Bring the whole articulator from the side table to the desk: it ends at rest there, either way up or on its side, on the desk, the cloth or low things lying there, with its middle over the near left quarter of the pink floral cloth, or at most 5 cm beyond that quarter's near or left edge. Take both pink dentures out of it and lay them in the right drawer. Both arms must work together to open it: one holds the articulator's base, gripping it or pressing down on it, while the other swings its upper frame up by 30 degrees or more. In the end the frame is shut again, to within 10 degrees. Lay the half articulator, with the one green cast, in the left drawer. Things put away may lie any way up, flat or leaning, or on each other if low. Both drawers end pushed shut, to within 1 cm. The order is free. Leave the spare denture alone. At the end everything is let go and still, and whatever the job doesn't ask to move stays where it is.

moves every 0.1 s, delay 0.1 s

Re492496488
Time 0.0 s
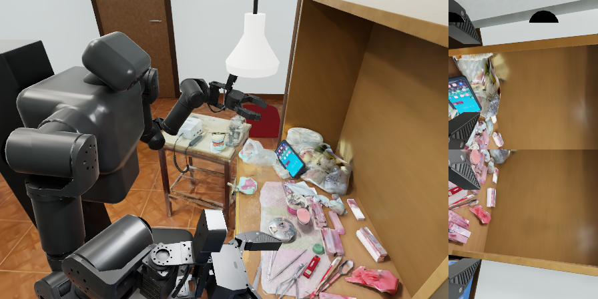C535 R536615314594527520521498402108e413644327 L546618482591526468466501406108e422648486

Re484492476
R499503497e480488471
R498503497
R498503498
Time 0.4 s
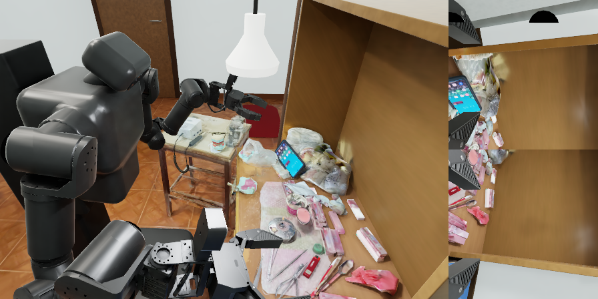C535 R536615314594526520521499402108e409642321 L546618482591526468466501406108e422648486

hold
hold
hold
hold
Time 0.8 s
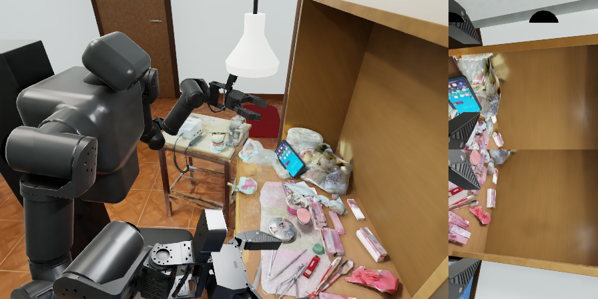C535 R536615314594527520521499402108e408641320 L546618482591526468466501406108e422648486

hold
hold
hold
hold
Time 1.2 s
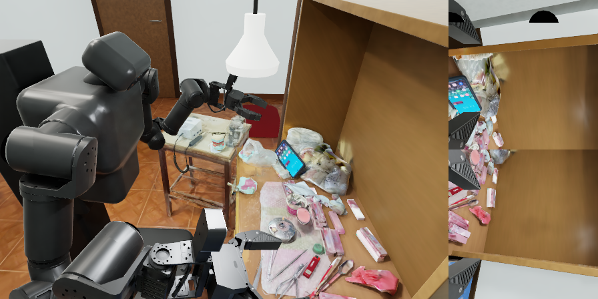C535 R536615314594527520521499402108e407641320 L546618482591526468466501406108e421648485

R494511506499500504500 L491509494500499501493
R487521513499500507500 L481517488500497503494
R484525519498500509500 L476522483500497504488
R484525519498500509500 L476521483501497503490e459497491
R485524520499499509500 L476522483501497503487e455494495
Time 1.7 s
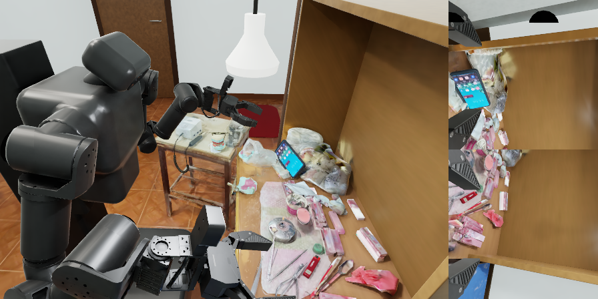C535 R531623319591537518520498402108e405641320 L539624478592528471470500405100e412648481

R484525519499500509500e491497496 L475524483501497504491
R484524519499500508500e491496495 L475523483500497504488
R483525518498499509500 L475522483500497503491
R484525519498499509500 L475523483500497503487e455481501
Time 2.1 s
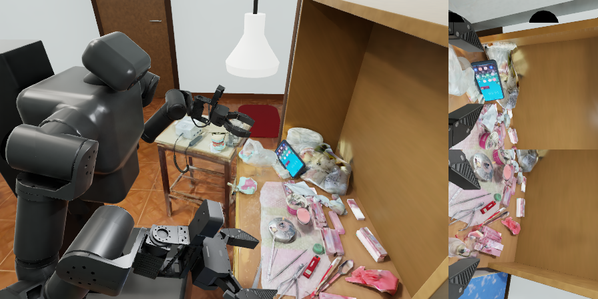C535 R524634326586548517520499402108e402640320 L529633472592533477475500403087e396645477

R485523520498499509500 L475524482500497504490e456477508
R485524520499500509500 L474525483501498505487
R486522520499500508500e502501501 L475523482500498504491
R485523520499500507500e496497494 L475523482500497504488
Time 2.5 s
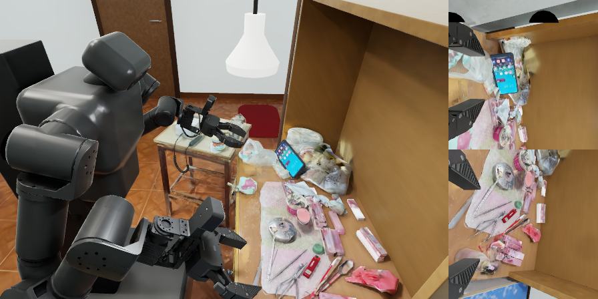C535 R518644333579560516520499402108e402641321 L520642466591537482480500402073e379637476

R484524515499500508500 L475524482500497504491e468471512
R483526515499501507492 L476524481500498504488e474472520
R484526515499502506492 L476527481501499506491
R482527519500502505485 L479527480500498507489
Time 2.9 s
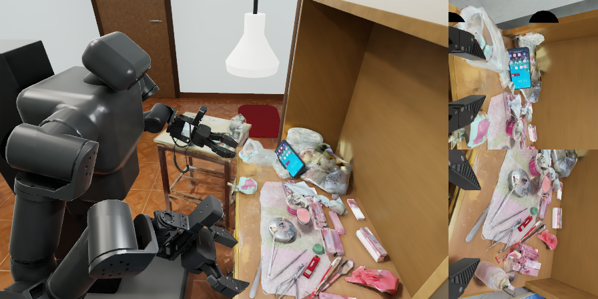C535 R512654339573567513518499402106e399640320 L511650460590541487485501401060e368627479

R482526519500502504488e473491496 L481527480500497507493e493488513
R480528519501503503480e467484488 L484528480500497507491e499493519
R479530516500503503485 L485529479500499508494
R477531517500503502476 L488530480500499509493
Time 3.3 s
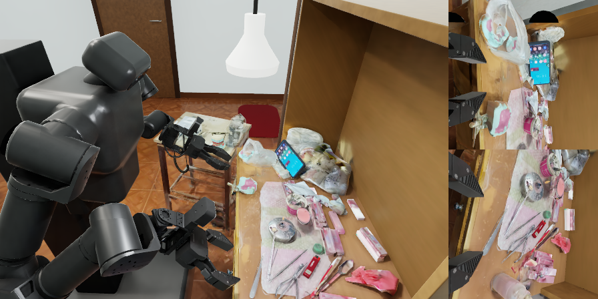C535 R506663345571570509513499401087e388636320 L504661453586550491490501401050e366623482

R479530518501504501482 L490529481500498509495e512511506
R478529517501503502474 L493526482500498509494e515513509
R481524515501503501481e481486495 L495522484501500507500
R485519511501502501487e487488495 L497516487500499505500
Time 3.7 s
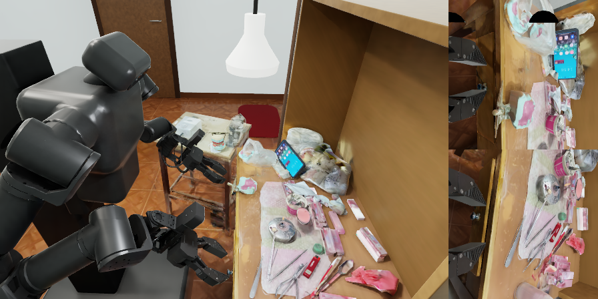C535 R499673350572569504506499400061e377631320 L500673446579561494492500400043e369627483

R490513508501500501495 L498510493500499503500
R493509506500501500484 L499508494500500503500e511506512
R493509506500502500485 L498509495500500503500e513506516
R492510507500501501489 L499508495501500503500
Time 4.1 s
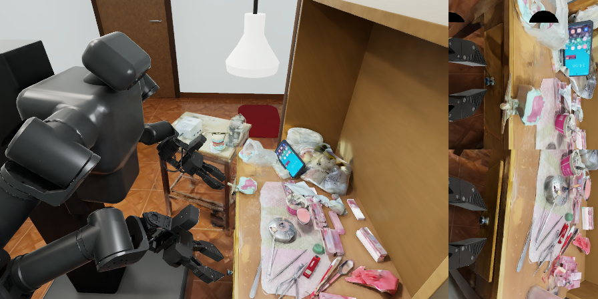C535 R496678352572569502504499400046e373628319 L498678443576565495493499400042e372630484

R495508505500501501495 L498507495
R496506504 L499506495500500502500e508504507
R496506504501501500500e497497498 L499507496e509504510
R495506504 L500506497501500502500
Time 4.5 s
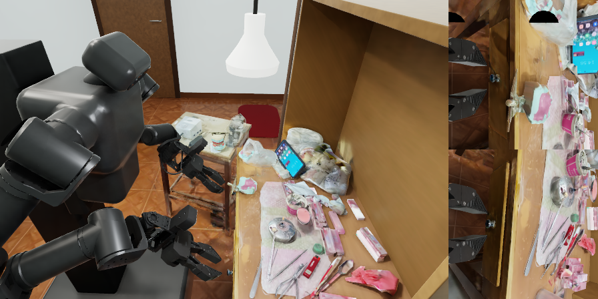C535 R494681354572570501502500400039e372627320 L498681441573568495494500400042e375631486

R495507504500501500500 L498506496
R497504502 L500502497e505502504
R498502502 Le504501505
hold
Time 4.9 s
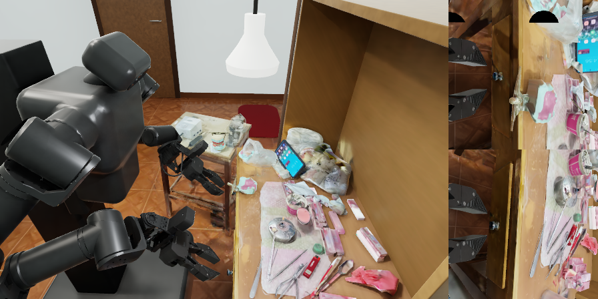C535 R493683355572569501501500400038e371626319 L497683440572569496494500400042e377632487

hold
hold
R510509500 L512508500
R520518499 L524517500
R526519499 L529519500
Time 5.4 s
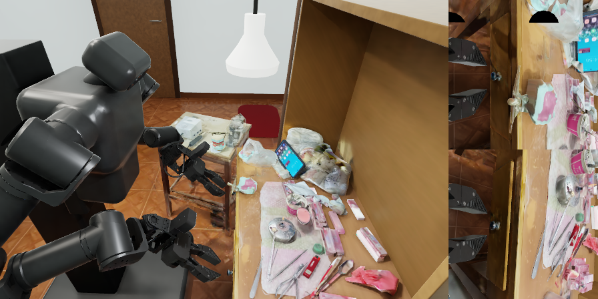C535 R495686355571570500501500400038e373628320 L500685440572569496494500400042e380634487

R526516499 L528518501
R516508500500500499471 L516510501500499500468e518509504
R507501500500500499471 L506503501500499500468e509502507
R502499502501500500478 L501501500500501500476
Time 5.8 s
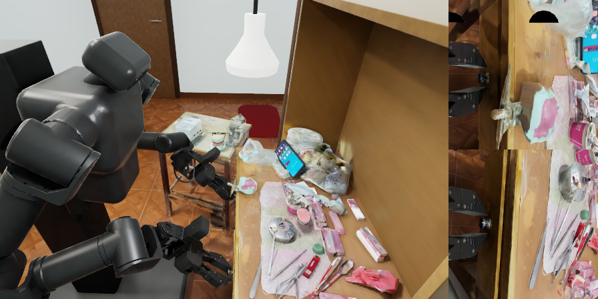C535 R502691354572570500501499400026e379633321 L508691440572569496495500400027e388640485

R502499500500500500490 L501500500500500500491
R502499500500500500490 L501499500500500500490
R502499500500500499490 L501499500500500500490
R488499501500500500490 L487500501
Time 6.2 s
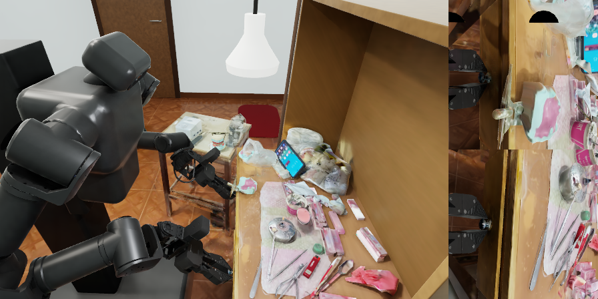C535 R502691354571570500501500400020e378632321 L508691440572570496494500400020e387639487

R474499502 L474500501
R466499502500500502490 L465500502500500503490
R464499502500500503490 L463500502500500504490
R464499502500500504490 L464500502500500504490
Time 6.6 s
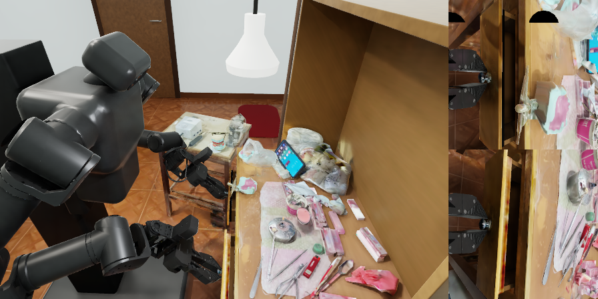C535 R492691355570571500501500400020e372627320 L499691440570571496495500400020e381634489

R464500502500500504490 L464500502500500504490
R465500502500499504490 L463500502500500504490e481476514
R464500502500499504490 L463501502500500504490e482474514
R464500502500500504490 L464501502500500504490
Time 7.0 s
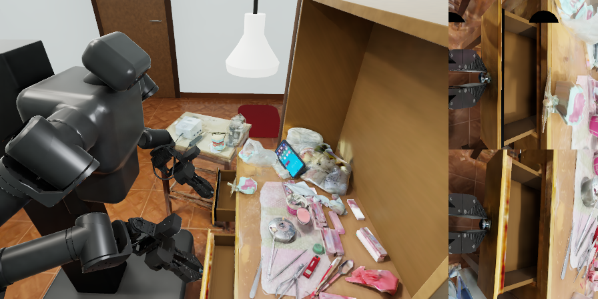C535 R478691356567575501501500400020e363618318 L484691441567574496495500400020e372625493

R463500502500500504490 L463501502501500505490
R465500502500500503490 L464501502501500504490
R468500502 L467500502
R480500502 L479501501
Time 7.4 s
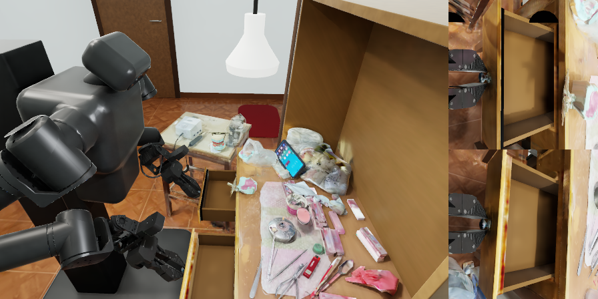C535 R464691356564577501501500400020e357608316 L471691442563577497495500400020e366615497

R492500501500500501531 L492501501500500501531
R498500500500500501531 L498500500500500500531
R499500500500500500525 L499500500500500500526
R500500500500500500510 L499501500500500500511
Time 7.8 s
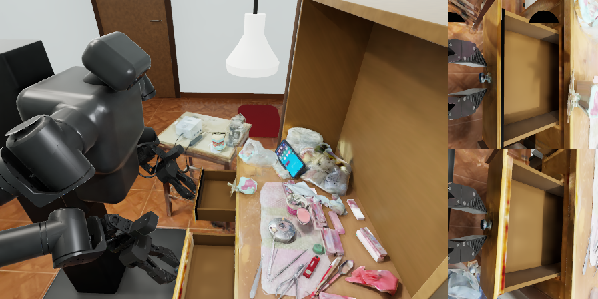C535 R461691357563578500501500400043e355604315 L468691442563577497495500400043e364611499

hold
hold
hold
hold
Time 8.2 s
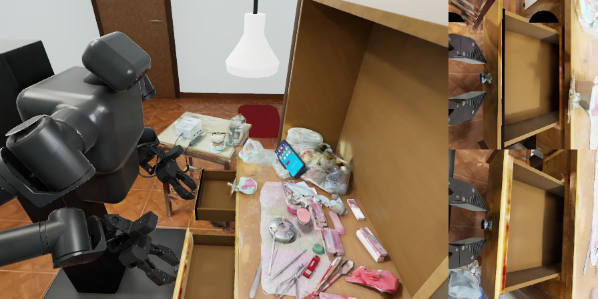C535 R461691357563578500501500400049e355604315 L467691442563577497495500400050e364611499

R500492500500500500520 L499492500500500500519
R500485500500500500520 L499485500500500500519
R500482500500500500534 L500481500500500500534
R499482500500500500525 L500482501500500500525
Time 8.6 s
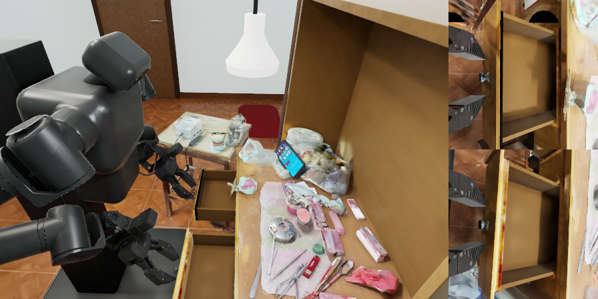C535 R461687357563578500501500400066e354602314 L467687442563578496495500400067e363609499

R498482500500500500536 L500482501500500500536
R498483500500500500526 L500482501500500500525
R499490500500499500517 L500488501500500500517
R499497500500499500507 L500496501500500500507
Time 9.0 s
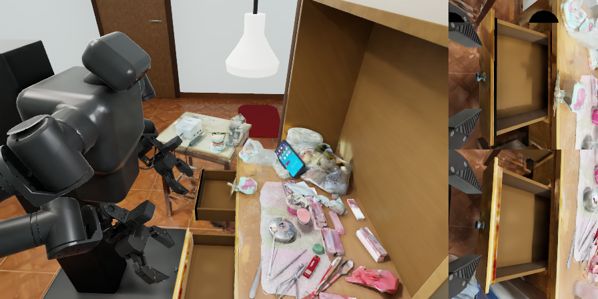C535 R461680357563577500501500400103e353599313 L467680442563578496494499400103e363607500

hold
hold
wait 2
L513499498501504501500
L526499496501509502500
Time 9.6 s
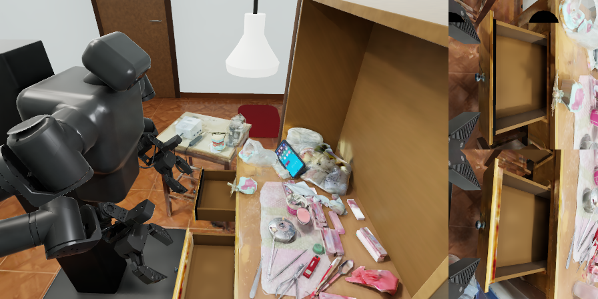C535 R460680357563578501501500400107e353598313 L466680442562579495493500400108e364608500

L540493497500510500500
L541493499501509500500
L541491499501508500500
L540490497501507500500e551551481
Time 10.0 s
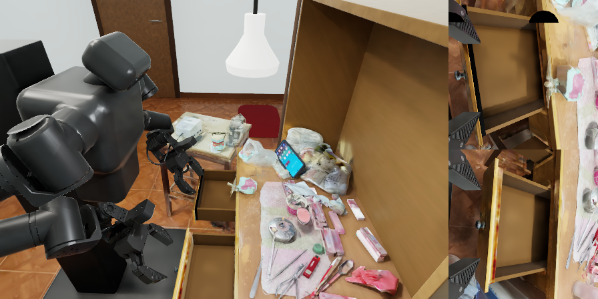C535 R460680357563578501501500400107e353598313 L477681439556582487478499402108e375625495

L540487497501505501500e558552464
L539486497502503502500
L542478494502499503500
L542477494503498507500e610497562
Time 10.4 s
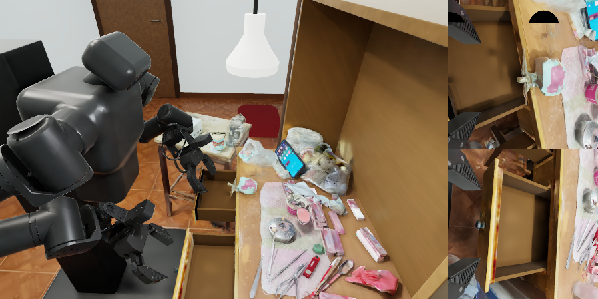C535 R460680357563578501501500400107e353598313 L489676436552584483471499404108e398641488

L549469489503497511492e650452605
L550468492507495515492e668415600
L550471500511492518490e658396566
L554471507513490518494e636387532
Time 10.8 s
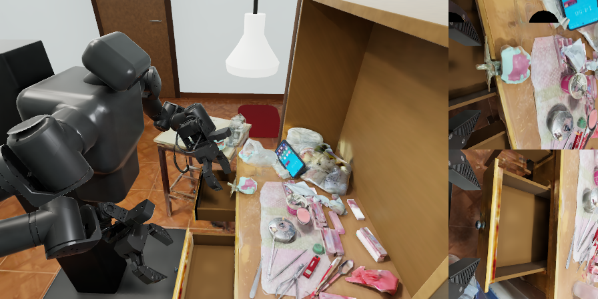C535 R460680357563578501501500400107e353598313 L503664425544587479470493405102e436633508

L545479516512489512500e591412516
L535486522510490507500e553438510
L522492518507494502500e523467505
L507498506503499499500
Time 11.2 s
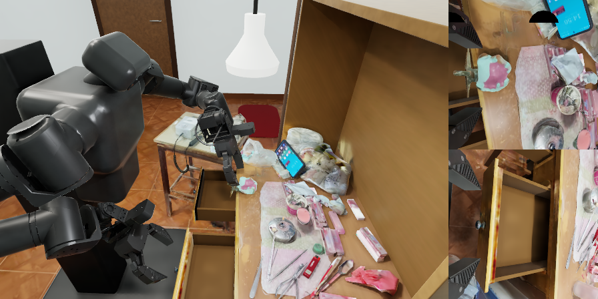C535 R460680357563578501501500400107e353598313 L514658427533594491479499402098e465610515

hold
hold
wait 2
L504509499
L508519498
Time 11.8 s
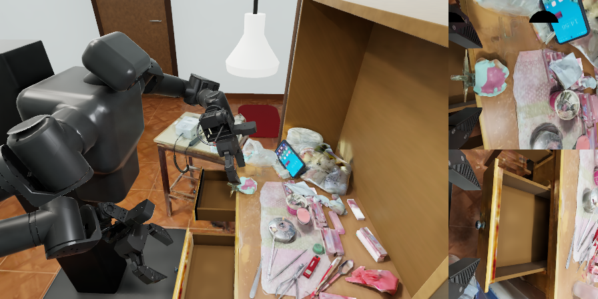C535 R460680357563578501501500400107e353598313 L516659428534594493479500402098e467608515

L508525498
L507525498e504496498
L506521498e505493500
L507517501
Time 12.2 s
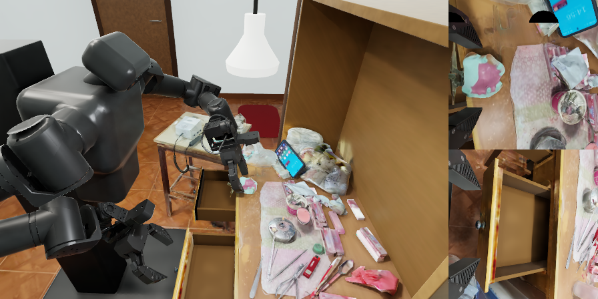C535 R460680357563578501501500400107e353598313 L519668427534594492478500402098e467609514

L504510501
L500504500500499501465
L499501499499499501465
L500500499500500500470
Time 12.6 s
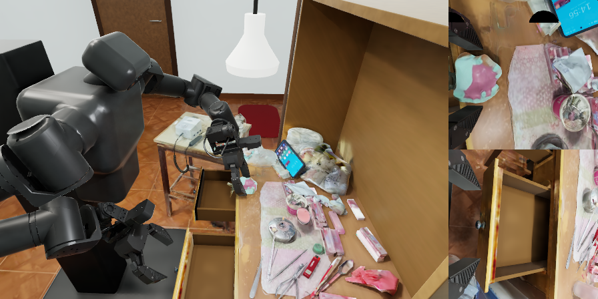C535 R460680357563578501501500400107e353598313 L520671427534594493479500402086e468609514

L500500500500500500484
L500500500500500500484
L500500500500500500484
L499493500
L497486500
L498481500e505485505
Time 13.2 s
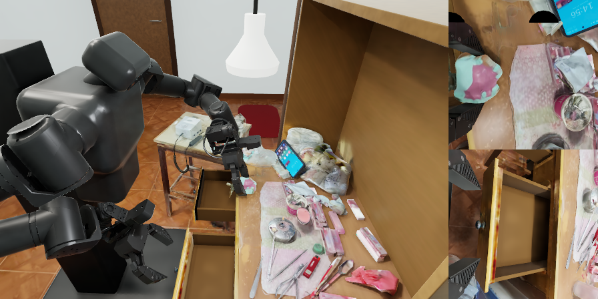C535 R460680357563578501501500400107e353598313 L519670427533594493479500402080e468608514

L499480500e506482506
L500487500
L500495500
hold
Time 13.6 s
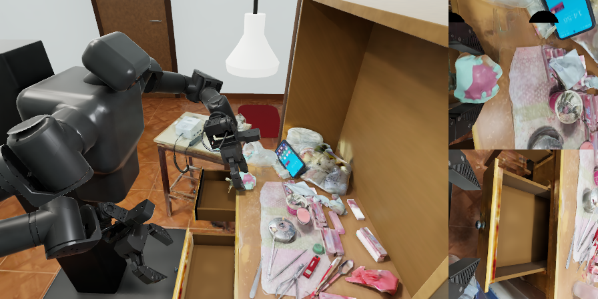C535 R460680357563578501501500400107e353598313 L518664427533594493479500402080e469604516

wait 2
L489499508500497500490
L477499516500495500490
L469501518500495500490
L469500517500495500490
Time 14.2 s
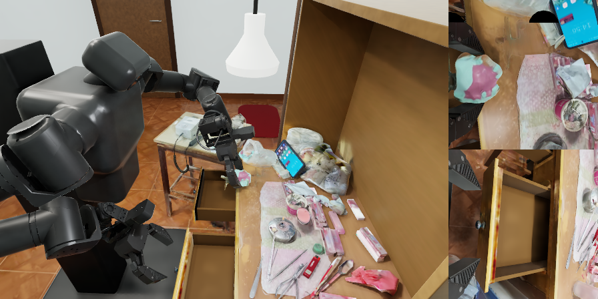C535 R460680357563578501501500400107e353598313 L513664431534594495484500401080e465603520

L469501516500495500490e480489518
L470501517500495500490e480488518
L474511513500497501490
L479521510499497501490
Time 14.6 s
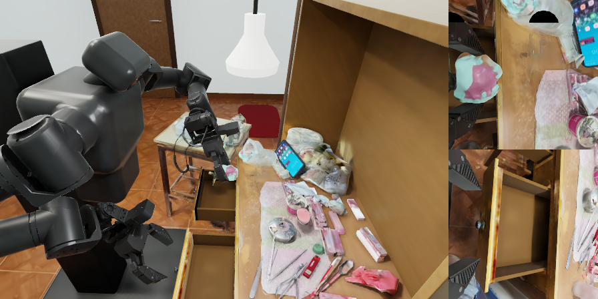C535 R460680357563578501501500400107e353598313 L502664439535594498492501400080e457600526

L486531505
L493535502
L497537500
L497537500
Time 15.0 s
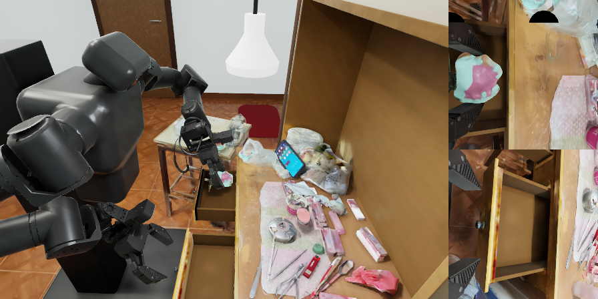C535 R460680357563578501501500400107e353598313 L498676441535594498494500400080e453603528

L497536500
L497536500
L498529500
L497523500
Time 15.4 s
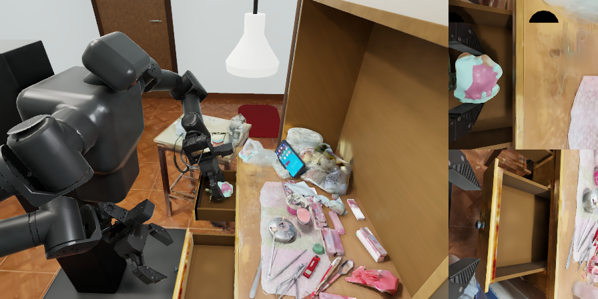C535 R460680357563578501501500400107e353598313 L498690441534594498494500400080e452607526

L499511499500500500518
L498504499500500500518
L499500498500500500515
L499501499500501500507
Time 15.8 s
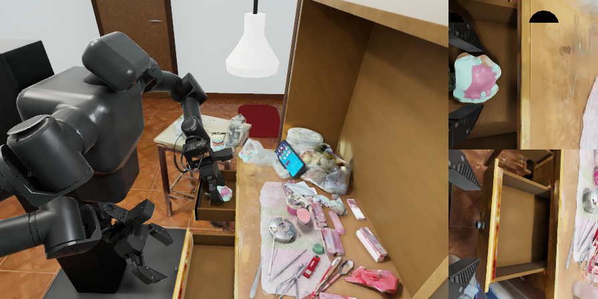C535 R460680357563578501501500400107e353598313 L498694441535594498495500400092e452609525

hold
hold
hold
hold
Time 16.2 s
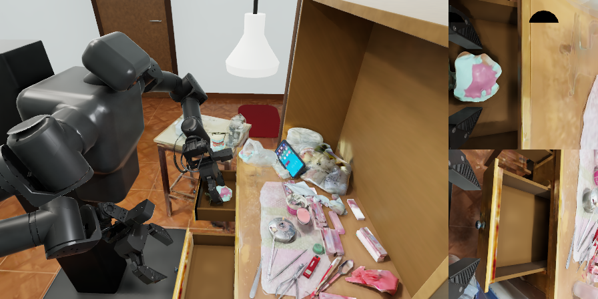C535 R460680357563578501501500400107e353598313 L498694440535594498494500400096e452609525

L496484500
L494467500
L496457499
L497457499
L499474499
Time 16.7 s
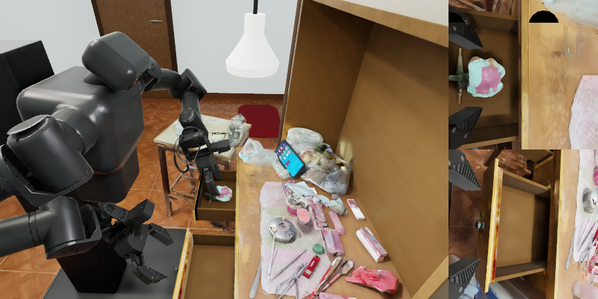C535 R460680357563578501501500400107e353598313 L494682441533594498494500400096e451605527

L502490499
hold
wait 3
L486500501
L472500501
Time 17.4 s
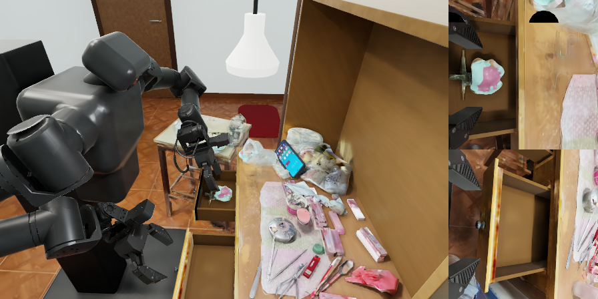C535 R460680357563578501501500400107e353598313 L494677441535594498494500400096e451603528

L461503501
L461503501
L462503501
L461502501
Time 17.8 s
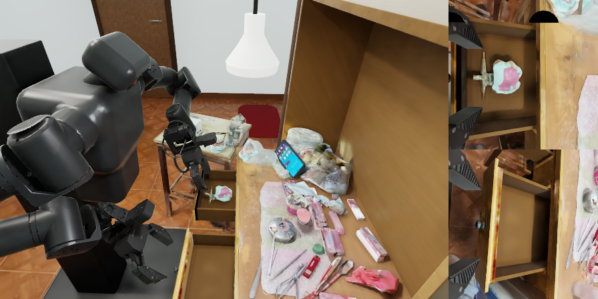C535 R460680357563578501501500400107e353598313 L481677442536593498494500400096e446604530

L462505501
L462508501
L474520501
L486531501
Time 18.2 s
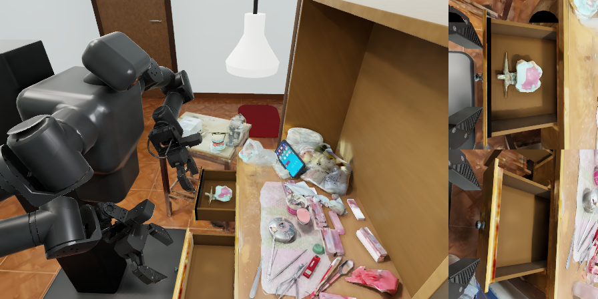C535 R460680357563578501501500400107e353598313 L469679442536593498494500400096e441605531

L508525500
L522514499
L536504497
L538500497
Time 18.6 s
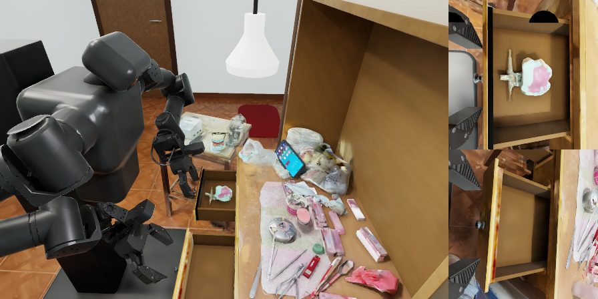C535 R460680357563578501501500400107e353598313 L471688442533595498493500400096e442607530

L541497497
L541497497e511504494
L542497497e510504494
L541498497
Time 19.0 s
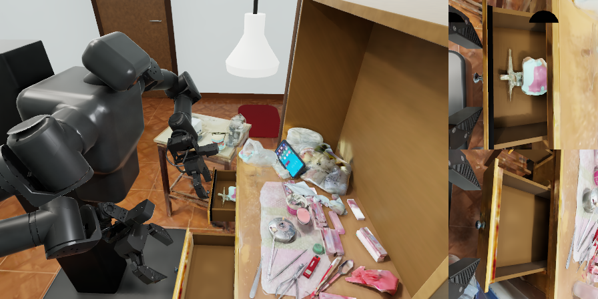C535 R460680357563578501501500400107e353598313 L485688441533594498493500400096e447608528

L540498498
L540498498
L539498498
L538498498
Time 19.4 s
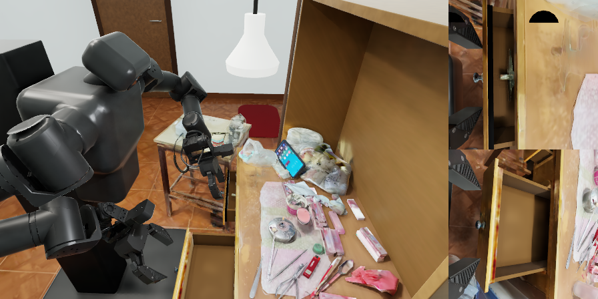C535 R460680357563578501501500400107e353598313 L499688440533594498493500400096e452608525

L531497498
L524497499
L514498499
L507499499
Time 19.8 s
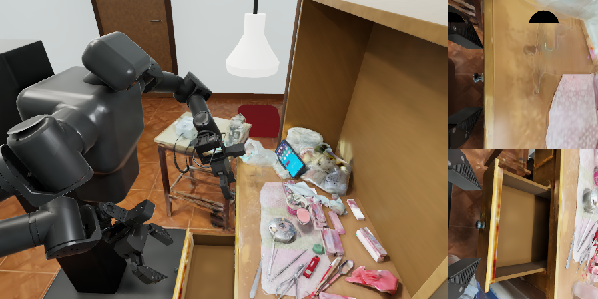C535 R460680357563578501501500400107e353598313 L509688440534594498493500400096e456608523

L494479505500496498500
L485458511500492497500
L478449512499492496500
L476450511499493496500
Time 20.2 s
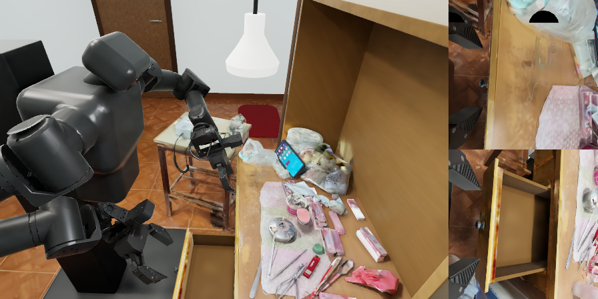C535 R460680357563578501501500400107e353598313 L506677444537593502501501400097e454605526

L485471505499496498500
L495491499
hold
hold
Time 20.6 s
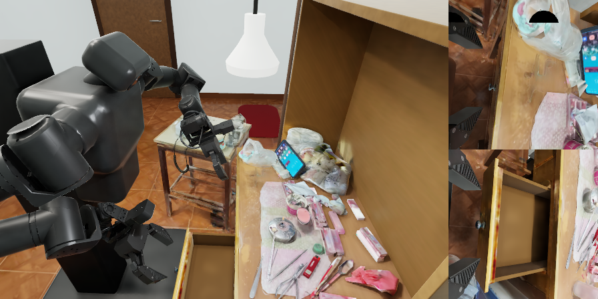C535 R460680357563578501501500400107e353598313 L501667446539592503506500400097e450600530

hold
L497501514500495500500
L494500528501490499500
L492501534501488499500
L490502533501488499500
L490502534501488499500
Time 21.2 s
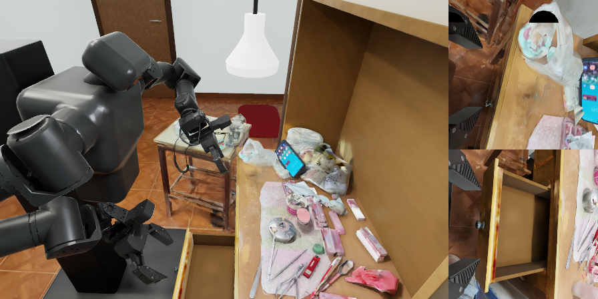C535 R460680357563578501501500400107e353598313 L500667457540591509521501402097e444595534

L490502533501489500500
L491501533501489500500
L491501533501489499500
L491502533501488499500
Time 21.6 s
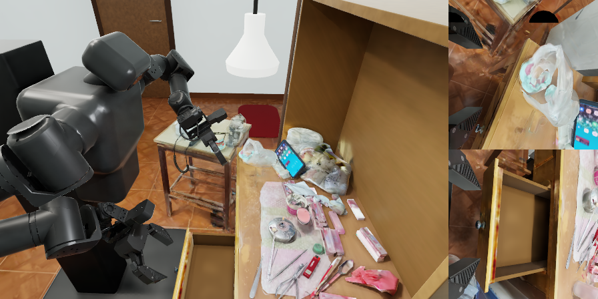C535 R460680357563578501501500400107e353598313 L497667471540590518537502407097e436587538

L491503534501488500500
L492502534501488499500
L492502534501488499500
L492504533501489499500
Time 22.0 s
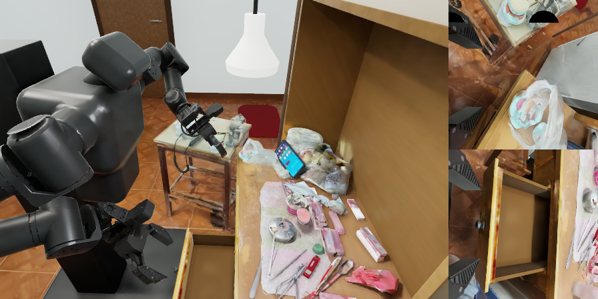C535 R460680357563578501501500400107e353598313 L494667486538589526553502415097e431579540

L493503534501488499500
L494504535501488500495
L495504535501488499495
L496503536502488499493
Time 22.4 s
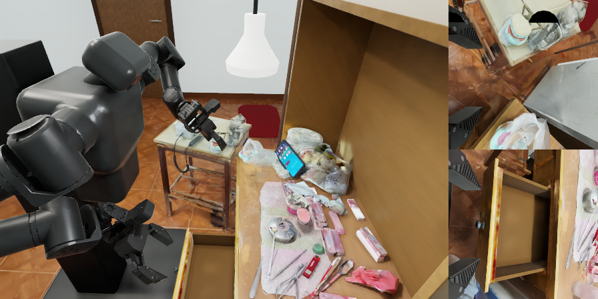C535 R460680357563578501501500400107e353598313 L492668499534588533567502426095e427573540

L495504536501488499495
L497504535501487498494e500489499
L497504536502487499500e501491499
L497504534502488499494
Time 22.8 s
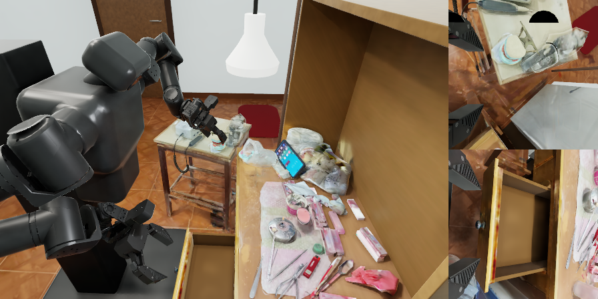C535 R460680357563578501501500400107e353598313 L490669514529587540580502439088e425569540

L499503536502488498500
L499502521501493499500
L500501519501494499500
L499502521500493499500
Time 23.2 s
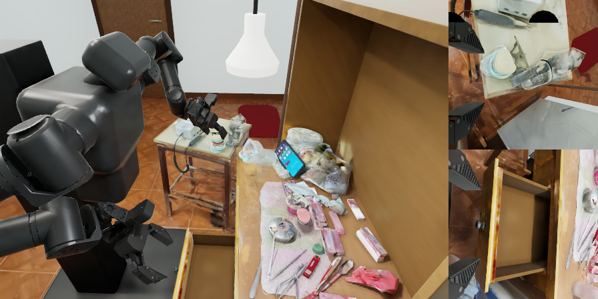C535 R460680357563578501501500400107e353598313 L490671525524586545587502451084e425567540

L499502523501492499500
L501501513501496499500
L500501510500497499494
L499502510500496499494
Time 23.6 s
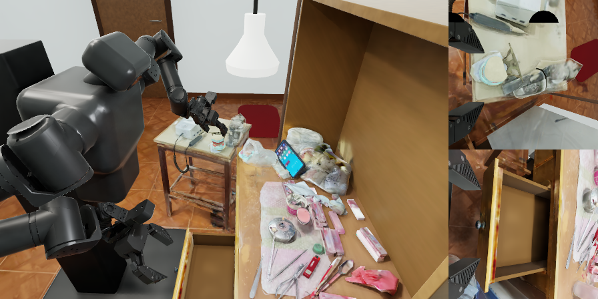C535 R460680357563578501501500400107e353598313 L489671532521585548591501458083e424567540

L500501512501496499495
L500501509500497500500
L500501507500497500500
L501500507
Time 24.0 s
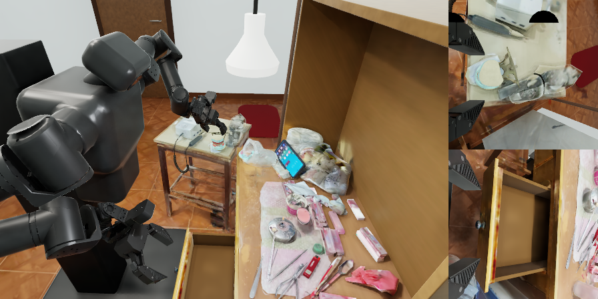C535 R460680357563578501501500400107e353598313 L489672536519585549593501463078e424567540

L501501508500497499500
L501501508
L501500505
hold
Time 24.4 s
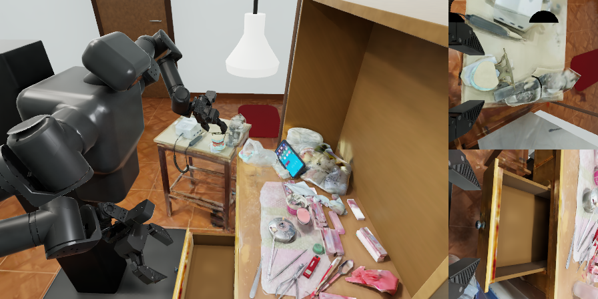C535 R460680357563578501501500400107e353598313 L489672539518585549594500466078e423566540

hold
hold
L501513506
L502525512
L500531514500501501500
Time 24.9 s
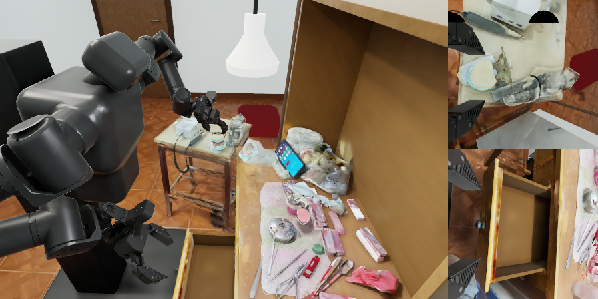C535 R460680357563578501501500400107e353598313 L490675541519585549594499466078e424568540

L500530515
L500527514
L502525513
L501514507501500501475
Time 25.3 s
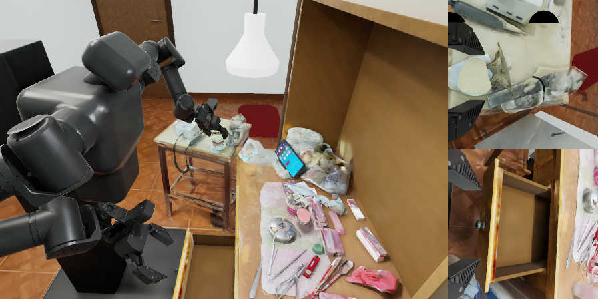C535 R460680357563578501501500400107e353598313 L491686546519585549594499465078e426573540

L499505502501500500475
L499501499500500500480
L499501499499500500487
L500501499500500500487
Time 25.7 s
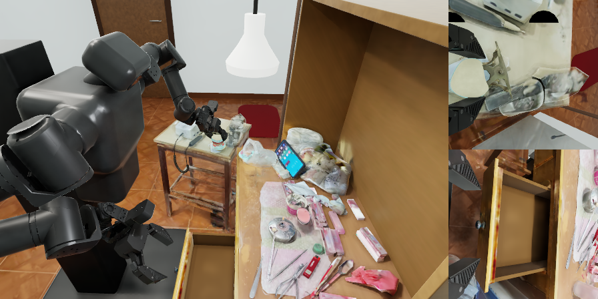C535 R460680357563578501501500400107e353598313 L491688548519585550594500465067e427576540

L500501499500500501487
L499499496506500500490
L499497493512500499490
L497499489513500499490
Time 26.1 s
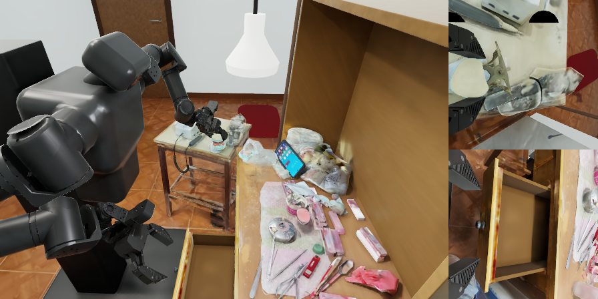C535 R460680357563578501501500400107e353598313 L491687547519581556594502465067e429579540

L496498491514500499490
L495494493512500500490
L496490495509499500490
L498476499504503499490
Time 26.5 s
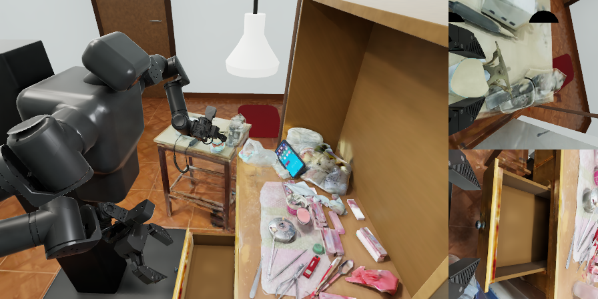C535 R460680357563578501501500400107e353598313 L490685543520569569593508465067e432589538

L500466500501507499490
L502459499501510500490
L506459494500514499490
L510462491499516499490
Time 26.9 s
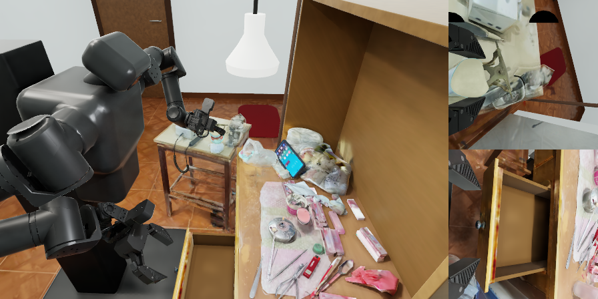C535 R460680357563578501501500400107e353598313 L490672543528568568589509455067e428578540

L510468490500517500490
L513472488500518499490
L513472489500518499490e494455491
L512473489501518499490e495454488
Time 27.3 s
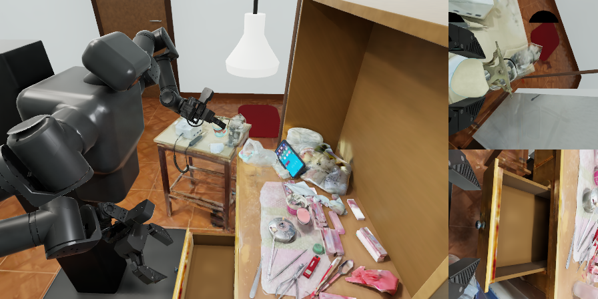C535 R460680357563578501501500400107e353598313 L494660538545568558574507433067e422560539

L512473488501518500490
L508484493500510500490
L504491500
L502498500
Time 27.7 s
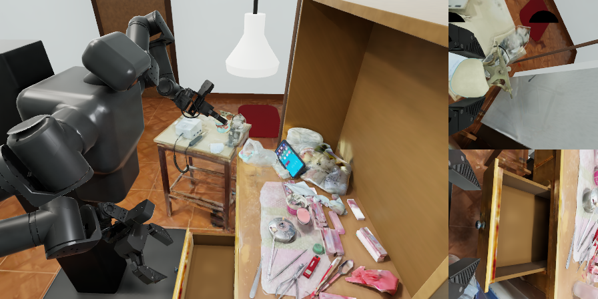C535 R460680357563578501501500400107e353598313 L497653535555568548560508421067e419545534

L502497500
L502497500
L502498500
L502498500
L502498500
L501499500
hold
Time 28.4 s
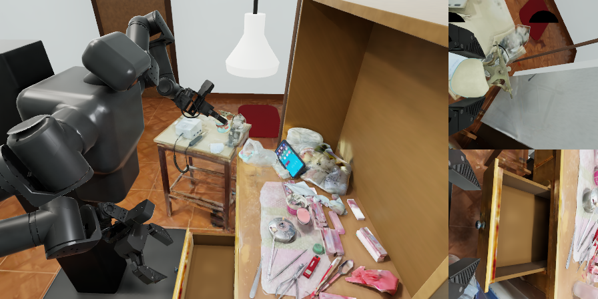C535 R460680357563578501501500400107e353599313 L498652534555568548560507420067e419545534

hold
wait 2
R511499500500500502500 L505493494500508500490
R522498500500499503500 L511486487500517500490
R534492498499500501500 L512481486501519500490
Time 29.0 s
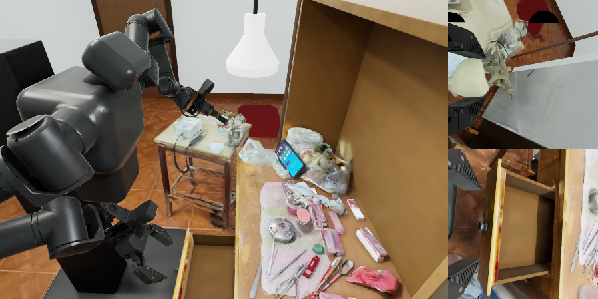C535 R461681357560580502503500400107e355603314 L499650532560568543553507416067e419542533

R535491497499500501500 L511482486501519500490
R536490498500499500500e530547516 L511483486501519500490
R536489497500499500500e536545513 L511483487501519500490
R534489498499498500500 L512483487501519500490
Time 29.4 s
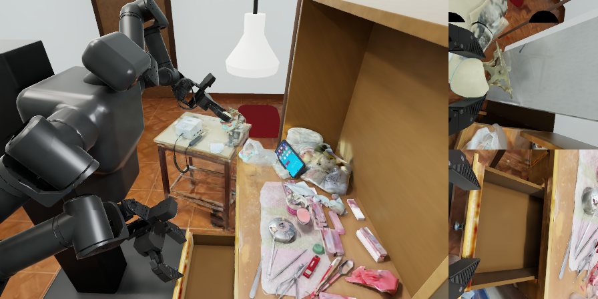C535 R472680358556583503505501400107e365621322 L504643525570568524527506404067e416531526

R535488499499497499500 L512483486501519500490
R534483502500494499500 L512485485501519500490
R533479504500492499500e560532504 L512486484501519500490
R535474505501490498493e565517473 L512487483501519500490
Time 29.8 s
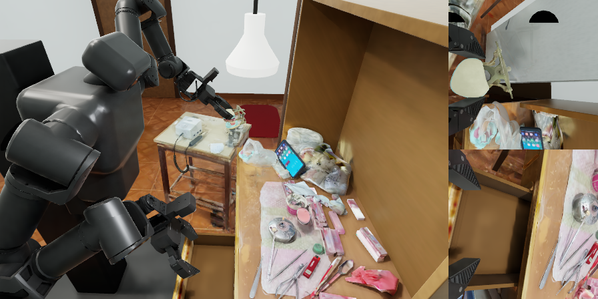C535 R482675359553584507513500401107e383636328 L509637518574567503499506400067e415525521

R532475505500487499493e567502450 L512487482501519500490
R533472506499485498490e566489441 L513489480501519500490
R530472508499485498493 L513490479501519500490
R518483503499491498495 L508494488500511500490
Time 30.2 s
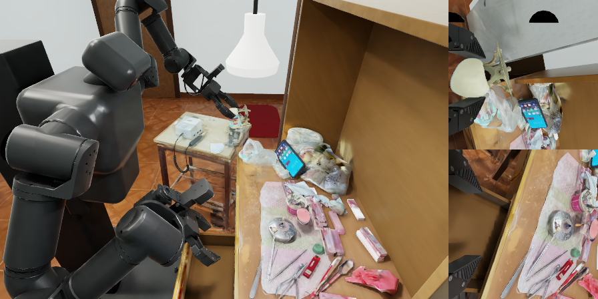C535 R493665363552584518531502405099e407637312 L514632509572567483470507405067e417523519

R518483504499491498494e534477468 L508495486500511500490e501504504
R520478510500487499495e544468462 L510495478500516501490e505507506
R526474507498485498493 L514492472500519499490
R526474509499485498495 L514493472500519499490
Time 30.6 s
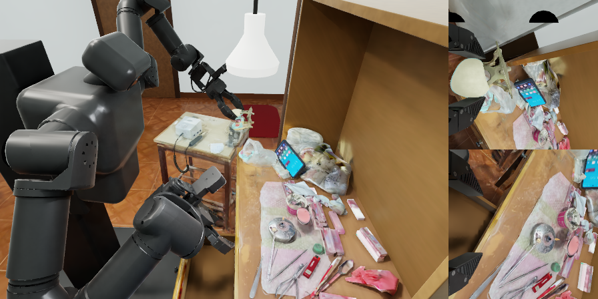C535 R501657366549583527547502412093e424628299 L517629500566568468451507413067e419525521

R526476511500485498495e544472487 L513497470500519500490
R526477512500485498500e541471490 L514497469500519500490
R525479510499486498500 L513498467500519500490
R524480512499486498500 L513498466500519500490
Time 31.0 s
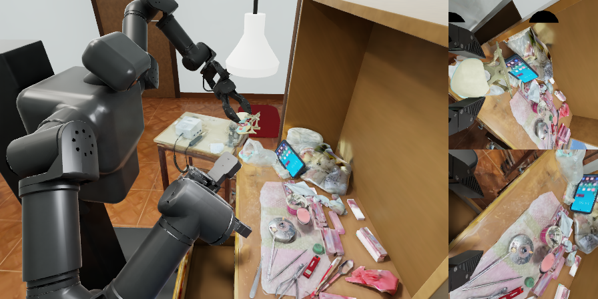C535 R509649371542583538565501424088e441618294 L522628488555568450428507431067e426529524

R522482515500486498500 L513500466500519500490
R521484515500487498500 L514501466500518500490e523524511
R514489508499492498500 L510501477500511500490e514518509
R512491507499492499500e513481496 L510500476499510499490
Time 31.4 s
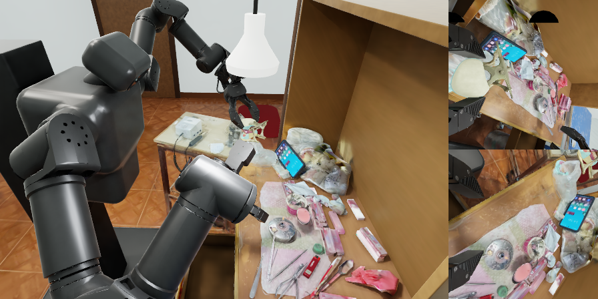C535 R517643377536582545578500438088e452611296 L526629474540568438413507452067e436536528

R513492511500489500500e514480497 L510503471500514500490
R514491509500491499500 L509504472499512501490
R511492510500491499500 L510505472499511500490
R511493511499490499500 L510508469500512500490
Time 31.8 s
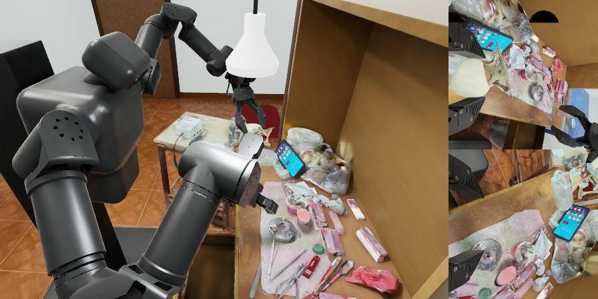C535 R522641381529582550586501449088e458604295 L530630464529568432406508467067e445542529

R512493510499490499500e512470494 L509509467499512501490
R513493510499490499500e512469495 L509510467499512501490e533515490
R514495507499491499500 L509513467500511500490e534514486
R513494510499491500500 L509513468500509500490
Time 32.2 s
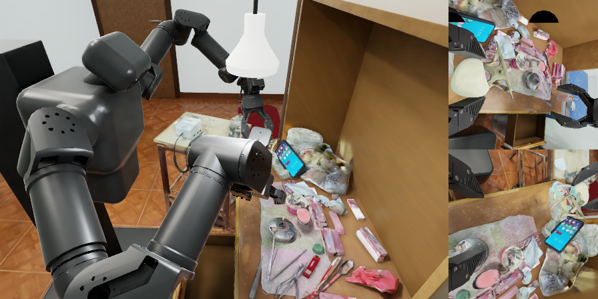C535 R526638386522582554593500462088e462595294 L534633451517568428402508484067e458547525

R512495511499490500500 L508513467499509501490
R513494514500489499500 L509514467499509501490
R512495513500490499500 L508515469500509501490
R512495515500490500500 L508518471500508501490
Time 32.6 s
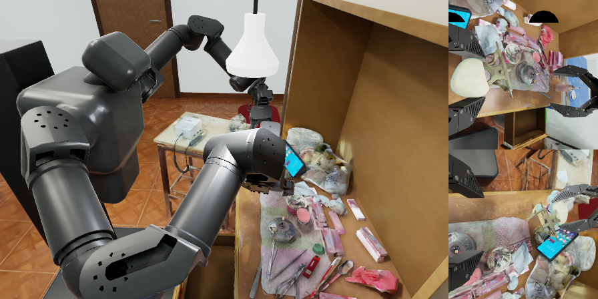C535 R531636390514582556597500476088e467589297 L537639438507568427400508497067e471551516

R513495518499489500500 L508522472499508501490
R510497514499492500500 L505519480499506501490
R509498517500491499500 L502522491
R511499521500489499500 L502526498
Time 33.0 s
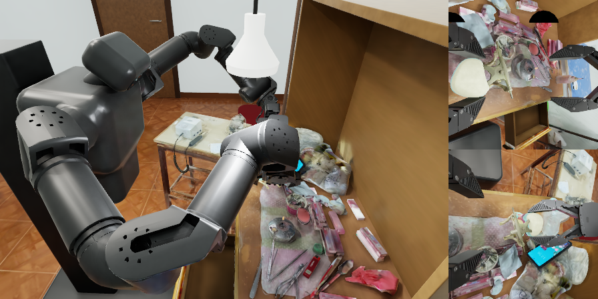C535 R536635396506582557599500490088e473586302 L540646429500567426401507507067e481557507

R510501525500489500500 L500526498504499501490
R510501526500490500500 L500519496507499502490e506502492
R508502524500491500500 L501508492509500502490e505493489
R507502521500493500500 L501504492510500502490
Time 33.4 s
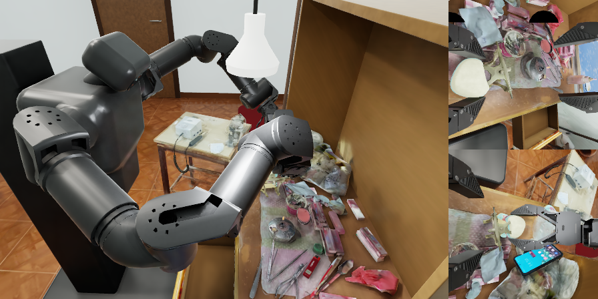C535 R539635406497582558600500505088e479585310 L540655428499572431400505507067e484560504

R505502517499495500500 L501502493509500502490
R503500510499497500500 L501500496505500501490
R502499508500497500500 L501501498504500501490
R503500508500497500500 L500502498504500501490
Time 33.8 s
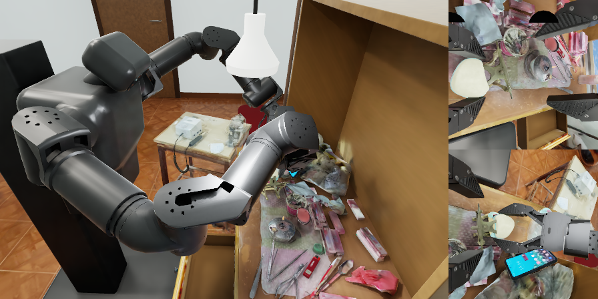C535 R541636411493582557599500512088e482584316 L541656426497579439400503508067e486556499

R502501510500497500500 L500502498504500501490
R502500509500497499500 L500501499504499502490
R502500508500497499500 L500501499504499502490
R502500508 L500501498504500501490
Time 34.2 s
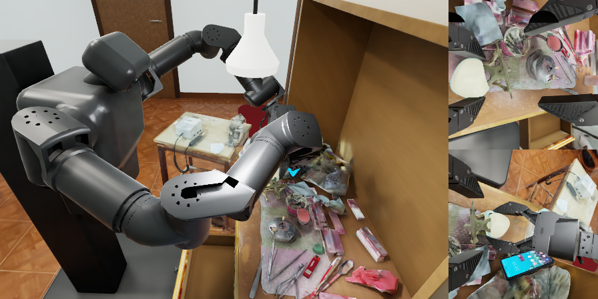C535 R542636414491582557599500516088e484584319 L541657425497583444400501508067e487554496

R502500507500498500500 L500501498504500501490
R501499505 L499501499502500501519
R501499502 L499501500501500501519
L499501501500500501515
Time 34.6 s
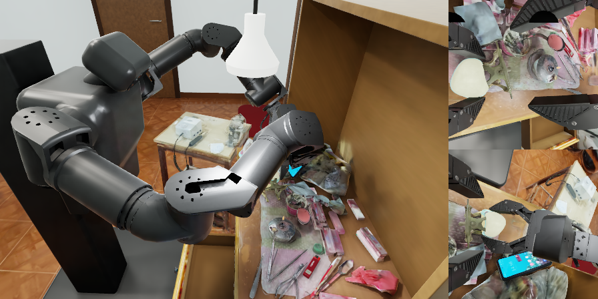C535 R543636416490582556598500518088e484584322 L541657424496585447400500508073e487552494

L499501501500500501506
L499502501
L499502500
hold
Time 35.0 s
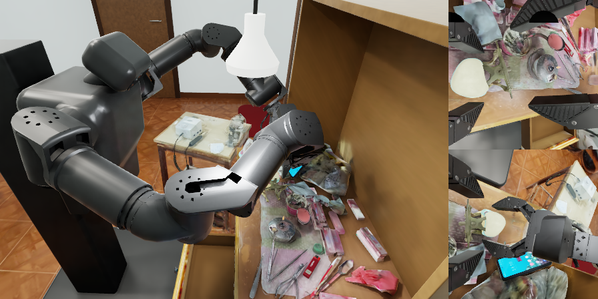C535 R543636416490582556598500518088e484584322 L541657424496585447400500508084e487552494

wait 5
L499501501496494499500
L499503501492488498500
L497504503491486498500
L496504502491486498500
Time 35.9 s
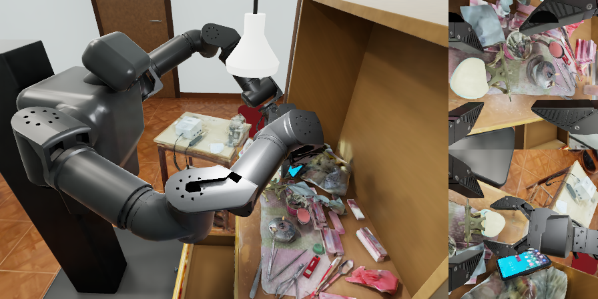C535 R543636416490582556598500518088e485584322 L541658424504581441400502497084e485554499

L496503501490486498500
L496503502490486498500
R498512508494500499500 L496504502490486498500
R497523516488499498500 L495505502490486499500
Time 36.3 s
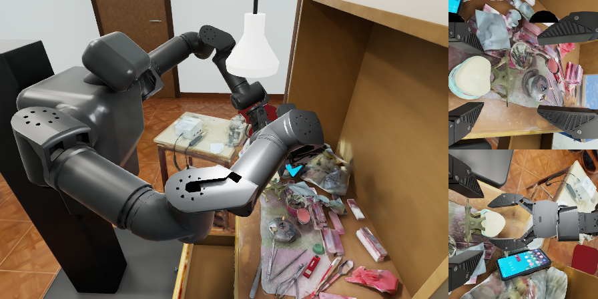C535 R543637416490583555598500518088e485583323 L541659425520571433403504476084e480558509

R493527522485498497500 L495505502490486499505
R495526520485499497500 L496505501490487498505
R496526518484499497500 L497508499491487499500
R497526515483500496500 L497512498491487499500e493526511
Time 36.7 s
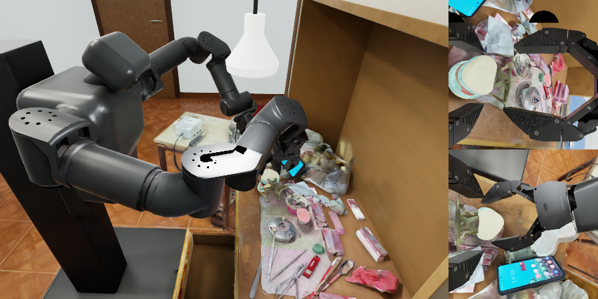C535 R541648424493593537598500519088e489581337 L541661426536561429410502456087e476565516

R498524509482500496500 L500515493495493499500e501524502
R499523504482499496500 L503519490
R500513501489500498469 L505510492499500500472
R500504501496500500469 L502503497499500500472
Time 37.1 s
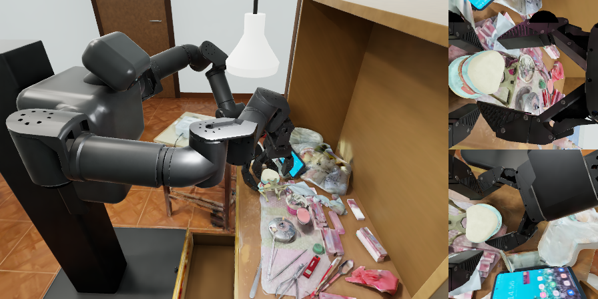C535 R540657427498599514598500520085e490579353 L541667423543556429414500449086e476572516

R502500498500501500475 L501500501500500500477
R501500499500500499490 L500499500500500500487
R501500500500500499491 L500500500500500500487
R501500500500500500491 L500500500500500500487
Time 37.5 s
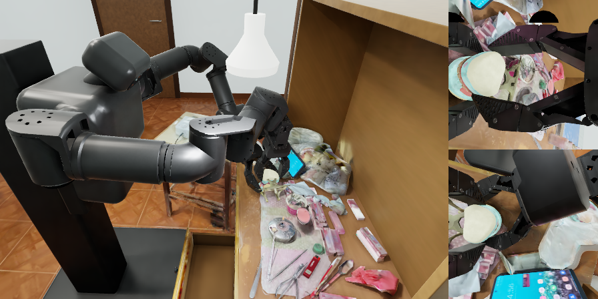C535 R540657427497599512598500520067e490578355 L541667423543556429414500448074e477573516

R501500500500500500491
R501496500508500501490
R500491500516500503490
R501489499520500504490
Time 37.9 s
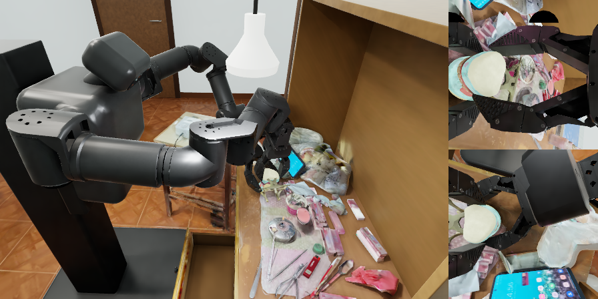C535 R540656427496598519598500520067e490580351 L542667423543556429414500448074e477573516

R501489499520501504490
R501489498520501504490
R501489497520500505490e489526466
R501489496520500505490e487527470
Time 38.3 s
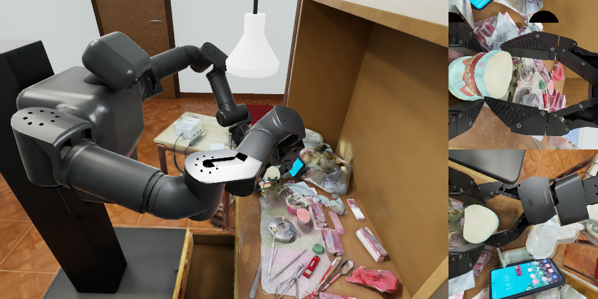C535 R541652427491589545598500520067e487587335 L542667423543556429415500448074e477573516

R501490495521501505490
R501490494520501504490
R501491494520501504490
R501491493520500505490
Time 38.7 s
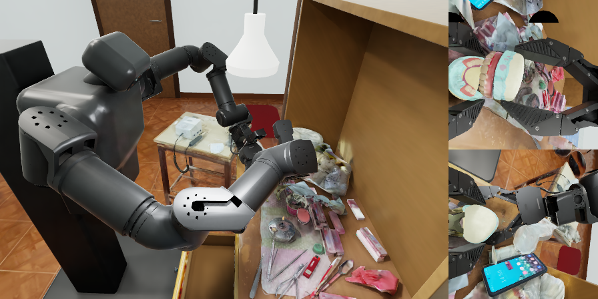C535 R541648426486571569598499520067e482597325 L542667423543556429414500448074e477573516

R502491492520500505490
R502492491520501505490
R502493491520501505490
R502494490520501505490
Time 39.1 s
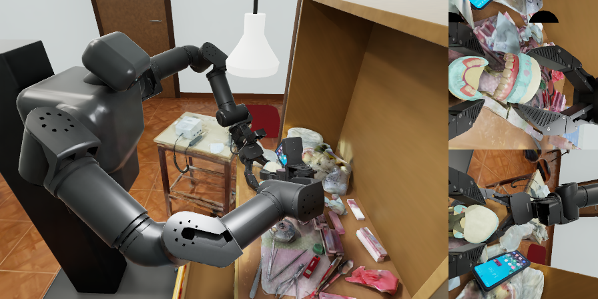C535 R541644423483548586598500520067e477605322 L542667423543556429414500448074e477573516

R503495490520501505490
R503496490520501505490
R503496490520501504490
R502498494511500503490 L501500500500499500519
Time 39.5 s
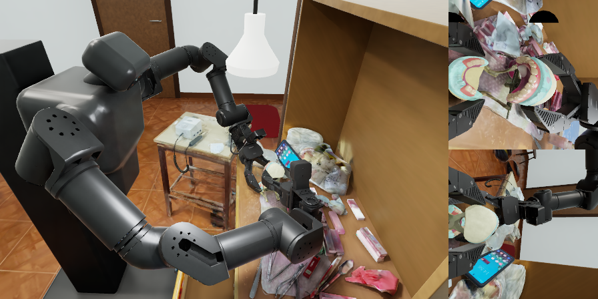C535 R542642419481521596598500520067e474613326 L541667422543556429414500448074e477573516

R502501498503500501490 L500500500500499500519
L500499500500500500516
L501500501500500500507
hold
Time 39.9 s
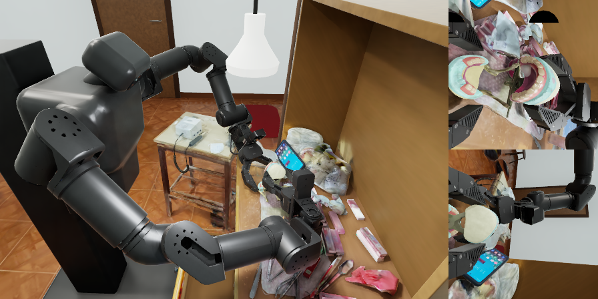C535 R542642419481514597598500520067e474615329 L541667422543556429414500448091e477573516

hold
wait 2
L499497501
L499494503499500500500
L496483509497502499500
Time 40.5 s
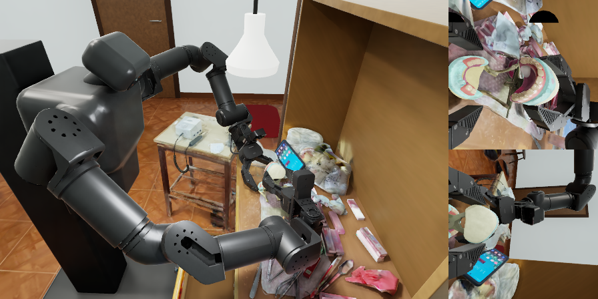C535 R542642419480514597598500520067e474615329 L541666423543556429414500448092e476573517

L493473515495504498500
L496476513496502498500
L500482507493505496500
L499483504488509495500
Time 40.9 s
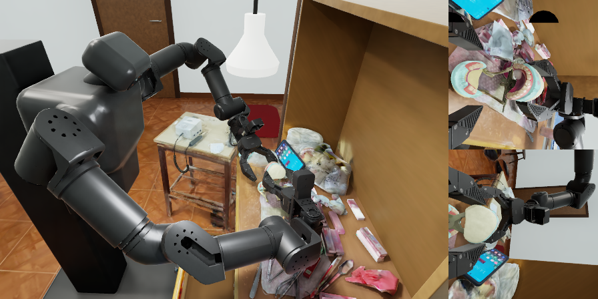C535 R542642419481514597598500520067e474615329 L539658427540550423412499453092e471572522

L503486509486509495493
L503488509486509495493
L504489508488508495491
L503492506490507495494
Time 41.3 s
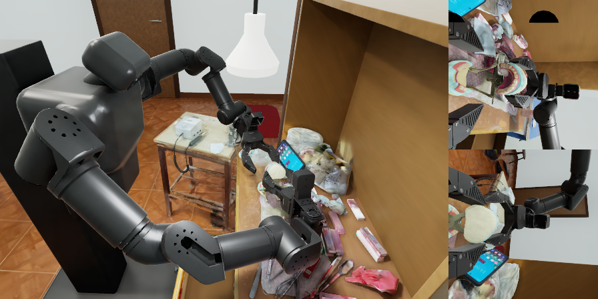C535 R542642418481514597598500520067e474615329 L539650429531530410406497466087e471579521

L503492504492506496500
L501497502496503498500
L501497501496503498500
L500494501494504498500
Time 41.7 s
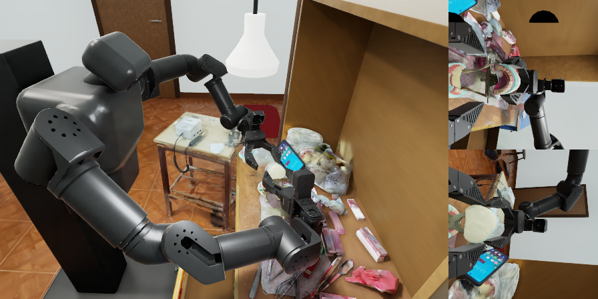C535 R542642418481514597598500520067e474615329 L540647431526519405404498473083e473585519

L501495502494504498500
L501494502494505497500
L501495502495504497500
hold
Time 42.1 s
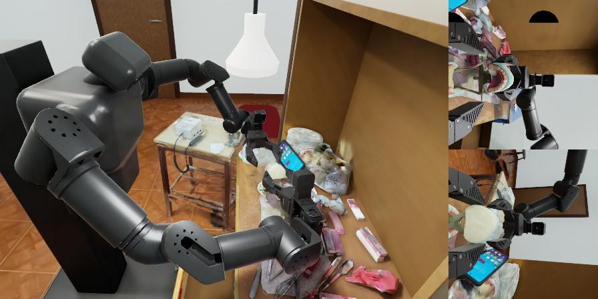C535 R542642418481514597598500520067e474615329 L540644432520510403402500480083e474590516

hold
hold
hold
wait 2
L501500489
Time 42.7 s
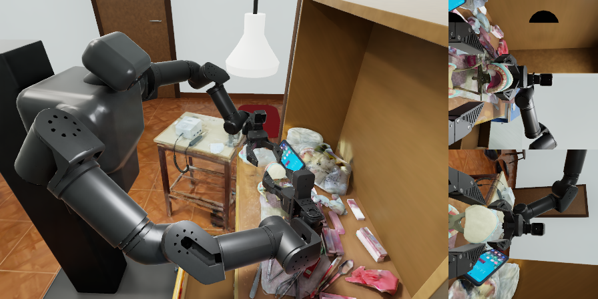C535 R542642418481514597598500520067e474615329 L540644432519509402402500481083e475591515

L503500479500501500500
L503500475500502501500
L504501476500502501500
L504501480
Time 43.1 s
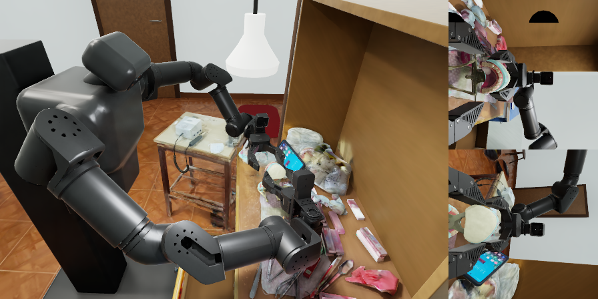C535 R542642418481514597598500520067e474615329 L541644424517508402402500483083e478592512

L503502483
L502502491500500500468
L501501497500500500468
L501501501501499500474
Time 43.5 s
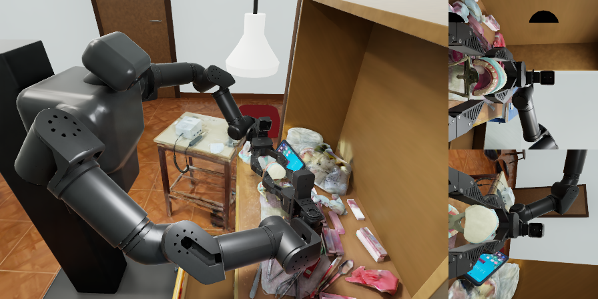C535 R542642418481514597598500520067e474615329 L542644418517508402401500483070e480593509

L500501501501500500487
L500501500500500500487
L500501500500500500487
L499501509
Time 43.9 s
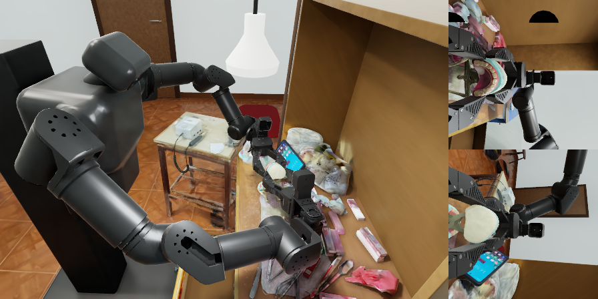C535 R542642418481514597598500520067e474615329 L542645418517508402401500483064e480592509

L497501516
L497501516
L498493517
L496485520
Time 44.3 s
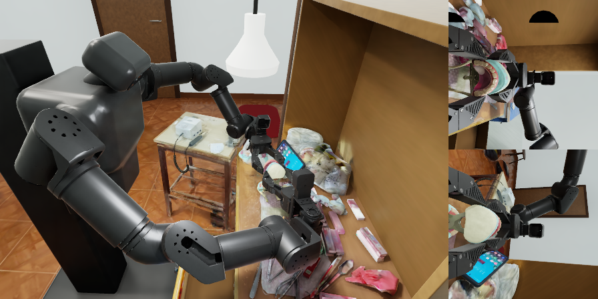C535 R542642419480514597598500520067e474615329 L541645423517509402401500483064e478592511

L499488515
L500495504
hold
hold
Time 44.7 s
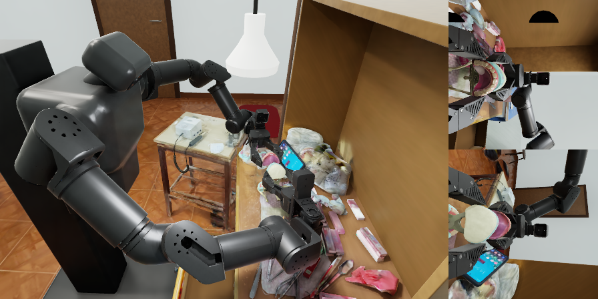C535 R542642419480514597598500520067e474615329 L541641428517509402402500483064e476589515

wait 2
L489501495506495502490
L478503491511489504490
L473497490512488505490
L473497488512489505490
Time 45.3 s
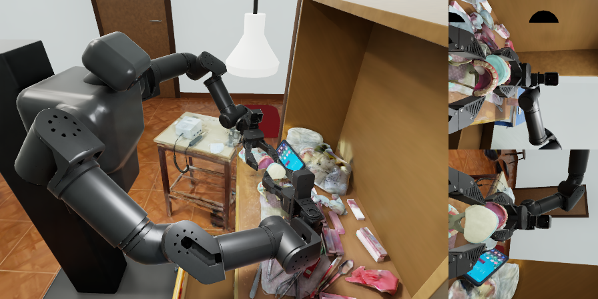C535 R542642419480514597598500520067e474615329 L536644426527521406404499472064e471581521

L473496484511489505490
L473498482511489505490
L473500479512490505490
L474501477512490506490
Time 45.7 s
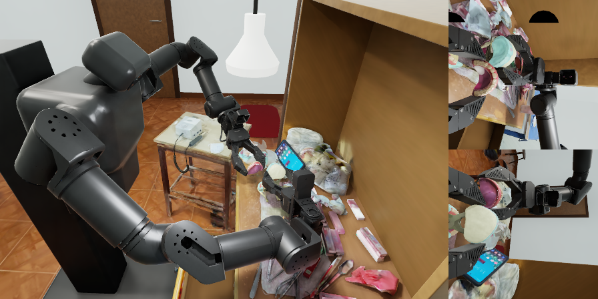C535 R542642419480514597598500520067e474615329 L525645420540540418410498456064e463571528

L475503474510491506490e508487494
L476505472510493506490e519489486
L479507471509494507490
L481507470508495507490
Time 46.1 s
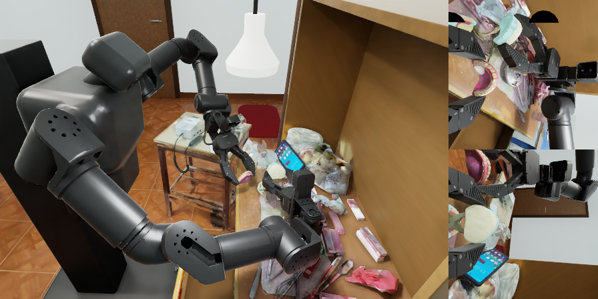C535 R542642419480514597598500520067e474615329 L517648411546557432418498443064e467565524

L482509470508495507490
L483509470508495506490
L483509470508495506490
L483509470508495507490
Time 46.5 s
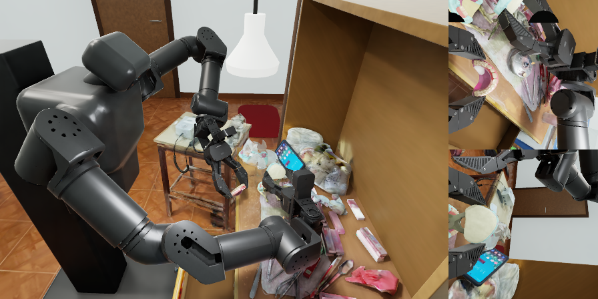C535 R542642419480514597598500520067e474615329 L510652400546570445424498435064e480561509

L485510469507495506490
L488510469507495506490
L488512470506495506490
L490511469506495505490
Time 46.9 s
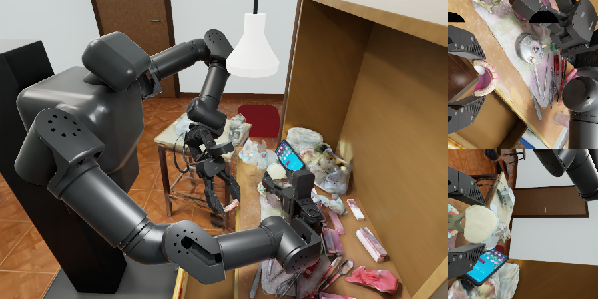C535 R542642419480514597598500520067e474615329 L504658388542580458430499429064e491561490

L489514471506495506490
L491513470505495506490e510518463
L492514471504495506490e507523467
L491516470504496506490
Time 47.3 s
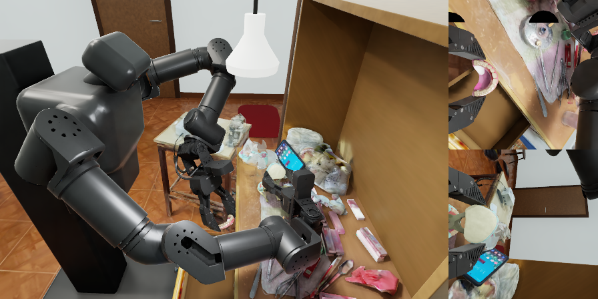C535 R542642419480514597598500520067e474615329 L500664377537587468435500424064e496565473

L492517471505496506490
L493516472504495506490e501527470
L495519475503496505490e499534476
L493524477503496505490
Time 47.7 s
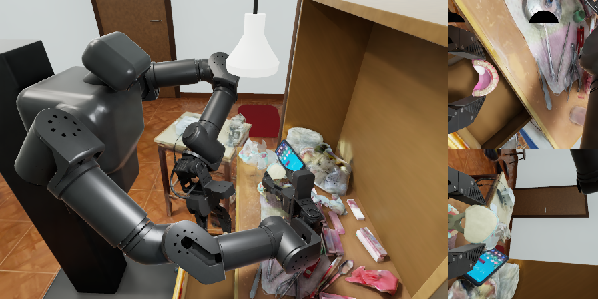C535 R542642419480514597598500520067e474615329 L496671366532592476440500420064e497574460

L496528484503497504490
L499531490501498502490e495535491
L501535498e494541500
L498537500
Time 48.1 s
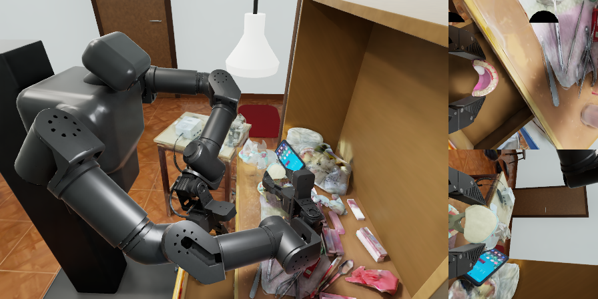C535 R542642419480514597598500520067e474615329 L495682360529593479442500419064e495586453

L500530500
L500526501e493528502
L499515501501500500514e494522504
L498506502501499502514
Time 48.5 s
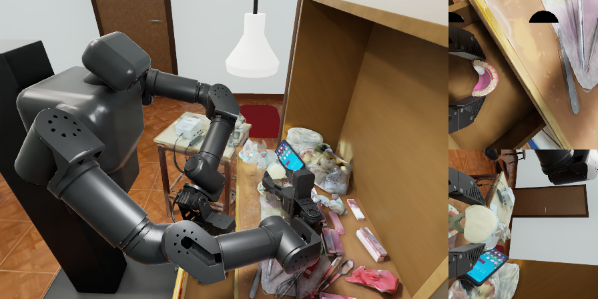C535 R542642419480514597598500520067e474615329 L495693360529594480441500419064e493596453

L502499499500499500512
L502500500500499500506
hold
hold
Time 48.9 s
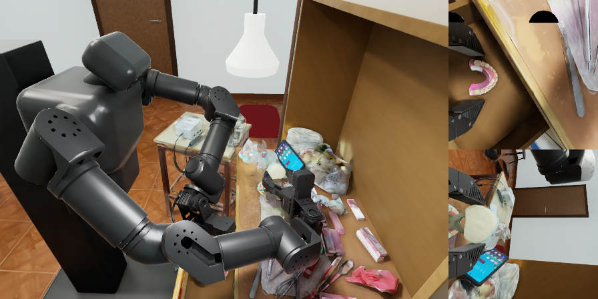C535 R542642419480514597598500520067e474615329 L495694360528594480442500419077e493598454

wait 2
L499482501
L498464502
L500453500
L499453501e504490514
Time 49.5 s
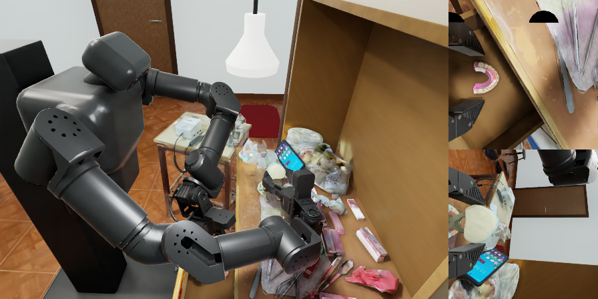C535 R542642419480514597598500520067e474615329 L494685361527594481443500418077e494595455

L500472500e501499510
L499491498
hold
hold
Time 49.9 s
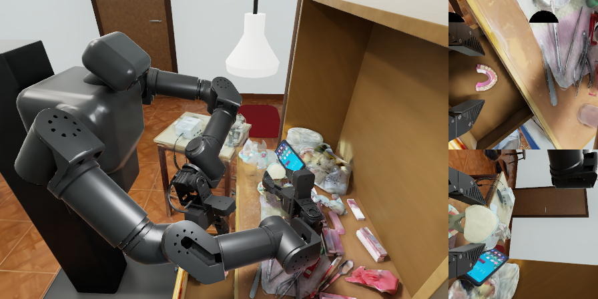C535 R542642419480514597598500520067e474615329 L494676361528594481443500418077e495592459

hold
L505485514500503501500
L511470528501505502500
L518469530501505500500
L515479526500506500500
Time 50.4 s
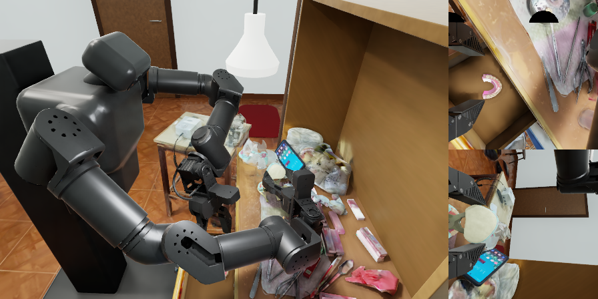C535 R542642419480514597598500520067e474615329 L496669369525595481439500421077e496587466

L512487527501506501500
L516488528501505500500
L515488527500505500500
L515489529501506500500
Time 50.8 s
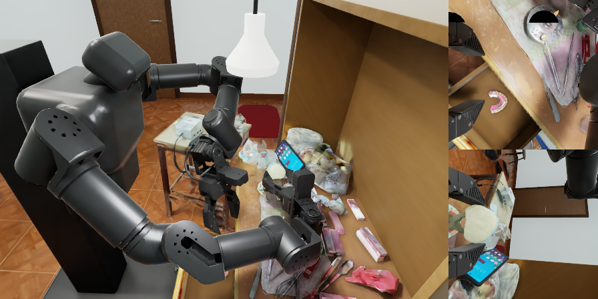C535 R542642419480514597598500520067e474615329 L501664380522595480432500427077e496580478

L515489529501506500500
L516488528501505500500
L516489528501505501500
L517488528501506500500
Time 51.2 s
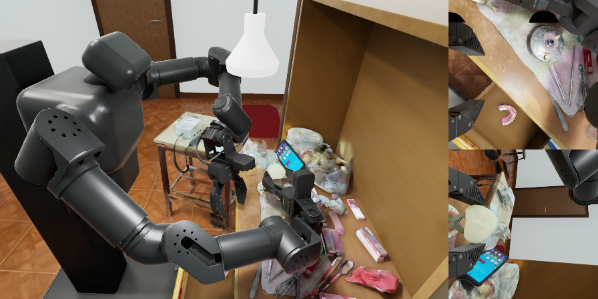C535 R542642419480514597598500520067e474615329 L506660392518596479426500433077e493574488

L518489528501505500500
L518490527500505500500
L519491527500506500500
L520492528501506500500
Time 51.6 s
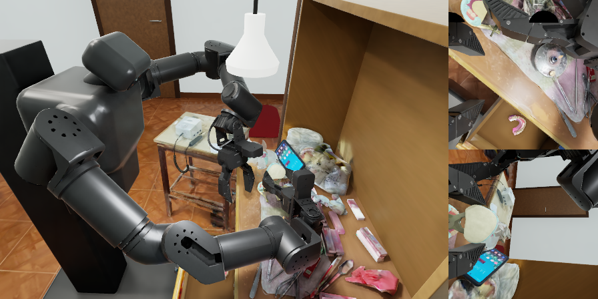C535 R542642419480514597598500520067e474615329 L513657404515596479420500440077e490570495

L521492526501506500500
L522493526500506500500
L523494525500506500500
L522494525501505500500e495492508
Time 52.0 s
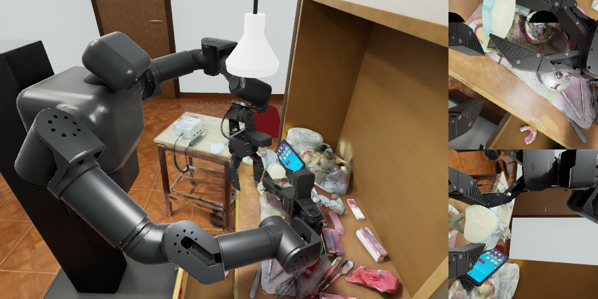C535 R542642419480514597598500520067e474615329 L521655415513597478414500449077e488568500

L522495524501506500500e495491507
L522496524501507500500
L513498516500504500500
L512500510500506500500
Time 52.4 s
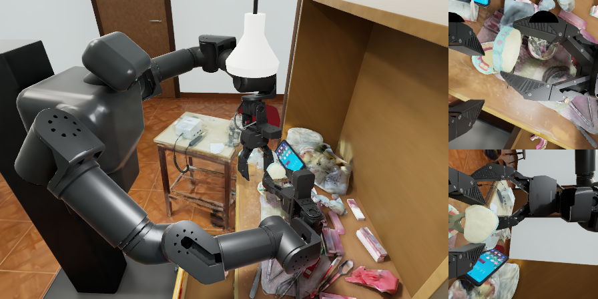C535 R542642419480514597598500520067e474615329 L529653424510597478410500457077e486566503

L513502509500510500500
L513502509500509500500
L508502506500506500500
L508503505500506500500
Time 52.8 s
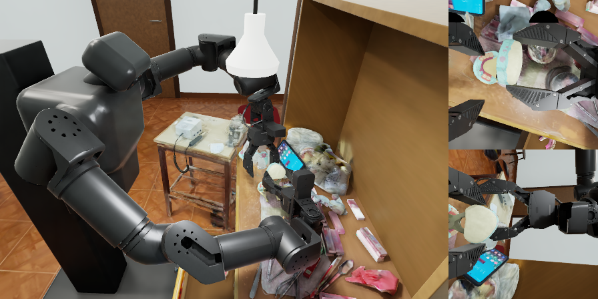C535 R542642419480514597598500520067e474615329 L534654428508597477405500468077e486565503

L508502504500506500500
L507502504500505500500
L506502502500506500500
L507502503500506500500
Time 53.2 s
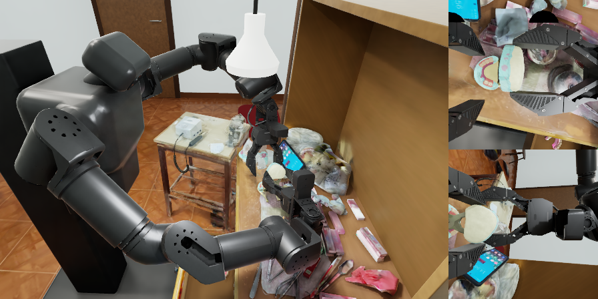C535 R542642419480514597598500520067e474615329 L537655429505597476403500476077e486565503

L507502503500505500500
L505502502501504500500
L502501500
hold
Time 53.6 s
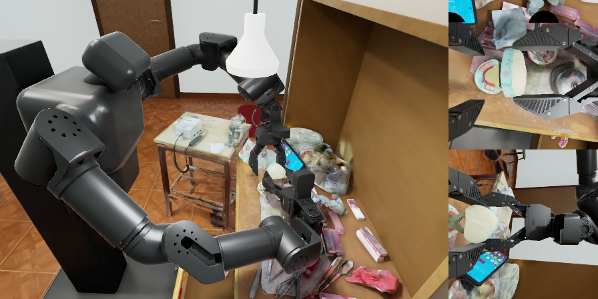C535 R542642419480514597598500520067e474615329 L539656430504597476402499483077e486564502

hold
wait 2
L501509496
L502518492500499500500
L500524492
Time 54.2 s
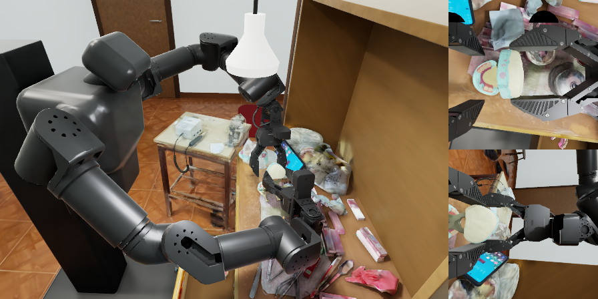C535 R542642419480514597598500520067e474615329 L540658429504597476401500483077e487565501

L500523493
L500518496
L500514499
L500508500500499500473
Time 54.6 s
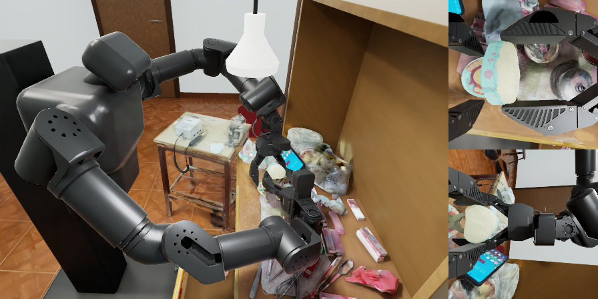C535 R542642419480514597598500520067e474615329 L540665427504597476402500482077e489569499

L500504500500499500473
L500501500500500500479
L499501500500500500486
L499501500500500500486
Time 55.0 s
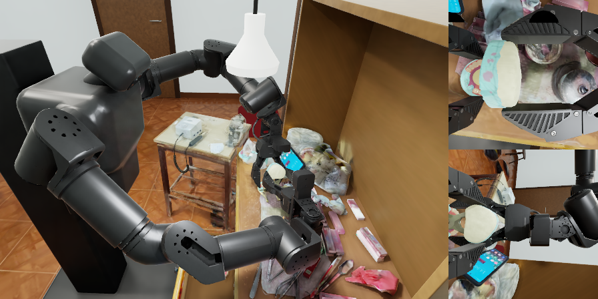C535 R542642418480514597598500520067e474615329 L540667427504597476402500482065e489570499

L500501500500500500486
L499495500
L499489500
L499478504
L498470507
L501480506
L501492501
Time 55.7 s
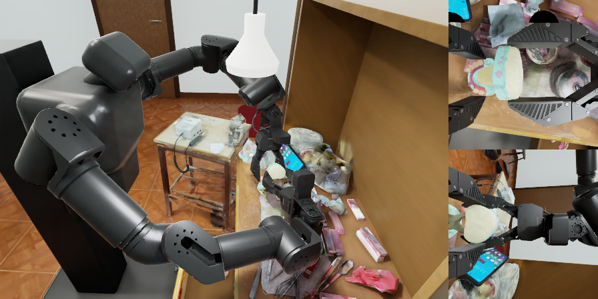C535 R542642418480514597598500520067e474615329 L539659429504597476402500482065e487566501

hold
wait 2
L488496498500492500490
L477493496500484500490
L472493490500483500490
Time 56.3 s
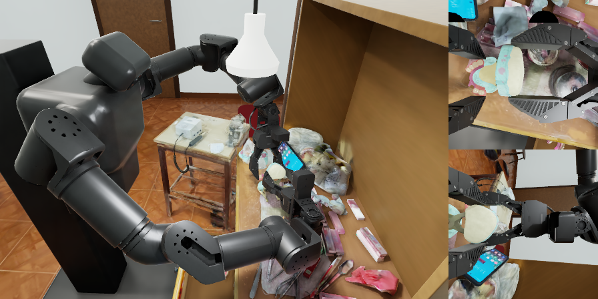C535 R542642418480514597598500520067e474615329 L536657429506597477404500473065e486566502

L471494486499483500490
L472498481499486500490
L476501479500489499490
L477503476500491500490
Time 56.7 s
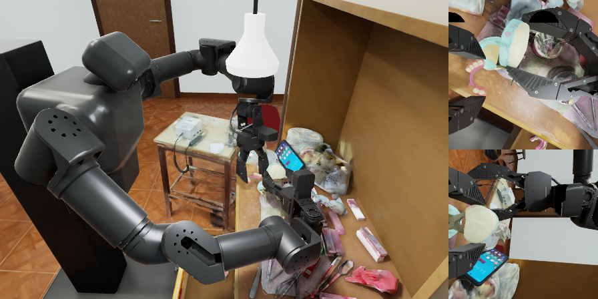C535 R542642418480514597598500520067e474615329 L525656423512597479413500451065e486570504

L477504476500491500490
L477506477500491500490
L476507476500491500490
L477507476501491500490e507500488
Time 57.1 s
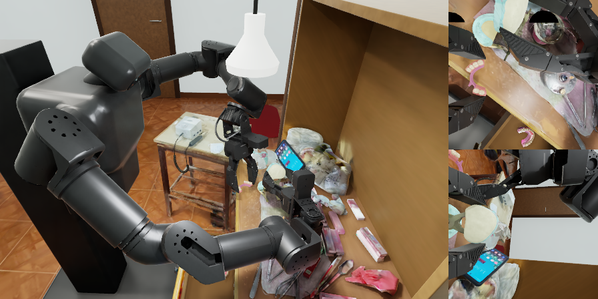C535 R542642418480514597598500520067e474615329 L515657412515597480421500439065e488572501

L476508475501491501490e508501485
L479508475500491500490
L479509474500491500490
R499502504492500499490 L478510474501492501490
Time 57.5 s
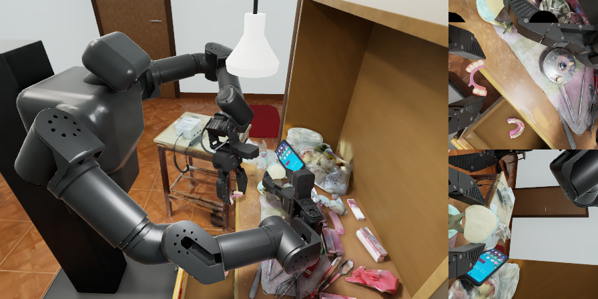C535 R542642418480514597598500520067e474614329 L507660402518597483431500428065e491573495

R498504507484500497490 L479510473500492501490
R497505507480500496490 L482511472500491500490
R497505507480499496490 L481512472500491501490
R496506507481499496490 L481512472500492501490
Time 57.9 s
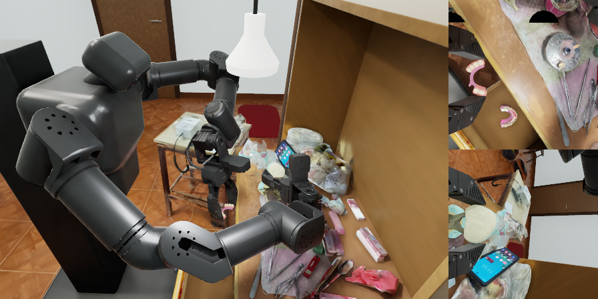C535 R542643421482535592598500519067e475610323 L500663390520597486441500419065e494579485

R497506507481499496490 L483512472500492501490e506509467
R497506507480499496490 L483512471500491501490e505508464
R497507507480499496490 L486512473501491500490
R497508507481499496490 L484513473501491500490
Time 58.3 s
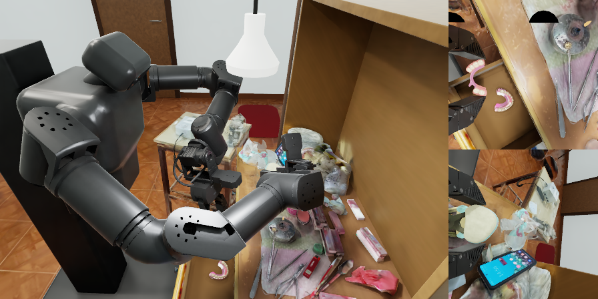C535 R542646424485561578598501518067e479601323 L493668378521597488452499412065e496584472

R497508507481499496490 L483513473501491501490
R497509506481499496490 L484517475500492501490
R497509506480499496490 L487521477500493501490e494513468
R498509505480499496490 L491529486501495501490e494513475
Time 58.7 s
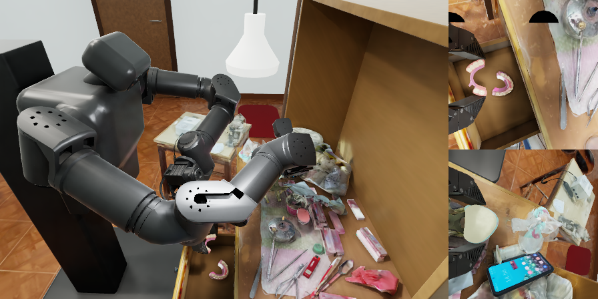C535 R541650426489580558598501518067e484593329 L487674367521597491464499407065e495591458

R498510504480499496490 L495532491
R498510503481499496490 L497535497
R498510503481499496490 L497535498
R499510502480499497490 L499532501
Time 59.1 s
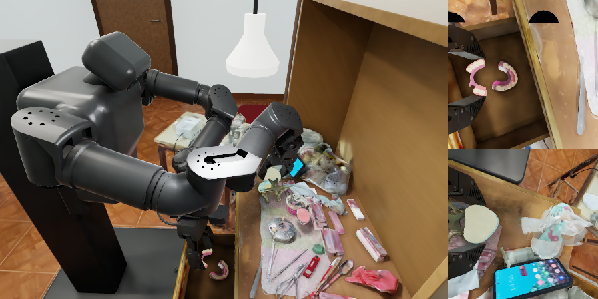C535 R541655426493594534598500518067e489585341 L485686364521597492466500406065e492597451

R499510501480499497490 L500527501e491524501
R499506501489500498518 L500515500500499500514e494517502
R499502501497500499518 L499506501500499500512
R499501499499500500515 L501500501500499500509
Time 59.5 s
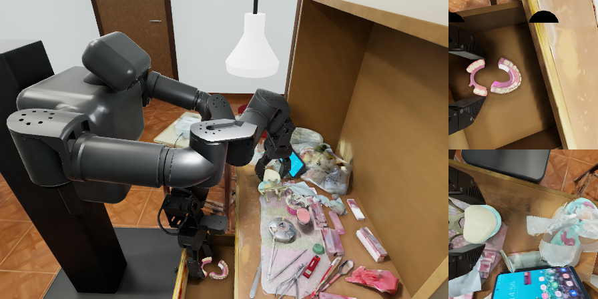C535 R541658427497599514598501519073e490580354 L484695364521597492467500406069e490604451

R498500500500500500507
R498500501
R498500501
hold
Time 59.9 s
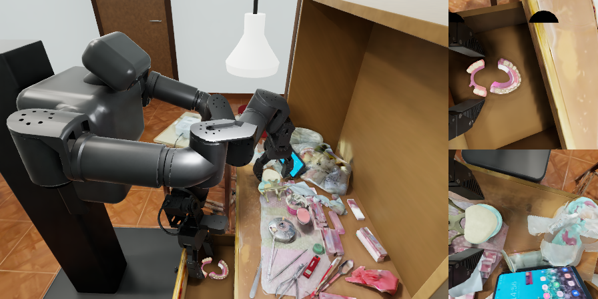C535 R541658426497599514598500518083e490580353 L484695364521597492467500406075e490604451

hold
R500487497506499501500 L499479501
R502474493512499502500 L498458501
R505468489515501502500 L500446498
R503468490515501503500 L499446499
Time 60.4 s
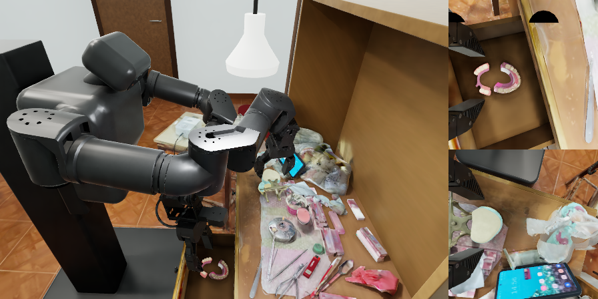C535 R541651425495597524598500519083e490580346 L484685365521598493468500405075e491600452

R501477493511500502500 L500468499
R501485495507500501500 L501489498
R499491498505499501500 L500500501e502490497
R500492497504500501500 Le502489496
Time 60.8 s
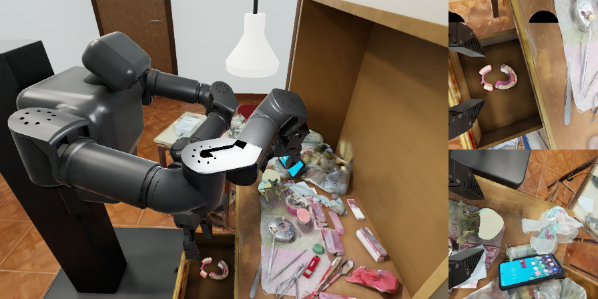C535 R542642422493592538598500519083e489580335 L484674365521598492468500405075e493595454

R500493497504500501500
R500493498504500501500
R500494498503500501500
R499495499502500500500
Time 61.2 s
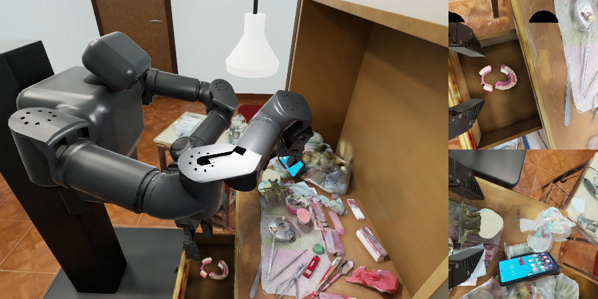C535 R542639421492590543598500519083e488580332 L484674365521597493468500405075e494593453

R499497500 Le501492496
Le501492497
hold
hold
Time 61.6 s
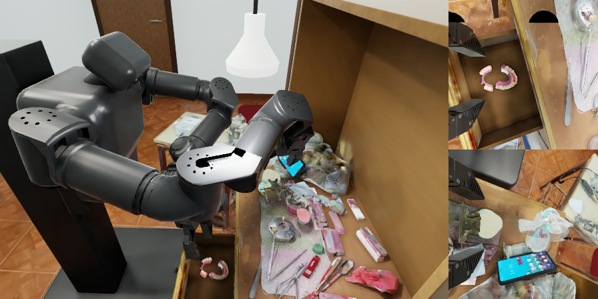C535 R542638421492590544598500519083e488580331 L484674365521597493467500405075e494591453

hold
L488500506500501500487
L476500513501502501487
L469501518501503502476
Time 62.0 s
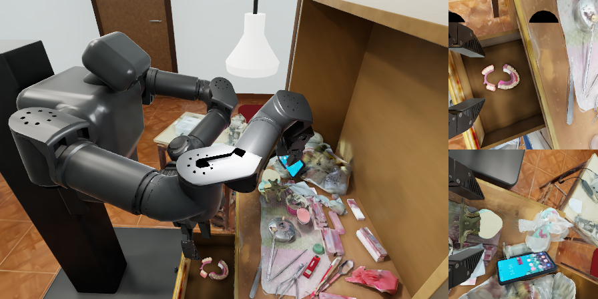C535 R542638421492590544598500519083e488580331 L481673366521597492467500406070e494591453

L470501518501503502482
L469502519501503502474e501497502
L469501518501502502481e501495500
L471503518501503502475
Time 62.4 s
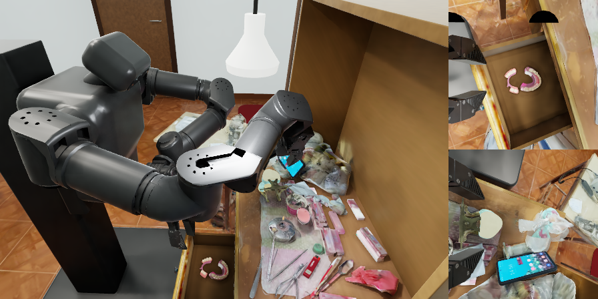C535 R542638421492589544598500519083e488580331 L468674373518598492464500407043e494592455

L472506516501503502483
L482519512501501501488
L491530507501501501494
L509526503
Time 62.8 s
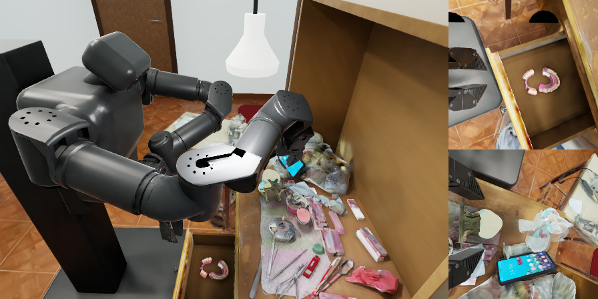C535 R542638421492589544598500519083e488580331 L460678378516598492461499408023e494594455

L523516501
L534507499
L538501498
L541498498
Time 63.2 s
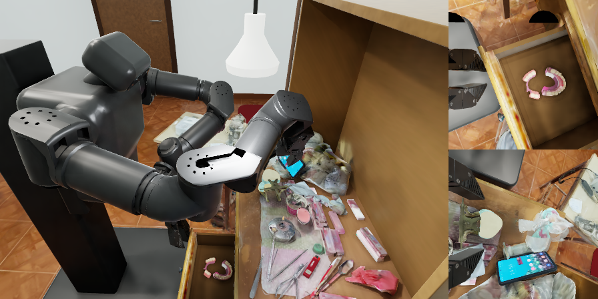C535 R542638421492589544598500519083e488580331 L467685378514599493459500409021e494594458

L541498498e502495513
L540499498e501498512
L540499497
L539499498
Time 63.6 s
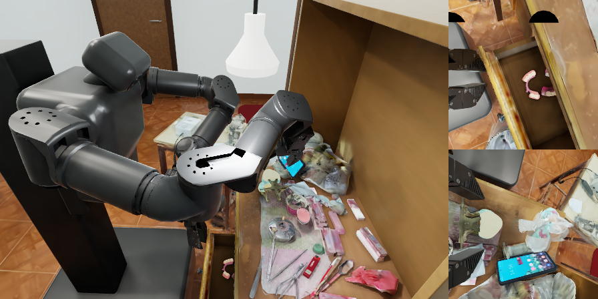C535 R542638421492589544598500519083e488580331 L481685377515599493459500409021e495591462

L541498498
L539498498
L537498498e500503504
L531497499e499507505
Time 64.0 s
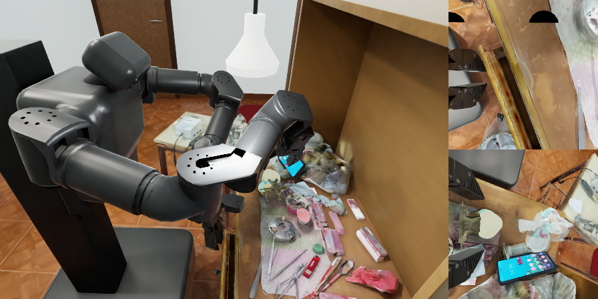C535 R542638421492589544598500519083e488580331 L494685376515599493459500409020e496589463

L524498499
L513499500
L507499500
L494483501500499499520
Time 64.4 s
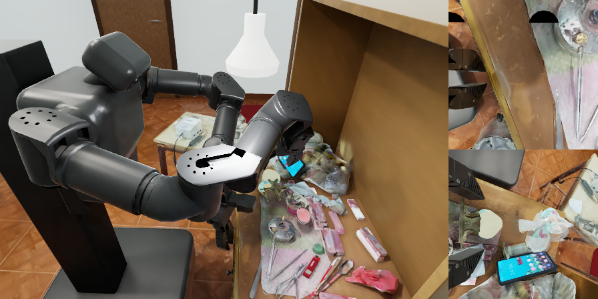C535 R542638421492589544598500519083e488580331 L501685376515599493460500408020e495590465

L485468503500499499520
L479460501499501500535
L479460502499501500526
L489476501499500500517
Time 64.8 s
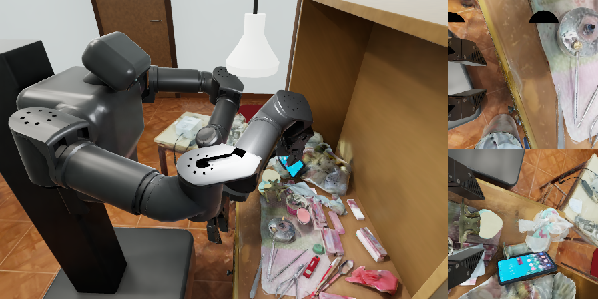C535 R542638421492589544598500519083e488580331 L495673378516599494460500408048e496586467

L497492499499500500507
hold
hold
hold
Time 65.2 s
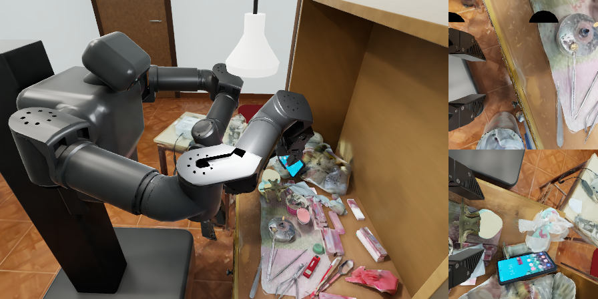C535 R542638421492589544598500519083e488580331 L493669377516598493460500408060e496584468

hold
hold
hold
hold
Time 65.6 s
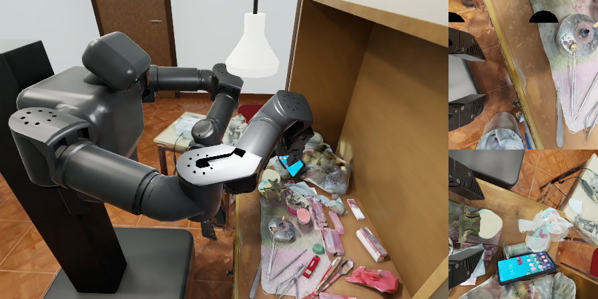C535 R542638421492589544598500519083e488580331 L493669377516598493460500408060e496584468

hold
hold
hold
hold
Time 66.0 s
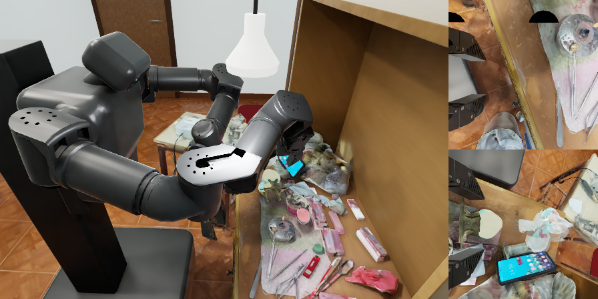C535 R542638421492589544598500519083e488580331 L493669377516598493460500408060e496584468

hold
hold
hold
hold
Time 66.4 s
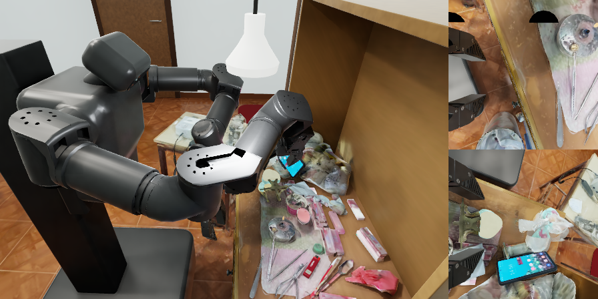C535 R542638421492589544598500519083e488580331 L493669377516598493460500408060e496584468

done
